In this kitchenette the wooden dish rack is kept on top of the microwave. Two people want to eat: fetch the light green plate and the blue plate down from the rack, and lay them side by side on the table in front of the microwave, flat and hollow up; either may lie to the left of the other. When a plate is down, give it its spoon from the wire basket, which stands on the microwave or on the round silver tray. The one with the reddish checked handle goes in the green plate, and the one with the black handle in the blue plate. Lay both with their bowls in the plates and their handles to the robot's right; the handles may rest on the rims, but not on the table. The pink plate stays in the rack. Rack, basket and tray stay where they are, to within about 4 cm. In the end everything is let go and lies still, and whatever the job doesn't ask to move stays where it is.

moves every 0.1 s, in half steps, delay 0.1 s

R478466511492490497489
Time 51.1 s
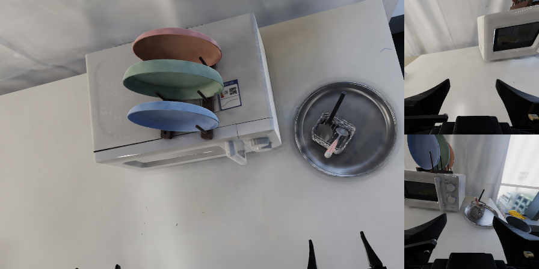C573 R514735234481513597598497519099 L369745209485534593598514511100

R456432522485482492489
R439404539481476489484
R434396551482474487489
R430408562482474487484
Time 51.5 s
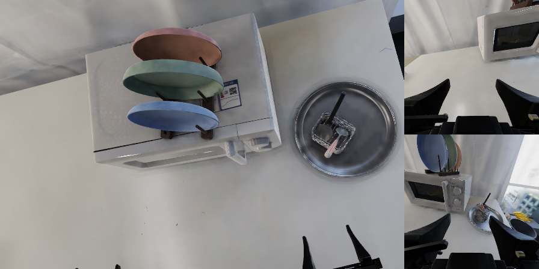C573 R505722239471523593595494531078 L369745209485534593598514511100

R427416568484472487488
R431432566485474490485
R448452549491476493490
R447450555493474495495
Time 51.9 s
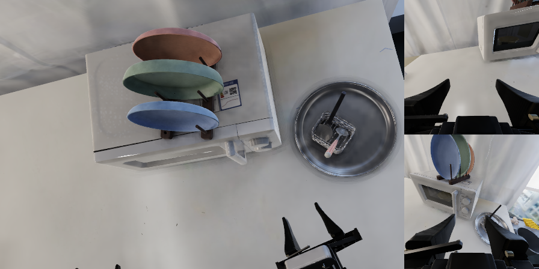C573 R494709249460533585589492545058 L369745209485534593598514511100

R438440565494470497490
R428430578498466498490
R427428584502464500486
R428430586506462503490
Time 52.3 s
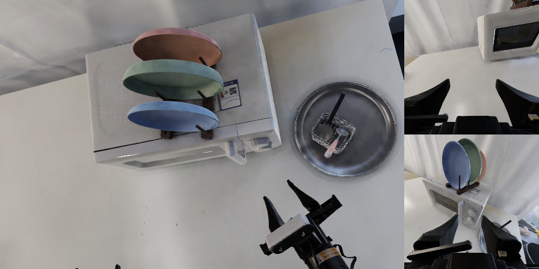C573 R483699261446536576579492560043 L369745209485534593598514511100

R437440580507466505487
R447448569509468507490
R455454558509474507495
R467468542507480507500
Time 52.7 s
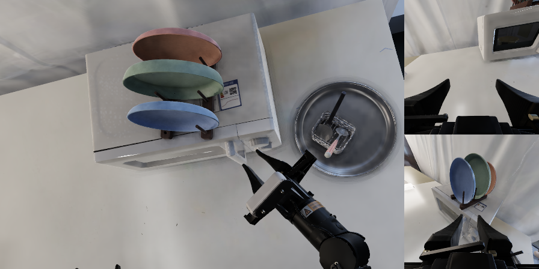C573 R473691274432532566567492574029 L369745209485534593598514511100

R475476535507484507492
R481478532507486507492
R483480530505486507500
R486482526505488505500
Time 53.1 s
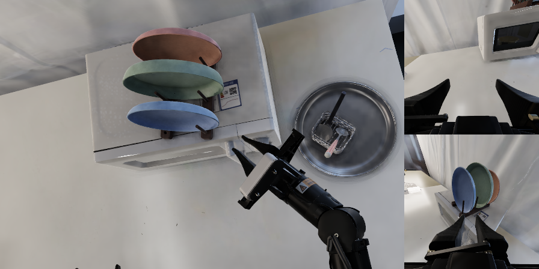C573 R469688279426528562562491578022 L369745209485534593598514511100

R487484520505490505500
R489486517503492505500
R491488517503492505500
R493488517503494505500
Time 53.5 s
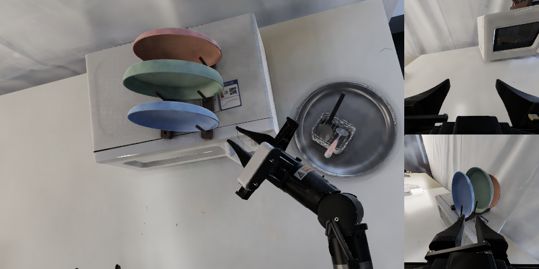C573 R467686283423525559559491580022 L369745209485534593598514511100

R492488515503492505500
R494488513503494505500
R497490508
R499492504
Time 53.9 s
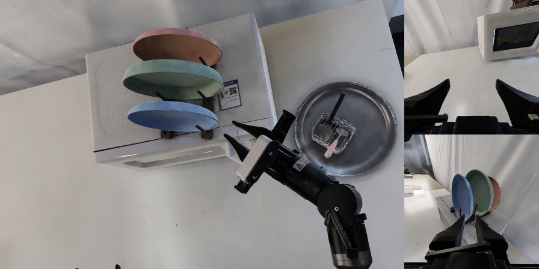C573 R466685285421523557557491582022 L369745209485534593598514511100

R500494502
R502496502
R502496502
R502496502
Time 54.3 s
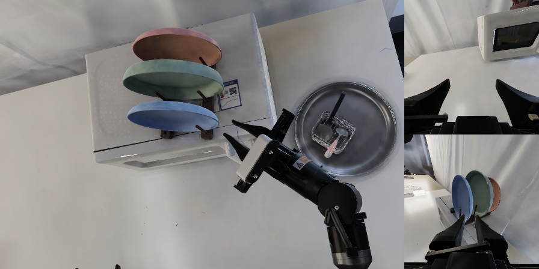C573 R466685285421523557556491582022 L369745209485534593598514511100

hold
hold
hold
hold
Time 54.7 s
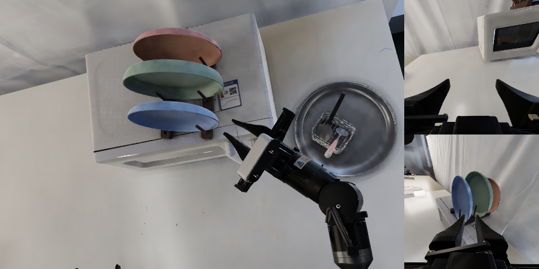C573 R466685285421522557556491582022 L369745209485534593598514511100

R477502517
R455504532502504500500
R439510539
R439514541
R445514542
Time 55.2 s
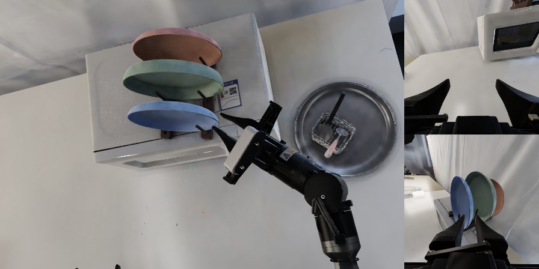C573 R459686290420522556556490583022 L369745209485534593598514511100

R447512541
R466508527
R484504514
R495502503500502498478
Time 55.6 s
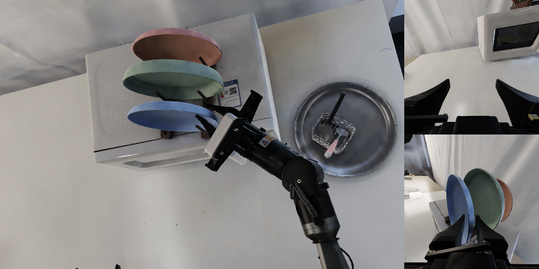C573 R451688295420522556556491583022 L369745209485534593598514511100

R498500502500502498478
R498502502500502498492
R498500500500502500492
R498500500500502500492
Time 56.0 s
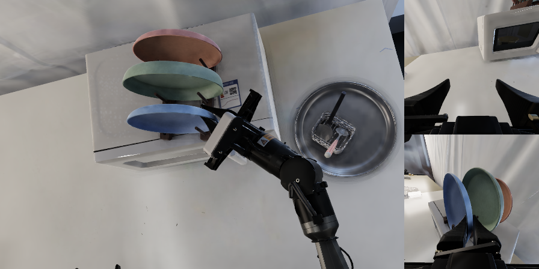C573 R451688296421522557556490582009 L369745209485534593598514511100

hold
hold
R502466500
R502432500
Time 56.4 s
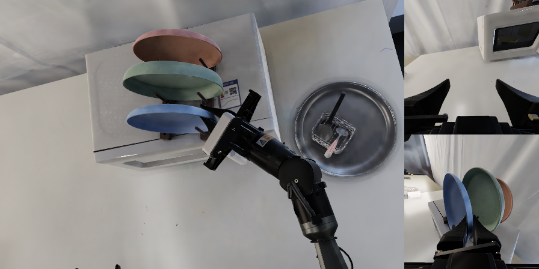C573 R451688296421523557557490582009 L369745209485534593598514511100

R503404496
R503392492
R501394490
R501404492
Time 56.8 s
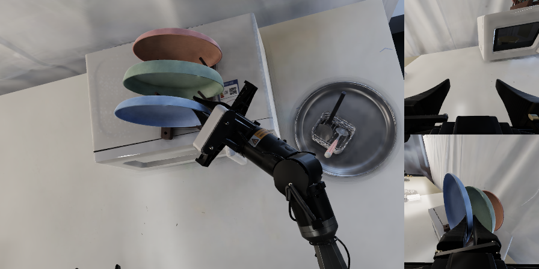C573 R451671296421521558557489581009 L369745209485534593598514511100

R503442494
R505476497
hold
R502504500
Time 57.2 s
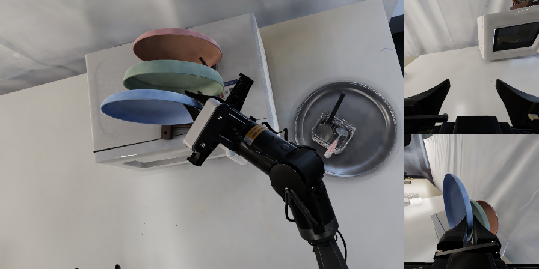C573 R451663295421522558557490582008 L369745209485534593598514511100

hold
R504496499
R504496499
R504496501
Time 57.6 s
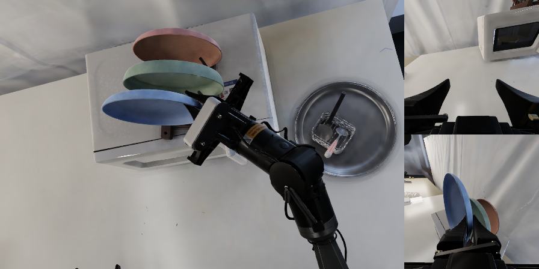C573 R451664296421523557557490582008 L369745209485534593598514511100

R502496500
hold
hold
hold
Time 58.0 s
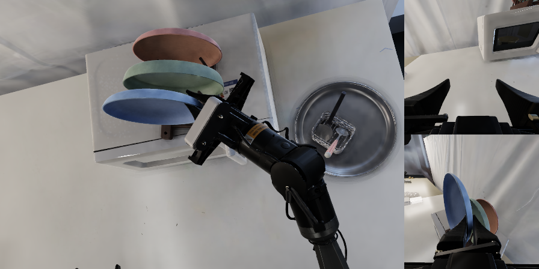C573 R451664296421523558557490582008 L369745209485534593598514511100

hold
R499504469496498499492
R497510439494498501492
R494510430494498501492
R484520431488496502492
R475534436479494505492
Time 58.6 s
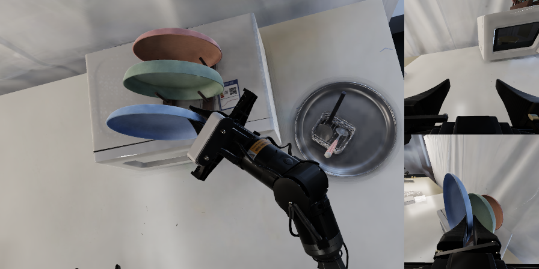C573 R451666286421526555556494583008 L369745209485534593598514511100

R475540450477496505492
R472552457473496502492
R468558461471496504492
R467560463471496502492
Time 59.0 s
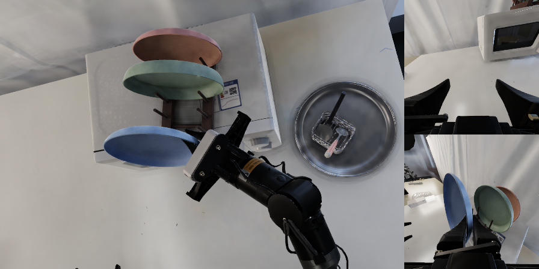C573 R447675278419533548554509584008 L369745209485534593598514511100

R467566465471496502492
R465568464471498502492
R467566465471498502492
R465566464471498502492
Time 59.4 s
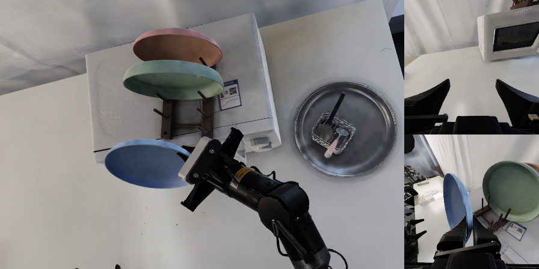C573 R442687273418541540552524582008 L369745209485534593598514511100

R465568466471498502492
R463570466469498503492
R463572466469500503492
R461576466467500501492
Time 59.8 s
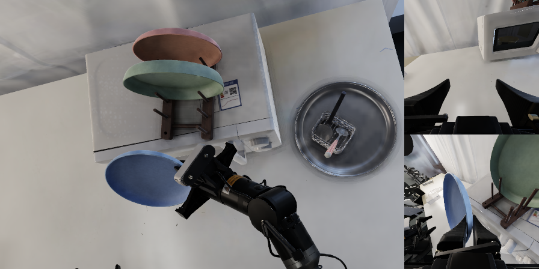C573 R437697267418546533551536578008 L369745209485534593598514511100

R460582468468500499492
R473560478478500501492
R473560478478500499492
R469564475476502498492
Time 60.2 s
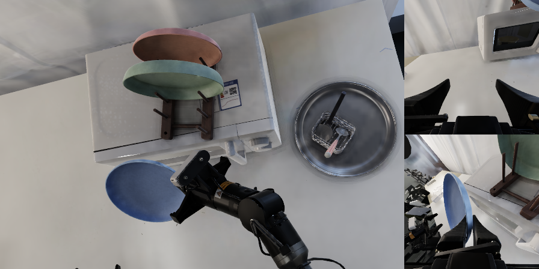C573 R432708262418551525552548571008 L369745209485534593598514511100

R466576471470502497492
R473562476476502498492
R476564474476502498492
R472568471476502498492
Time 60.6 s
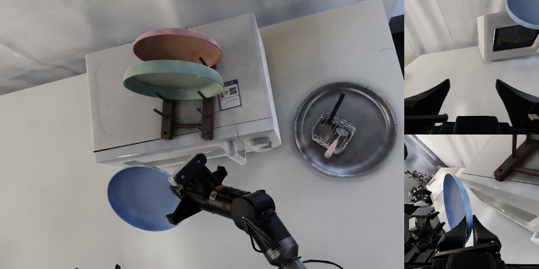C573 R428719258419556518553558562008 L369745209485534593598514511100

R469578467472502496492
R476560472478500497492
R476562470476502496492
R475566468474502496492
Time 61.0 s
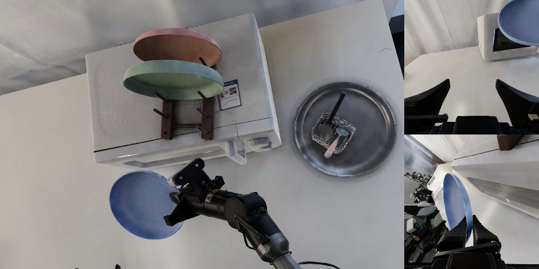C573 R425728254420559512555564554008 L369745209485534593598514511100

R473580466471504494492
R480560471479502495492
R480562469479502495492
R477566466475504494492
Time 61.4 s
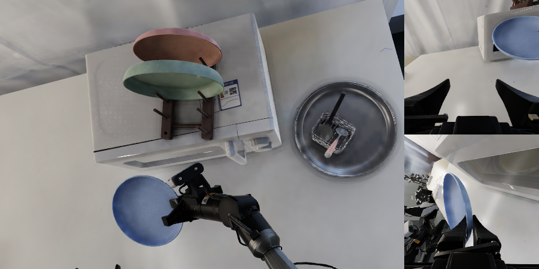C573 R421739250422562505558569542008 L369745209485534593598514511100

R473578462471504492492
R474586456467504491492
R475586454467504491492
R476582456469506491492
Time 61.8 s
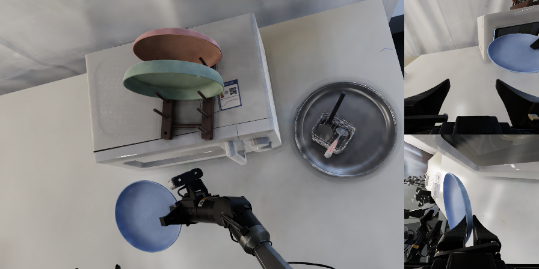C573 R417751245425566497563573527008 L369745209485534593598514511100

R478582458471506492492
R480584459471504492492
R483576463475504492492
R490572472483502493492
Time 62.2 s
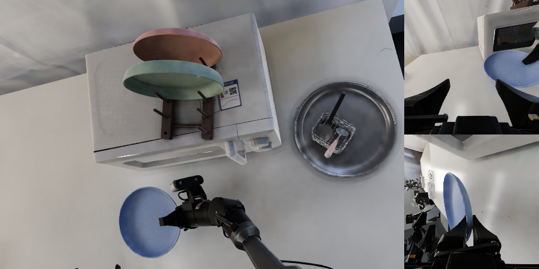C573 R414764240427568491567573513008 L369745209485534593598514511100

R495564479490500497492
R498556484
R498546486
R500540486502494498492
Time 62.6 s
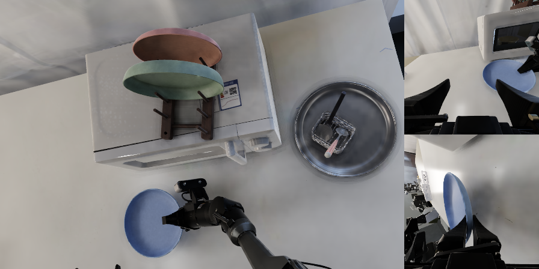C573 R413773240428569489568573508008 L369745209485534593598514511100

R500526486502494498492
R500518484500494498492
R501510482500494500492
R507508483500494500514
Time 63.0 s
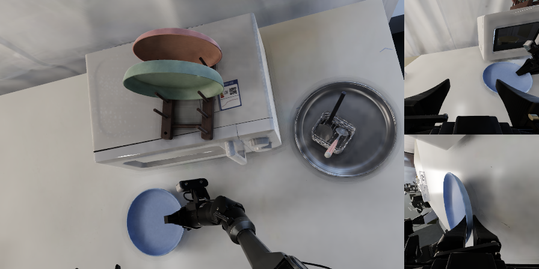C573 R413775240428569490568572508008 L369745209485534593598514511100

R515508484500494500507
R519508485500492498517
R520506487500492498512
R518502489500494500507
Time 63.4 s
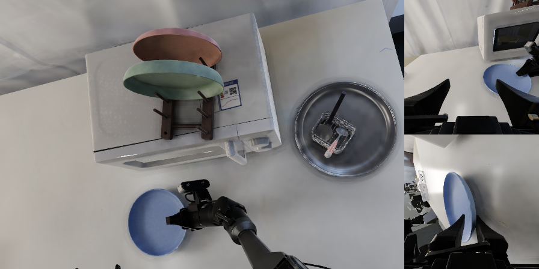C573 R415776240428569490569572508028 L369745209485534593598514511100

R520500487500492500516
R520500485500492500515
R516500486500492500507
R512502486500492500500
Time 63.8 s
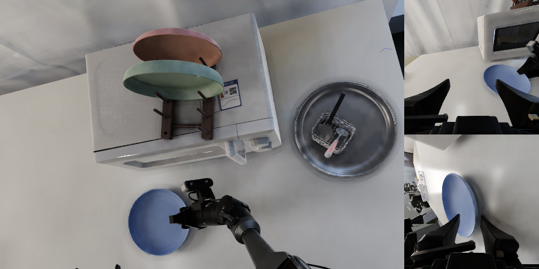C573 R417776240428569490569572509043 L369745209485534593598514511100

R509504483500494500500
R509504483498494500500
R507502483498494500500
R506502485498494500500
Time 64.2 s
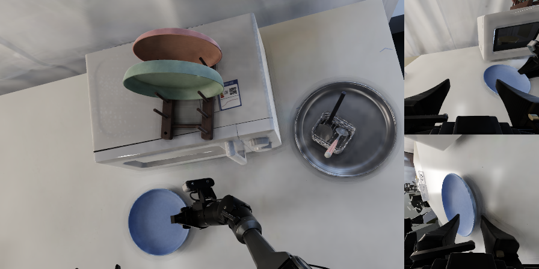C573 R417776240428569490569572509044 L369745209485534593598514511100

R504502486500494500500
R503502490
R503502494
hold
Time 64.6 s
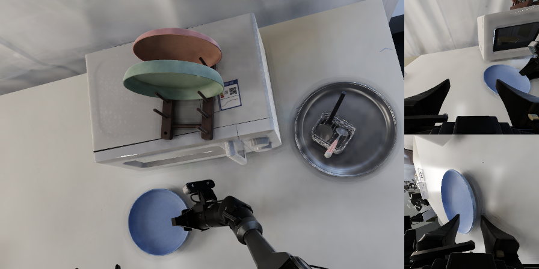C573 R418776238429569488568572510044 L369745209485534593598514511100

hold
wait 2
R518472503
R538446506
R541424510506500501500
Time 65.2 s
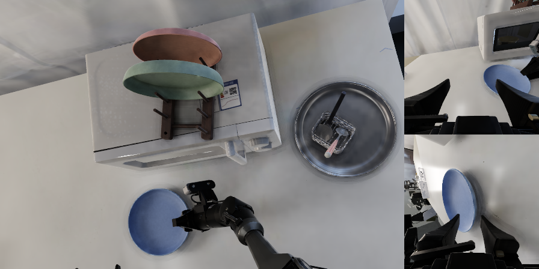C573 R420772238428568488568573510044 L369745209485534593598514511100

R538420514512500502500
R524418514523498506500
R512416514535498507500
R511412518543496511500
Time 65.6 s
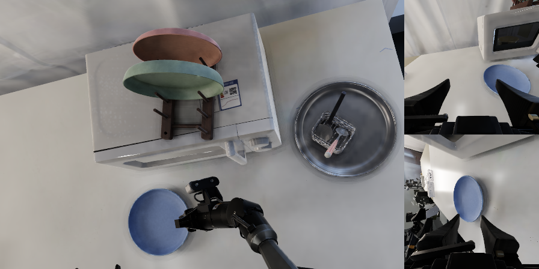C573 R425757240425566494564574520044 L369745209485534593598514511100

R513410524549496509500
R520412529549496509495
R527414534551498510495
R540416544551498508500
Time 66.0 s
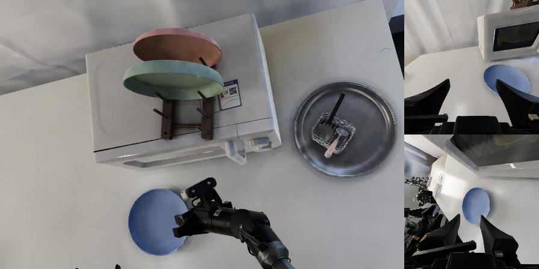C573 R426743243421561506558571539040 L369745209485534593598514511100

R549418552551500508500
R555420565551502508500
R560424570552502506500
R563426578550504504494
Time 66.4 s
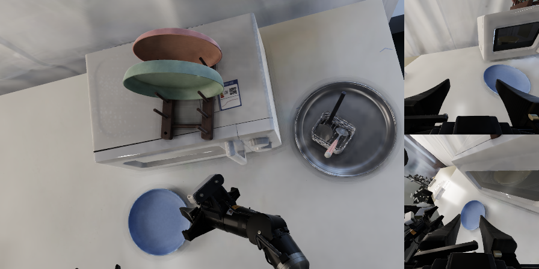C573 R434729251418553521554560559039 L369745209485534593598514511100

R564426583550504504494
R562422586550504504495
R559418590550504504500
R559414594550508504500
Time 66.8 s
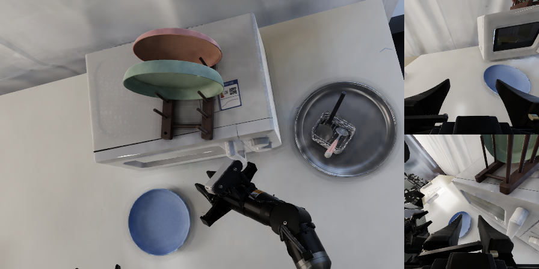C573 R447717267418542538554540574032 L369745209485534593598514511100

R559414594550510502500
R558416596548512501500
R558420596547512499500
R558420596547514499495
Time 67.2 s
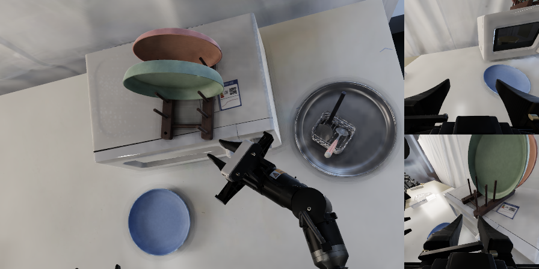C573 R457702282420529553558517579031 L369745209485534593598514511100

R559418594547516499495
R559414590545520499500
R560412588545522499500
R543440563529516498500
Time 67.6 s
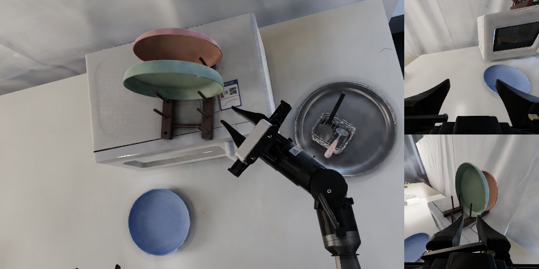C573 R466688296425514564564495576027 L369745209485534593598514511100

R525472538514512500500
R511494522502506502500
R506502515
R504502513
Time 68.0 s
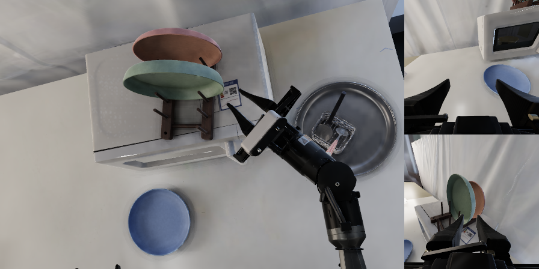C573 R468684300427510568567490574027 L369745209485534593598514511100

R504500513
R504500511
R505498507
R503498505
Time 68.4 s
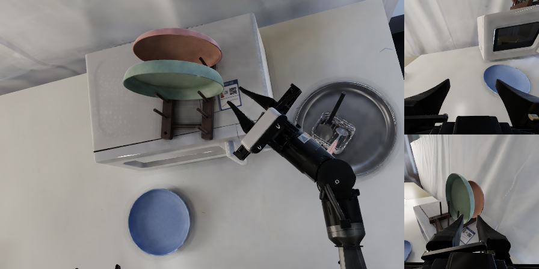C573 R469685301428510568568491573027 L369745209485534593598514511100

hold
hold
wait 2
R479504521502502500500
R459506542
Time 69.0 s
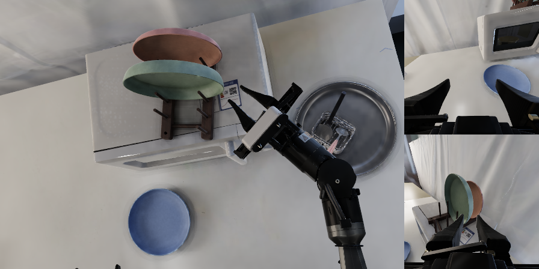C573 R469684302428510569568491573027 L369745209485534593598514511100

R446508550
R442510548502502498500
R443506544
R445504542
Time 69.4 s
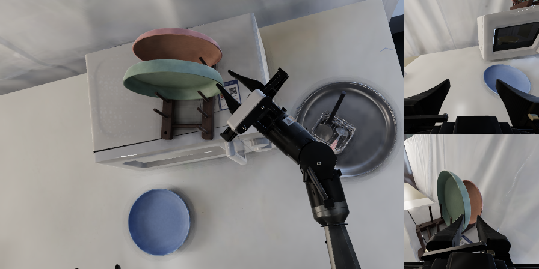C573 R461686311430509571570491571027 L369745209485534593598514511100

R462504527
R478504509
R488502496501498496473
R493500495503498496473
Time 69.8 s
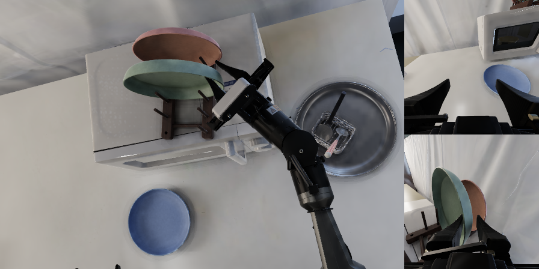C573 R456686315430509571570491571014 L369745209485534593598514511100

R493500495503498496487
R493500495503498496487
R495500495500498498487
R496500497
R496500497
R498466498
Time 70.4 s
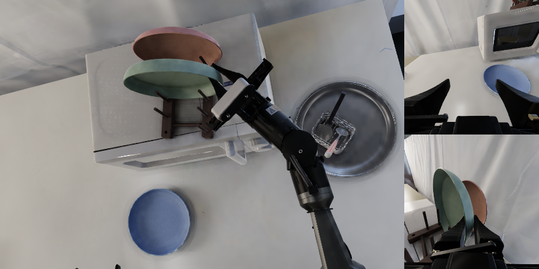C573 R456686315430509571570491571013 L369745209485534593598514511100

R501434496
R501406496
R503386492
R503384490499500508490
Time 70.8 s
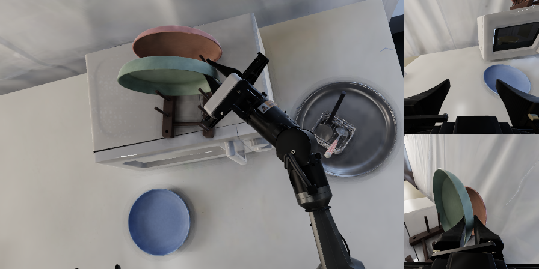C573 R455676315429511570568487572013 L369745209485534593598514511100

R505390491497500508490
R505430493495500505490
R507468495495502505490
R506492501495502505490
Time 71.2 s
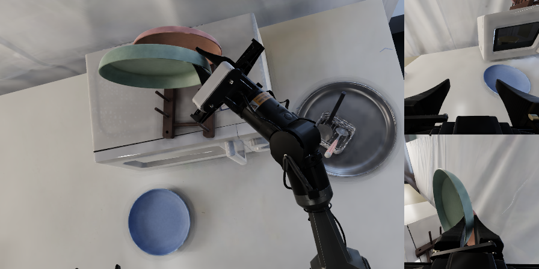C573 R455663314429510570568487572013 L369745209485534593598514511100

R506496503497502506490
R506492501497502506490
R506490499497502506490
R506490499
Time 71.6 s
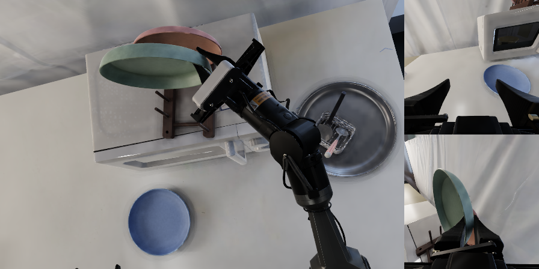C573 R455664314429511570569489572013 L369745209485534593598514511100

R504490499
R504490499
R504492499
R504494501
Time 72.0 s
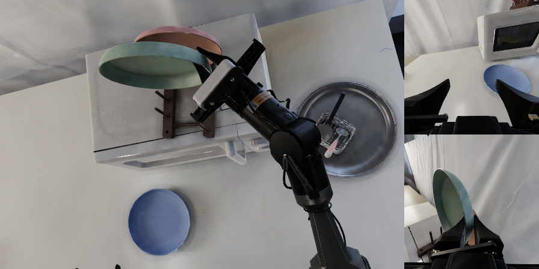C573 R455663314429511570569490572013 L369745209485534593598514511100

R502496500
hold
hold
hold
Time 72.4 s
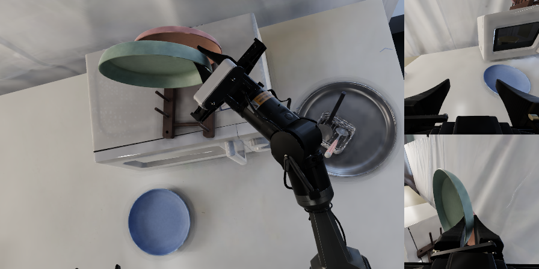C573 R455662314429510570569490571013 L369745209485534593598514511100

hold
R501498470498498502490
R503496440495498503490
R503494442
R502486432495496509490
R501488423490494513490
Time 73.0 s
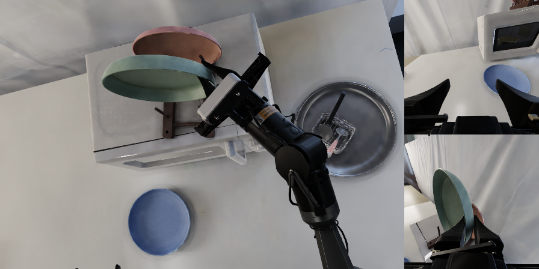C573 R457662306429512569569493572013 L369745209485534593598514511100

R498496431488494512490
R497508429480492513490
R494522422471490516490
R490526430472490514490
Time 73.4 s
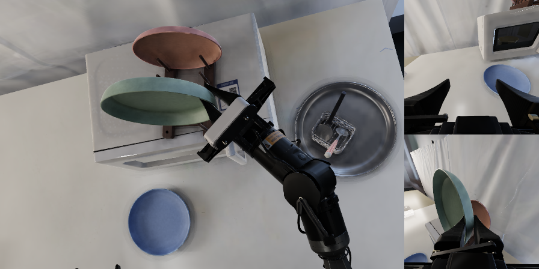C573 R459662296427513567568502573013 L369745209485534593598514511100

R488542435470488510490
R485556439469488507490
R485566441467488505490
R486574445467490503490
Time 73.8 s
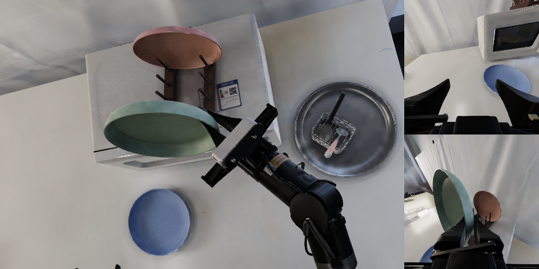C573 R458670284424522561564519574013 L369745209485534593598514511100

R486576445467490501490
R488580448467490501490
R488558460475492502490
R490560462478492501490
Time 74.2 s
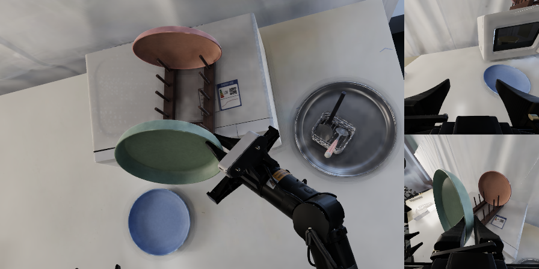C573 R458681278422531555563530572013 L369745209485534593598514511100

R492566460476494500490
R493578454472494500490
R491560464476494500490
R491562464476494500490
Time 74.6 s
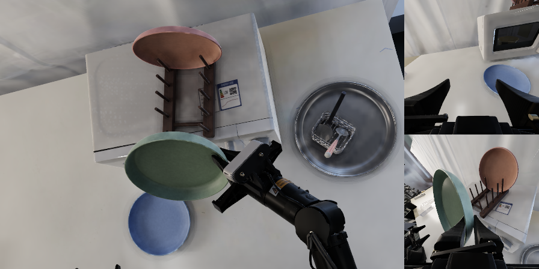C573 R459693272422539549562539568013 L369745209485534593598514511100

R494566461476494500490
R496580457472494498490
R495562465478494499490
R497562463476496500490
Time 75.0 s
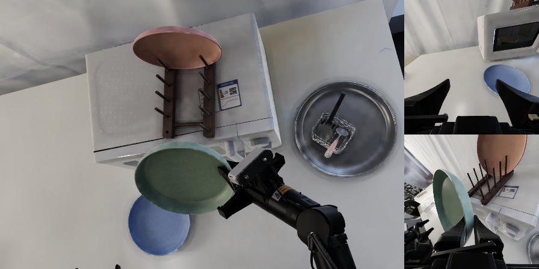C573 R459704267423547543563546563013 L369745209485534593598514511100

R502568462474498498490
R503580456470498497490
R499562464476496498490
R503564464476498498490
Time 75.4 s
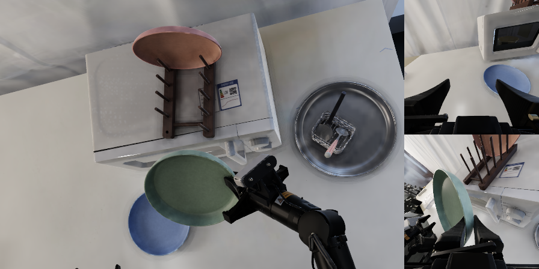C573 R461715262424553537564553556013 L369745209485534593598514511100

R508568461474500498490
R511582457470500497490
R509562467476500498490
R511562465476502498490
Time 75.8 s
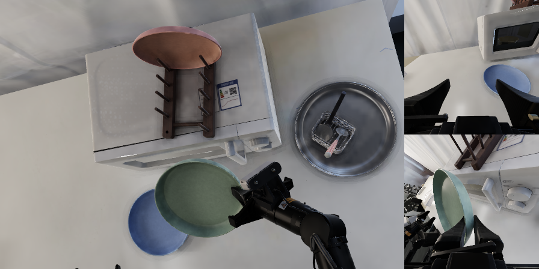C573 R463725257426559531566558547013 L369745209485534593598514511100

R514568464474504498490
R518580458468504497490
R513558468476502498490
R515558468476504498490
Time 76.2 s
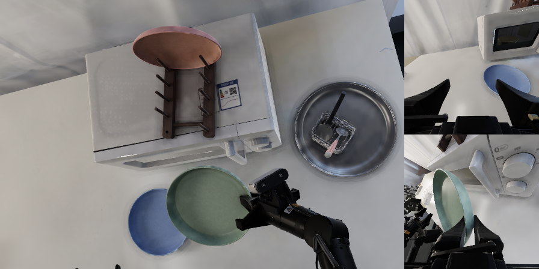C573 R466735253428564526569562537013 L369745209485534593598514511100

R518568464472506498490
R522580459466508497490
R527584458464512497490
R529584456462514496490
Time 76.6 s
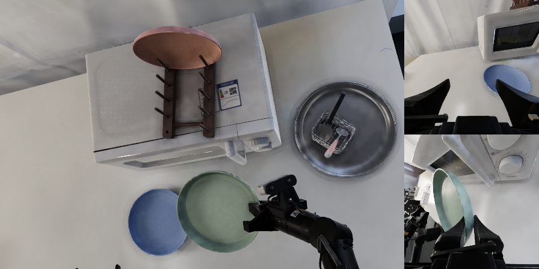C573 R470745247431569521572565524013 L369745209485534593598514511100

R526574459466512497490
R528574460466516497490
R533576458464518497490
R525564465470516497490
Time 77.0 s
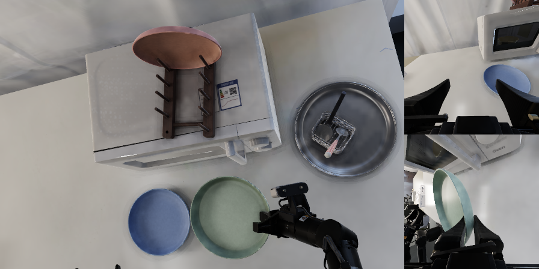C573 R475756242435574515576565506013 L369745209485534593598514511100

R523566465470516497490
R525570465470516497490
R519554470476512500490
R508556477486506502490
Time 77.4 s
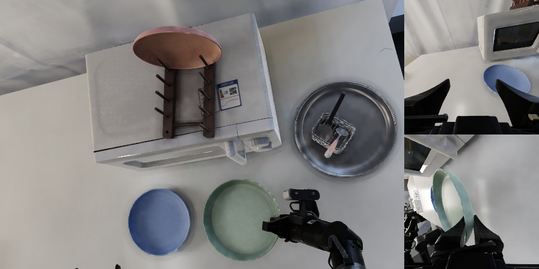C573 R480766238438578511577563489013 L369745209485534593598514511100

R498556484491500503490
R498554486
R496544485
R496538485
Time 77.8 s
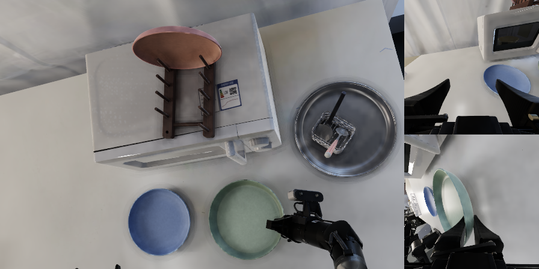C573 R481773238438578510577563486013 L369745209485534593598514511100

R494526485
R494516483
R501510480496496501514
R507508479495496503500
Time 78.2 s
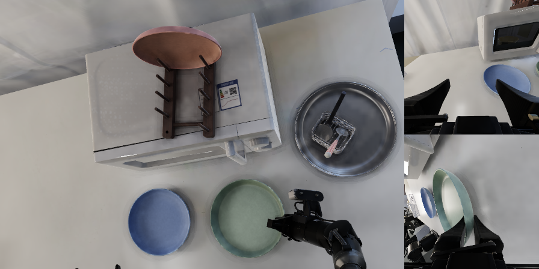C573 R481776238438578511577563486014 L369745209485534593598514511100

R507508479495496503496
R508506477495494503504
R506506473493494503510
R504506472493492503507
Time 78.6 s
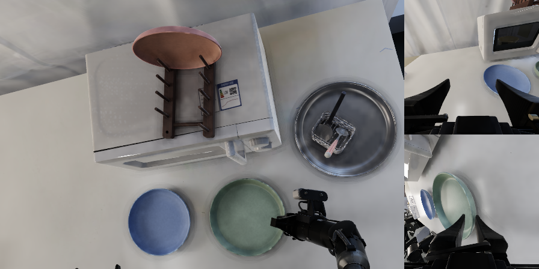C573 R483776239439578513576563484028 L369745209485534593598514511100

R506506471493492503516
R508506471495492503516
R504506470495492503507
R500504472495490503500
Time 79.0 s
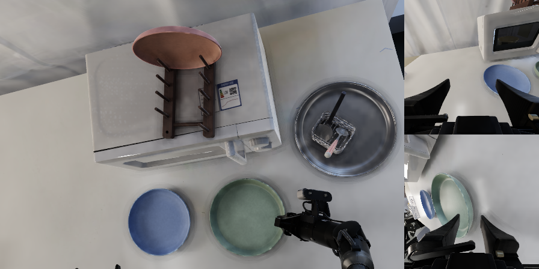C573 R485776239439578513576563484043 L369745209485534593598514511100

R494504473495490503500
R494504473495490503500
R492504474495492503500
R492504474495492503500
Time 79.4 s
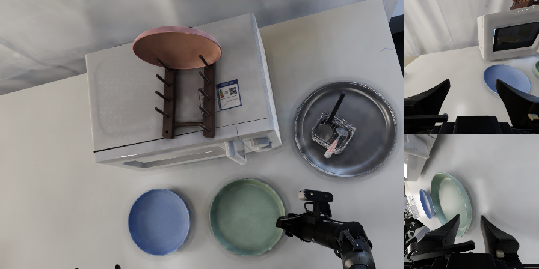C573 R486776238438578512576563484044 L369745209485534593598514511100

R493504479496494501500
R496502487
R497502491
R499500496
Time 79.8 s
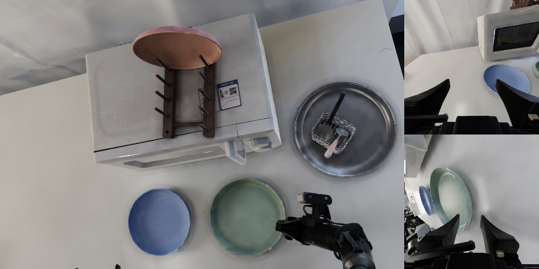C573 R485776236438578509576563485044 L369745209485534593598514511100

hold
hold
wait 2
R518472499
R537444497
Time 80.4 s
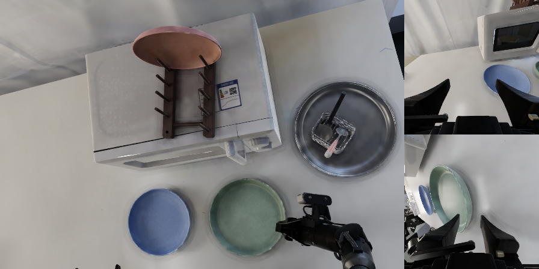C573 R486775235437577509576563486044 L369745209485534593598514511100

R548430503498508502500
R551430514498514502500
R546438529493528503500
R542446543491540503500
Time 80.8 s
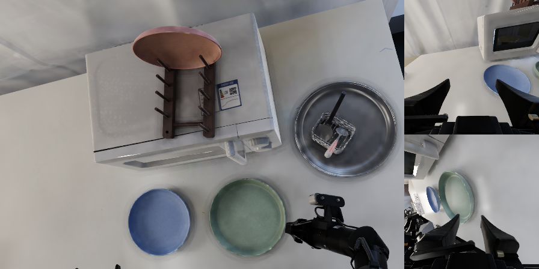C573 R493764236437577511574564480044 L369745209485534593598514511100

R541450553491548505500
R540450557491550505500
R542450557491552507500
R542450557491552509500
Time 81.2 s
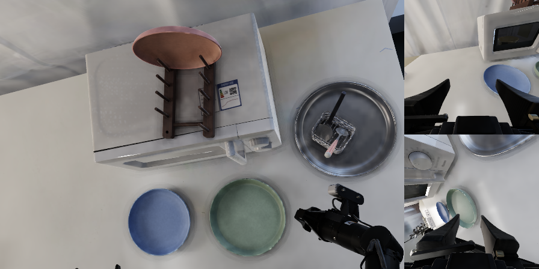C573 R498757243439577522566564460044 L369745209485534593598514511100

R544450557491552509500
R546448558491552509500
R548448558490552511500
R548450556490552511500
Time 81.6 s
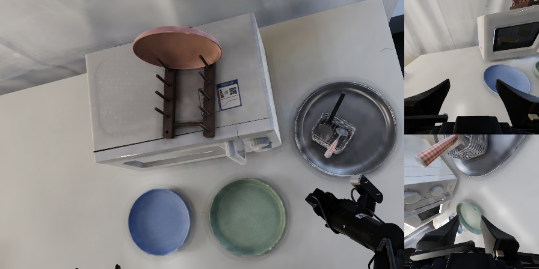C573 R505749253444575535546563437044 L369745209485534593598514511100

R550452556492552511500
R550452556492552511500
R550456556493550509500
R547464554493544507500
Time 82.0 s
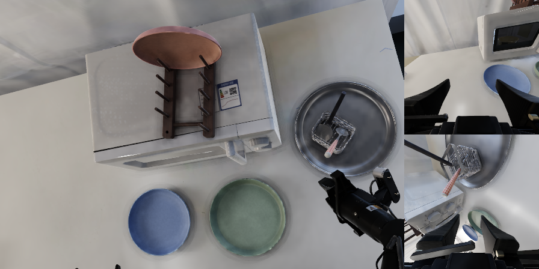C573 R511741261450575544523561424044 L369745209485534593598514511100

R541472549495538505500
R533486535497526504500
R529490533500524502500
R527490532500522502500
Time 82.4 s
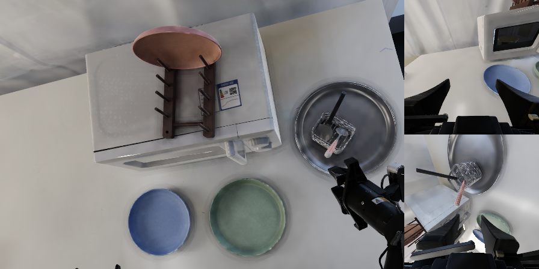C573 R514738265454575548510558419044 L369745209485534593598514511100

R529490535500522502500
R525490532500518500500
R524490530500518500500
R522490528500516500500
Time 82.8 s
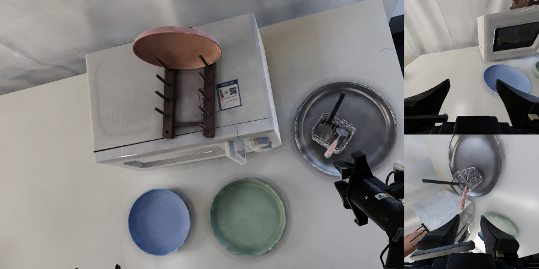C573 R517737268458575551502557418044 L369745209485534593598514511100

R522490528500516500500
R520492525502514500500
R515494522502510498500
R513496518502506498500
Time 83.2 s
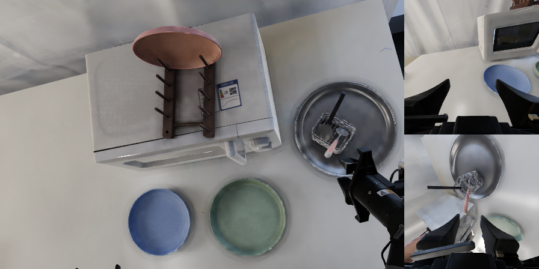C573 R519736270460575552496555417044 L369745209485534593598514511100

R512496516504506499500
R510496514504504499500
R510498514
R508498513
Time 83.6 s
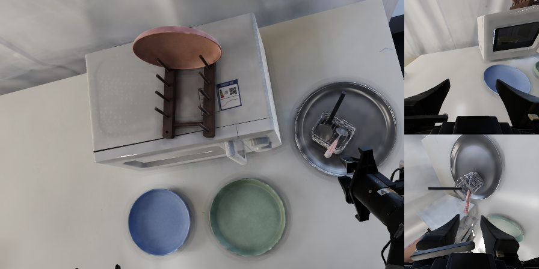C573 R519736271460576552496555417044 L369745209485534593598514511100

R506496511
R505496509
R503496507
hold
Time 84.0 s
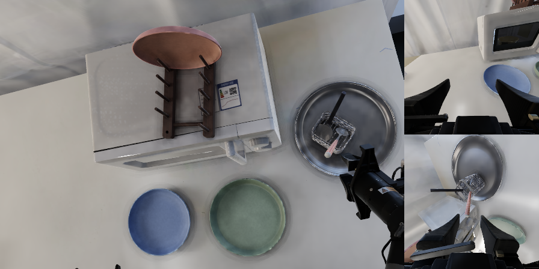C573 R520736272461575553496556418044 L369745209485534593598514511100

hold
hold
hold
R489520519497508504500
R478540537495514509500
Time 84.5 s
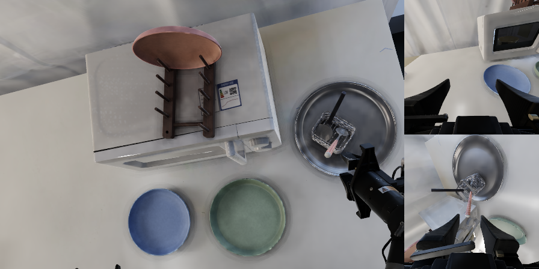C573 R520736273462575554495557418044 L369745209485534593598514511100

R478538535495514509500
R475544531494514511500
R473546532495514509500
R473548530495510507500
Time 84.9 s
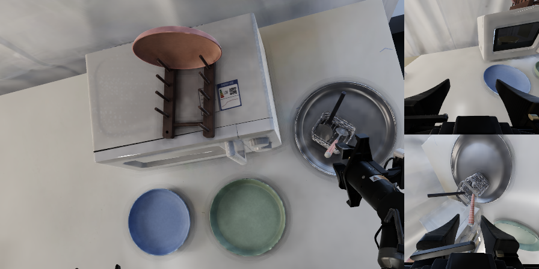C573 R516743280462574556486555418044 L369745209485534593598514511100

R476544527495508505500
R484530512
R491516503
R495508495498500500460
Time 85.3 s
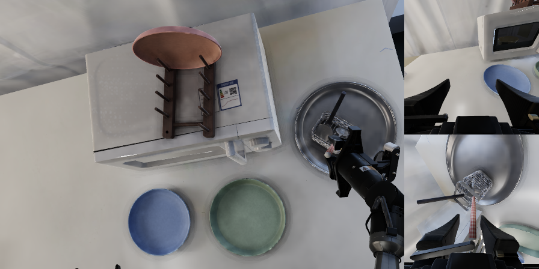C573 R513748284463574556482554418044 L369745209485534593598514511100

R495506495498498500460
R495508493498498502472
R497506493498498500488
R497506493498500500488
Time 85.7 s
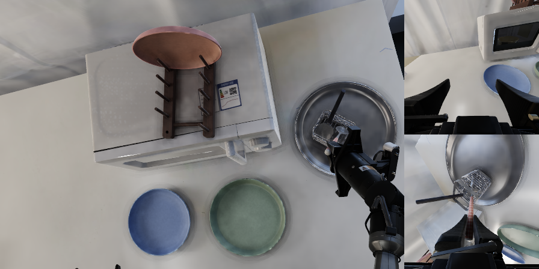C573 R513748284463574556483554418012 L369745209485534593598514511100

R497506495498500502489
R493482491495500503490
R490458486493498505490
R487432482493500505490
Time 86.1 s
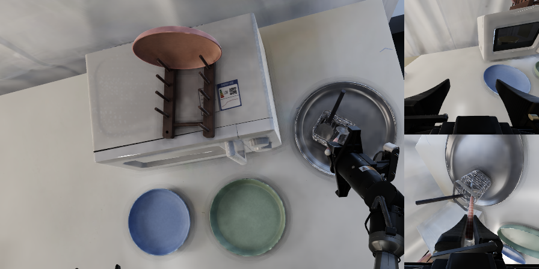C573 R513747283463575555481552417012 L369745209485534593598514511100

R483416479495498503490
R482404473
R482398469498500502490
R481392463
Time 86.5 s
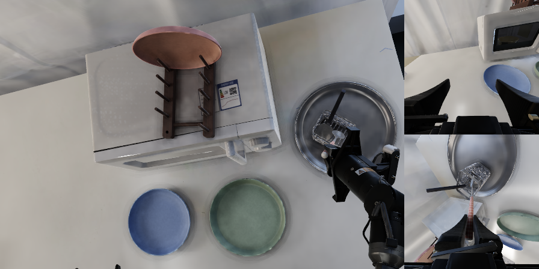C573 R511735280461575553481549415012 L369745209485534593598514511100

R480388461
R488422472
R494456483
R501482494
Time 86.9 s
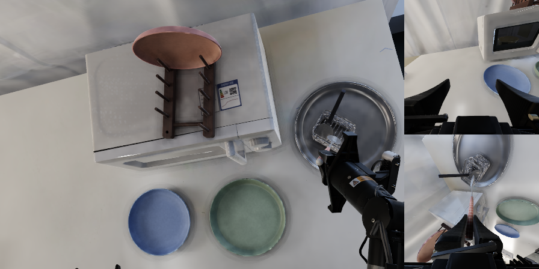C573 R507721275460576552480548415012 L369745209485534593598514511100

R502488498
R502488498
R502488500
R502490500
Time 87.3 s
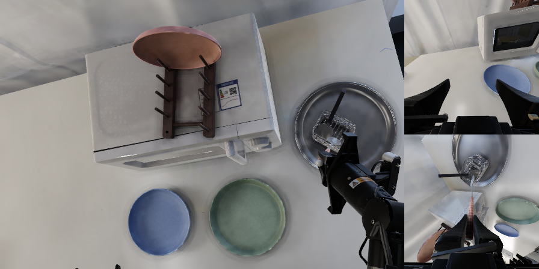C573 R507720275460576552480548414012 L369745209485534593598514511100

R502492500
R500496498
hold
hold
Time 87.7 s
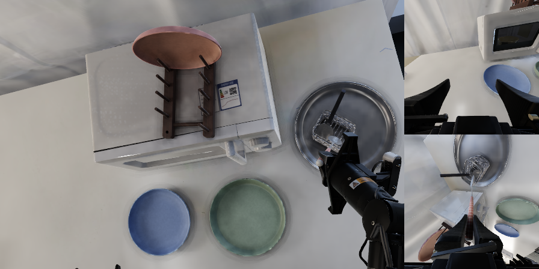C573 R508719275461576552481549415012 L369745209485534593598514511100

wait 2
R474494486500496500490
R450488472500492498490
R446488470500492498490
R458498469503484492490
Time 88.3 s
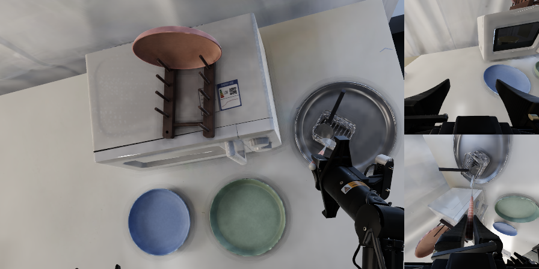C573 R501717271459576551485550415012 L369745209485534593598514511100

R472510473506476487490
R482520475511466483490
R489524476513458480490
R489526476515454480490
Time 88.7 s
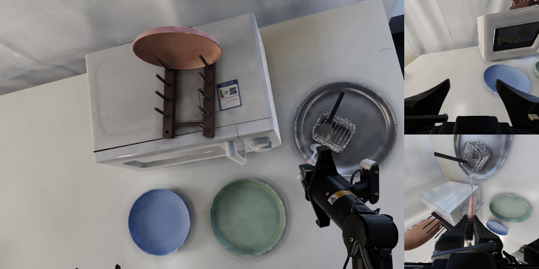C573 R498718267458577549499553415012 L369745209485534593598514511100

R487526476515454482490
R488526474515454484490
R492526474515456484490
R492526474517456484490
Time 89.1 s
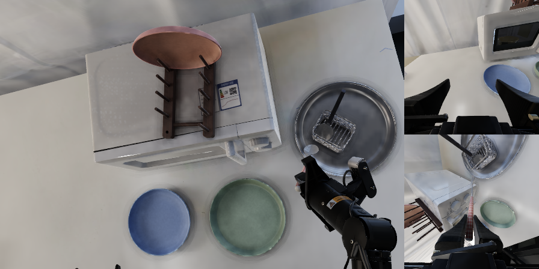C573 R496723262454578542530559425012 L369745209485534593598514511100

R491528476517454484490
R491528476516454486490
R491528476516454486490
R492528474516454486490
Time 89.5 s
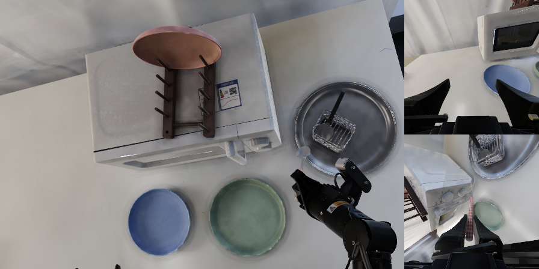C573 R495728258450579537553561441012 L369745209485534593598514511100

R492528474518454489490
R492528474518456489490
R492530474518456491490
R489528476520454491490
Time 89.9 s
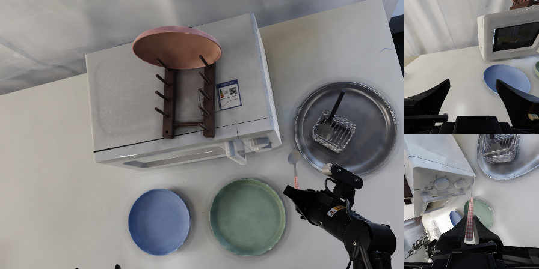C573 R494732253448579531570561463012 L369745209485534593598514511100

R489528476520454491490
R489528476519454493490
R489528476519454493490
R489530478519454495490
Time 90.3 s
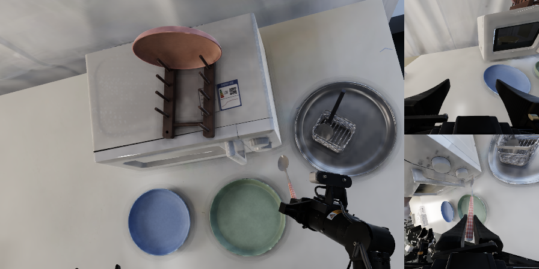C573 R492737249445579526580559490012 L369745209485534593598514511100

R489530480519456495490
R489532480519456495490
R487532480519456497490
R487532482519454497490
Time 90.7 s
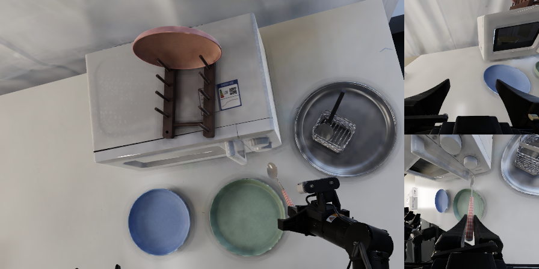C573 R491741246442579520582555518012 L369745209485534593598514511100

R487532482521454497490
R485532481521454497490
R485532481520454499490
R484532485520456499490
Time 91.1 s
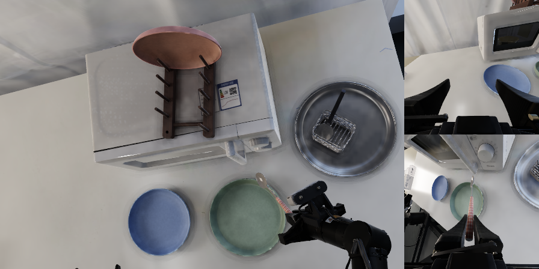C573 R490746243440579514575549545012 L369745209485534593598514511100

R482532487520456499490
R481534489522456499490
R483534489522456499490
R483534491522456501490
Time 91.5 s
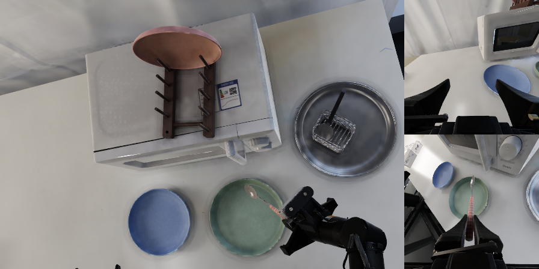C573 R487750240438578508561541568012 L369745209485534593598514511100

R483532491522456501490
R483534493522456501490
R481534493524456502490
R481538495522460501490
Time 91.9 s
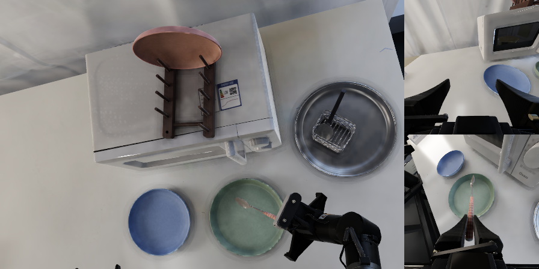C573 R485755239437578502540531586012 L369745209485534593598514511100

R483542495520462501490
R488548498512476502490
R492548499506488503490
R494544499
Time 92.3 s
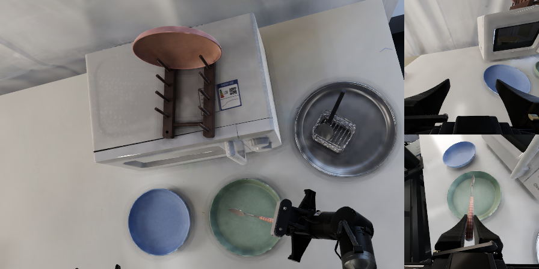C573 R483761239437578498526523594012 L369745209485534593598514511100

R496538499
R496528499
R496524497
R496524497
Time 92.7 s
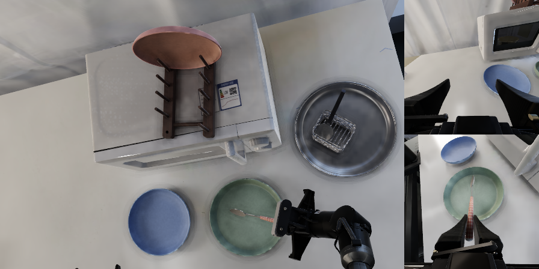C573 R483766239437578498524522594012 L369745209485534593598514511100

R497526495
R497522495
R496516497
R496510497
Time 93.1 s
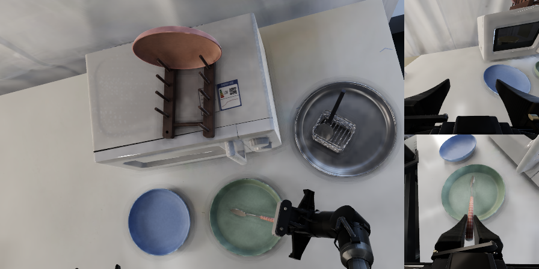C573 R483768239437578498524522594012 L369745209485534593598514511100

R499508496
R499508496
R499506496
R497504493498500502514
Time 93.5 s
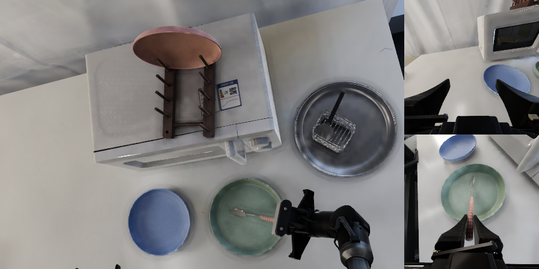C573 R483769239437577498524523594012 L369745209485534593598514511100

R497502493
R499500494500500500512
R499500492
R499500494
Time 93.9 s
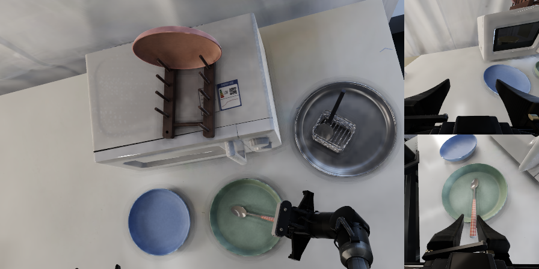C573 R483769237436577497524524594027 L369745209485534593598514511100

hold
hold
hold
hold
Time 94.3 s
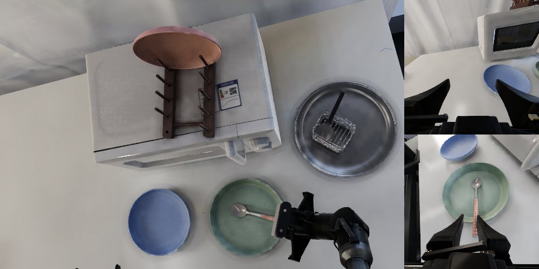C573 R483770237437577497524524594027 L369745209485534593598514511100

hold
hold
hold
hold
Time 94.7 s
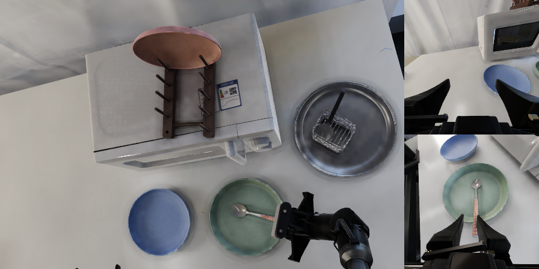C573 R483769237437577498524523594027 L369745209485534593598514511100

R514470502
R530440503
R537432508503494494500
R541438510506490489500
R537460520513482480500
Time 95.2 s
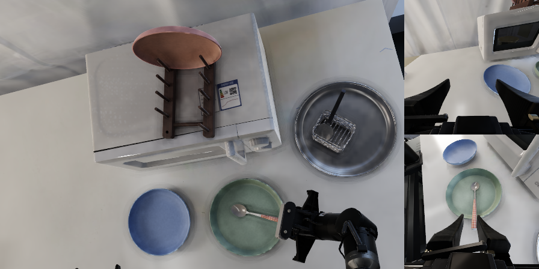C573 R487760239438579499522519596027 L369745209485534593598514511100

R536474528518478472500
R535484536521476467500
R533488537523474465500
R532488541525474465500
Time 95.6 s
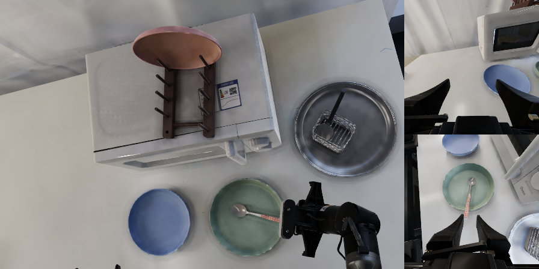C573 R492756244451587501510505599027 L369745209485534593598514511100

R533486548527474466500
R535486552527476466500
R534484554527476466500
R534486554528474464505
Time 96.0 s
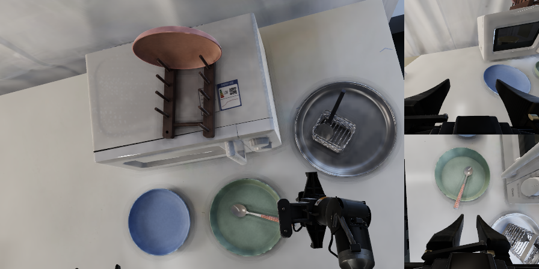C573 R497754250466594508494490599027 L369745209485534593598514511100

R536486556528474464505
R536486558528474464500
R535484560526474463500
R535482562526474463500
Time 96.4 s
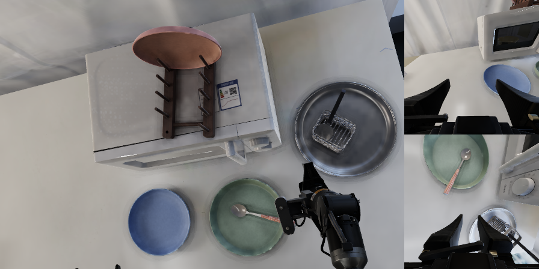C573 R501751258482597518476478595031 L369745209485534593598514511100

R535480564526474463500
R533478564528472462500
R533476566528472462500
R532474568526472461500
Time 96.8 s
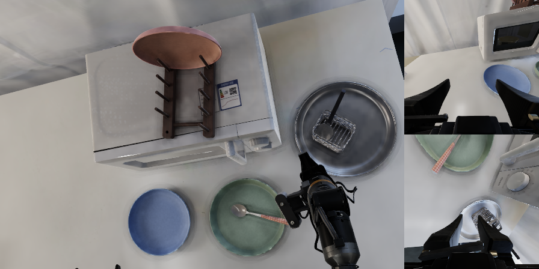C573 R506748267497595530457472586031 L369745209485534593598514511100

R530472569526472461500
R530470569526472461505
R528468571526474461505
R528464571526474461500
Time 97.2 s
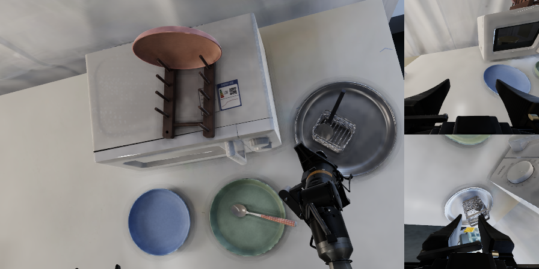C573 R510744277510590542439472574036 L369745209485534593598514511100

R525462573526472461500
R525460573526472461500
R523460572526472459500
R520462568524474461500
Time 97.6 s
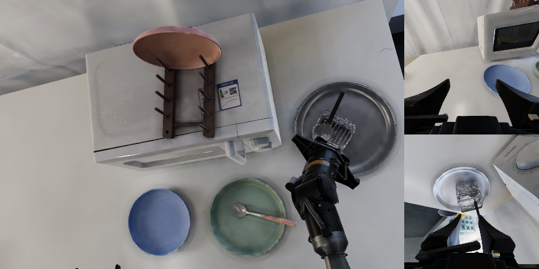C573 R514739287520581556424478561036 L369745209485534593598514511100

R517464561521476467500
R514468553518480472500
R508476538513486482500
R507480533510490485500
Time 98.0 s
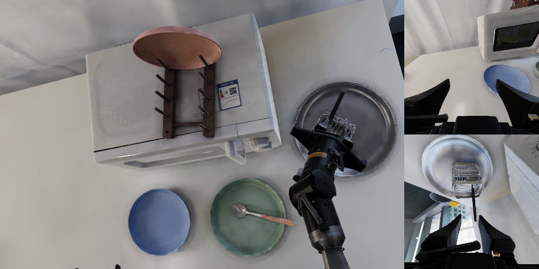C573 R516735294525572565414485549036 L369745209485534593598514511100

R507482531510490485500
R507482531510490485500
R510482530510490487500
R510484528508492487500
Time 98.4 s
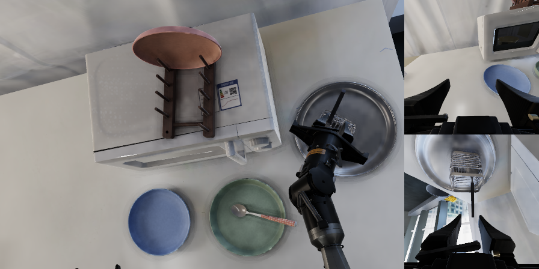C573 R517733297526568569411488544036 L369745209485534593598514511100

R512484528508492487500
R512482528508494487500
R511486524507496491500
R509488518505498493500
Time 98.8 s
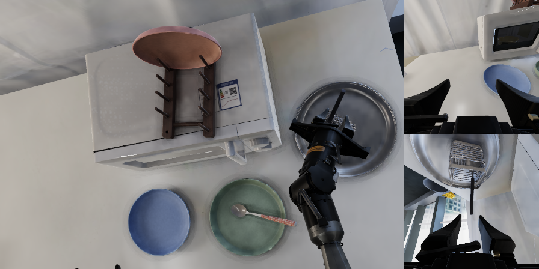C573 R517732299526565571409492541036 L369745209485534593598514511100

R508490513505498497500
R508492513
R508492511
R508492511
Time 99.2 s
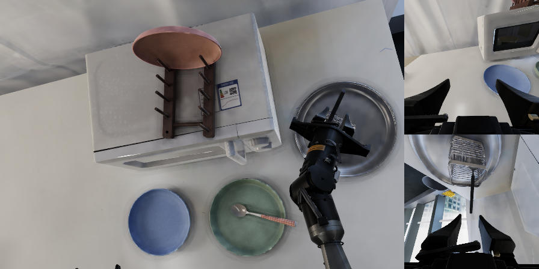C573 R517731300526564572409492540036 L369745209485534593598514511100

R505494509
R503496507
hold
hold
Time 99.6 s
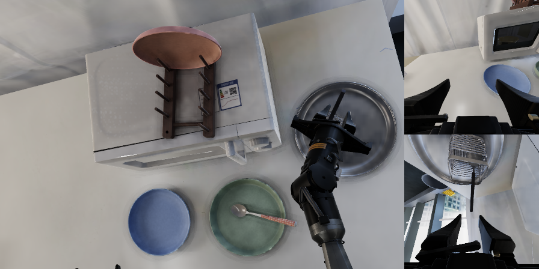C573 R518731301527563573409493540036 L369745209485534593598514511100

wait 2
R505522521
R510544540
R510546540500502500500
R510548542
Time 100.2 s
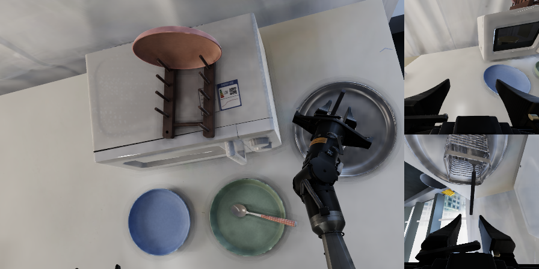C573 R519736306527563572408494539036 L369745209485534593598514511100

R511546546
R512544544
R512540538
R507524521
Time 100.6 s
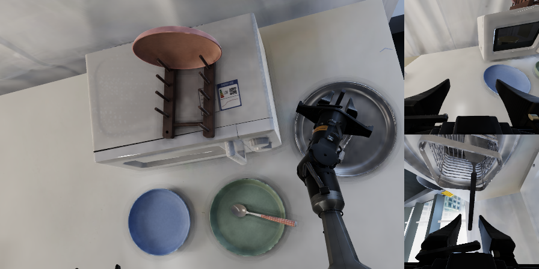C573 R521744313527563572408494540036 L369745209485534593598514511100

R502508510
R500500502502500500464
R500496500502500500464
R500498500502502500480
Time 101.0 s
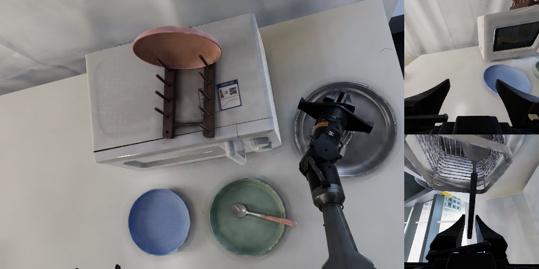C573 R522745315527563573408494539008 L369745209485534593598514511100

R500500498502502500492
R500500498500502500492
R498502498500500500492
R498478498502500498492
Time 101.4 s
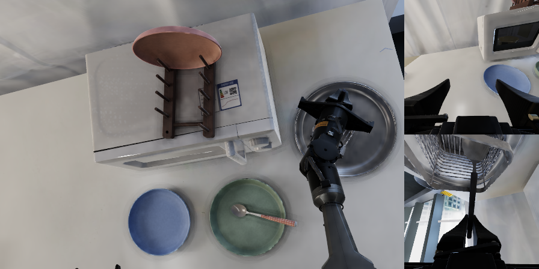C573 R522745315528562573409493540008 L369745209485534593598514511100

R500454498507500495492
R500428500511500492492
R500406502515500492492
R502392502518500491492
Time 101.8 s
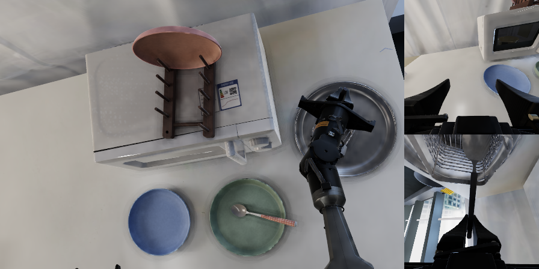C573 R522738315529558576408494540008 L369745209485534593598514511100

R502384502518500491492
R502378500518502491492
R502374500518502491492
R500412498513500494492
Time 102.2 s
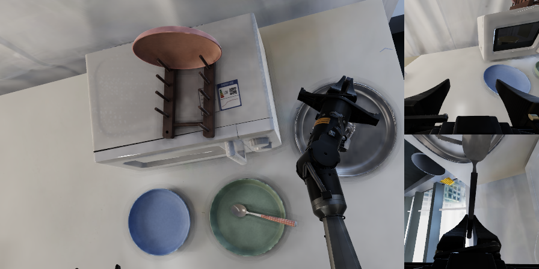C573 R523719317532548581408495539008 L369745209485534593598514511100

R499452496507500497492
R497482495
R498490498
R496490497
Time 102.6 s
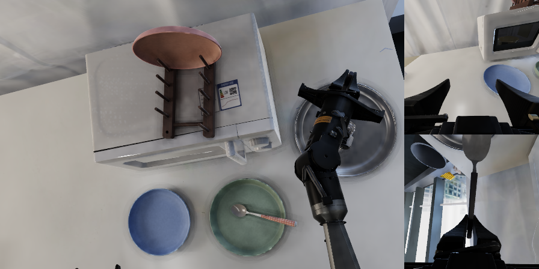C573 R524714317533546582408495540008 L369745209485534593598514511100

R496490497
R496492497
R498494498
R500494498
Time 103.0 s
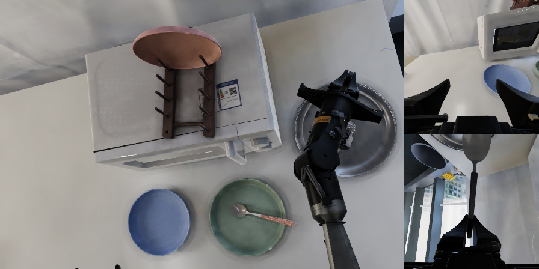C573 R523714316533546582408495540008 L369745209485534593598514511100

R500496500
hold
hold
hold
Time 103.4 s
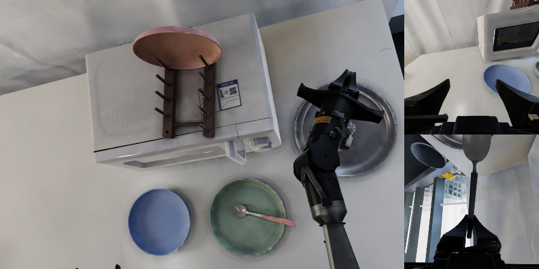C573 R523713316533546582408495540008 L369745209485534593598514511100

hold
R481498477
R465494452
R451494434500500502492
R465498450
R465506450497504506492
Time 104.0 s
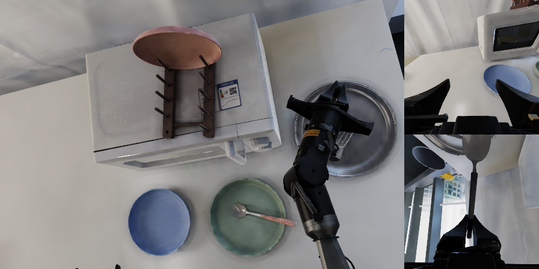C573 R516711308532546583408494538008 L369745209485534593598514511100

R462514444495504509492
R457518437494506511492
R453528434493508517492
R453538436493510521492
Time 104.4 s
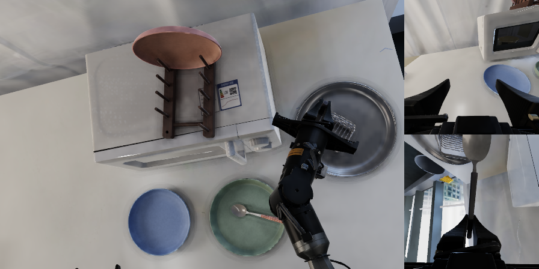C573 R509711300530548582409491539008 L369745209485534593598514511100

R455542439490510523492
R452546442488512526492
R450550444488514528492
R449552448487514530492
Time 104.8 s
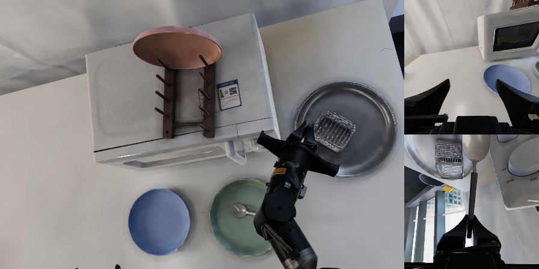C573 R499717289527557578413480545008 L369745209485534593598514511100

R449554450487514530492
R447552450487516530492
R447550450488516528492
R445552451486516528492
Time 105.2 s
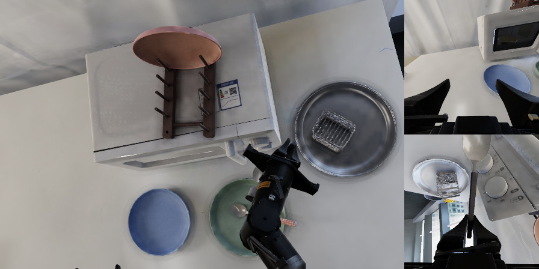C573 R490724281522565572421468552008 L369745209485534593598514511100

R443556451486518526492
R442558453484518526492
R440558455484518526492
R438558454484520524492
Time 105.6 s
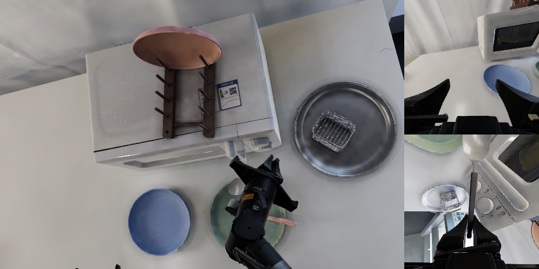C573 R480731273516573566431461561008 L369745209485534593598514511100

R436554454486520524492
R434552456486522524492
R434550458486522524492
R434550458486522524492
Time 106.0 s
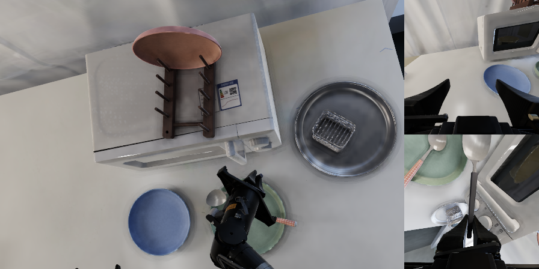C573 R468738265512580559443457570008 L369745209485534593598514511100

R454538471489516517492
R454536471489518517492
R449540466489520517492
R439546460487522520492
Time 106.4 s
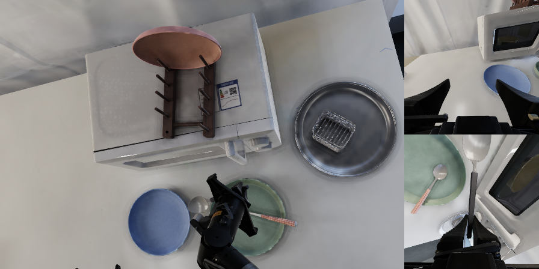C573 R460744260509584554454455577008 L369745209485534593598514511100

R452538468490516515492
R452538468490518515492
R445542465489520517492
R437548462487524518492
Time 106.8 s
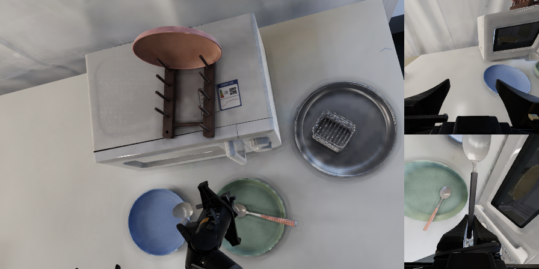C573 R451749254506587549466456583008 L369745209485534593598514511100

R450540468490518515492
R452540468490518515492
R447542466490520515492
R435548460489524519492
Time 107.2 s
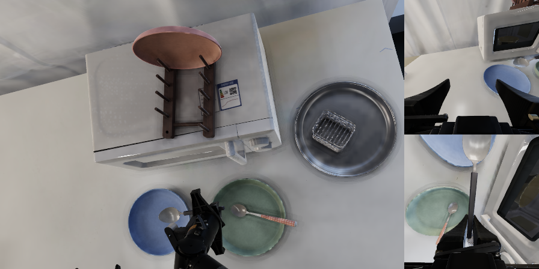C573 R443755248504590543477459588008 L369745209485534593598514511100

R448540468492518515492
R448544468492518515492
R444548469491518517492
R442550469491520517492
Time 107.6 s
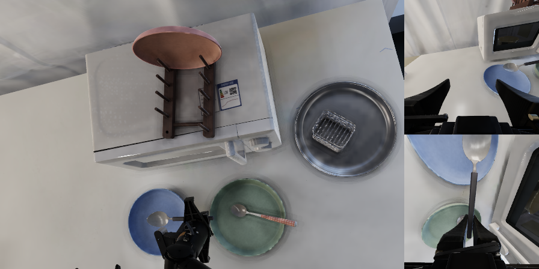C573 R435760243501592539488461591008 L369745209485534593598514511100

R455540475492516513492
R472542486495510509492
R483546493497506506492
R490548499499504504492
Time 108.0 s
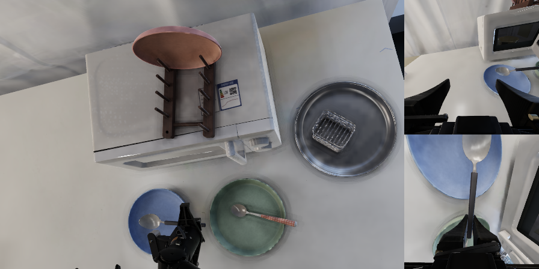C573 R428767239498593536497464593008 L369745209485534593598514511100

R496548499
R500536500
R500530502
R500528502
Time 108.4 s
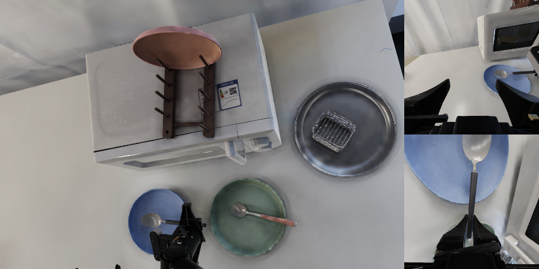C573 R428772239498593536499464593008 L369745209485534593598514511100

R500530502
R502526502
R502520500
R502516500
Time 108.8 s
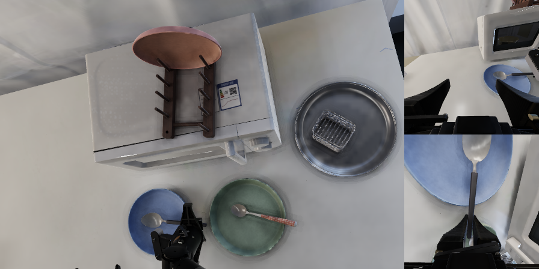C573 R428774239498593536499464593008 L369745209485534593598514511100

R501514504500500500514
R501512508
R500510510500500500512
R500508512
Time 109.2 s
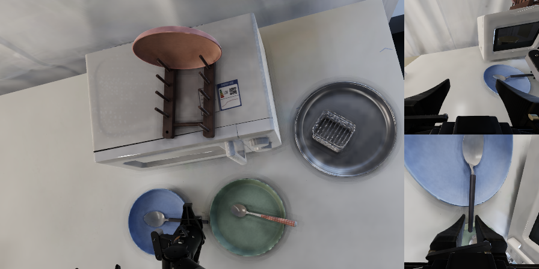C573 R428774239497593536499464593022 L369745209485534593598514511100

R500508512
R502510510
R503512509
R503512509
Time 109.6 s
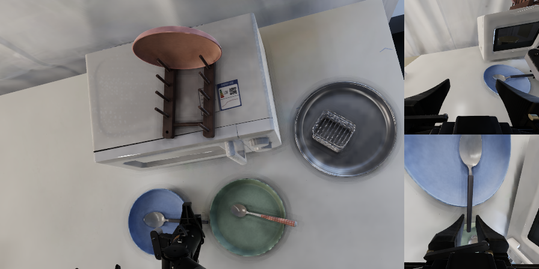C573 R427774239497593536499464593023 L369745209485534593598514511100

R503512507
R503512507
R503510507
R501506504
R502504502
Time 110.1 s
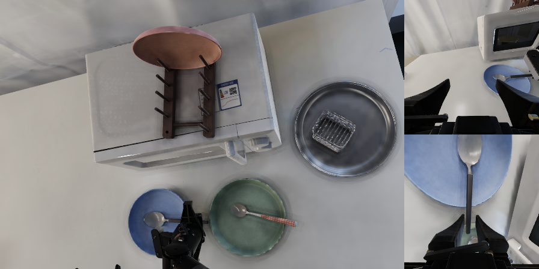C573 R428775240497593536499464593023 L369745209485534593598514511100

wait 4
R502470484
R503440468
R493402467503500509500
R482376469506500517500
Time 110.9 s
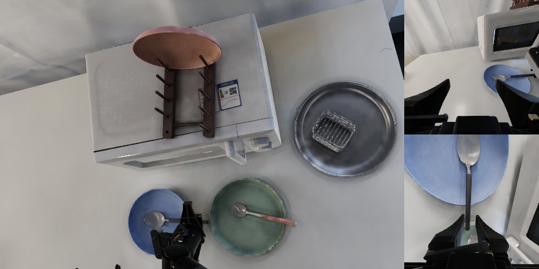C573 R428769238497593536499463593023 L369745209485534593598514511100

R470358483508502528500
R465350493509502534500
R466346497511502536500
R466344499510500538500
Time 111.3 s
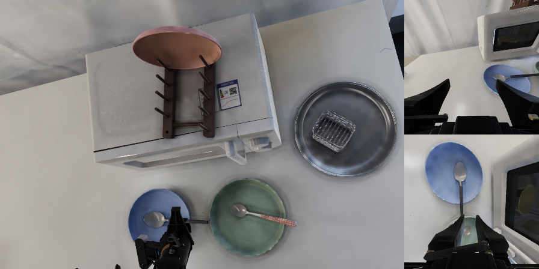C573 R422746238482589542507459591023 L369745209485534593598514511100

R470344497512500540500
R470344496512498540500
R472344496512498542500
R474342496514498543500
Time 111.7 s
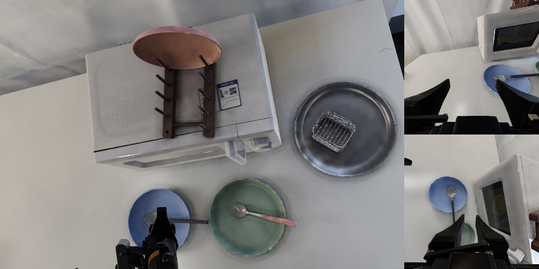C573 R417722239463579548517455588023 L369745209485534593598514511100

R479340495513496545500
R479338495515496547500
R485384494511496532500
R491432493505496519500
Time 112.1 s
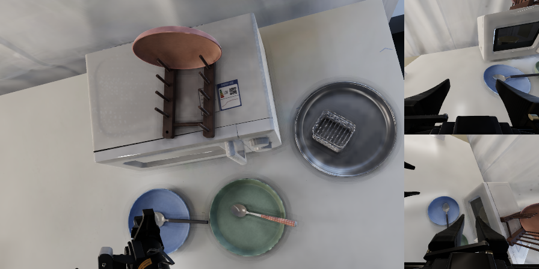C573 R413699240446566553526453585023 L369745209485534593598514511100

R495470493503498509500
R495484491
R495484491
R497484491
R497486493
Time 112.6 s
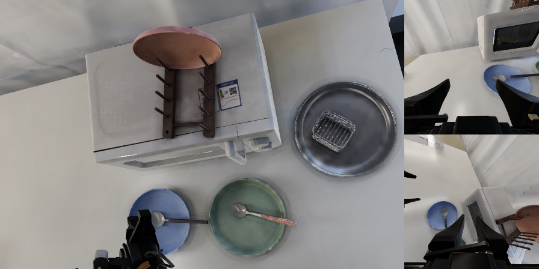C573 R412697240445564553527453584023 L369745209485534593598514511100

R499488496
R500490498
R500494498
hold
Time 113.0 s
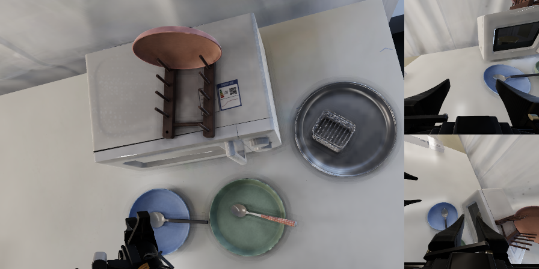C573 R412696239443563553527453584023 L369745209485534593598514511100

hold
hold
hold
hold
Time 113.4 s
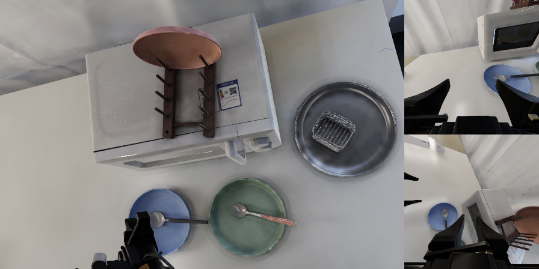C573 R412696239443563553526453584023 L369745209485534593598514511100

hold
hold
hold
hold
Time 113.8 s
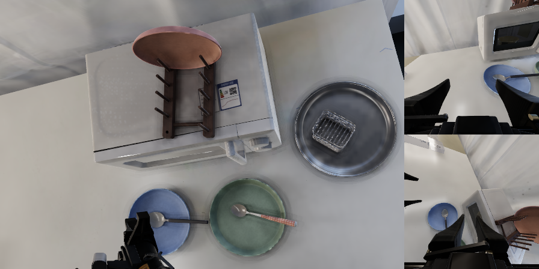C573 R412696239443563553527453584023 L369745209485534593598514511100

hold
hold
hold
hold
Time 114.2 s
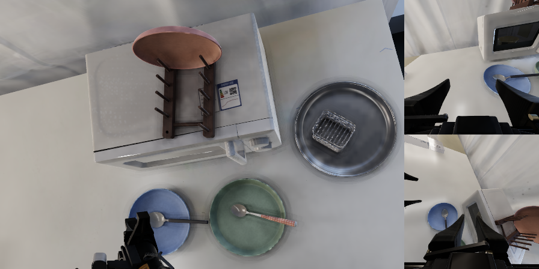C573 R412696239443563553527453584023 L369745209485534593598514511100

done
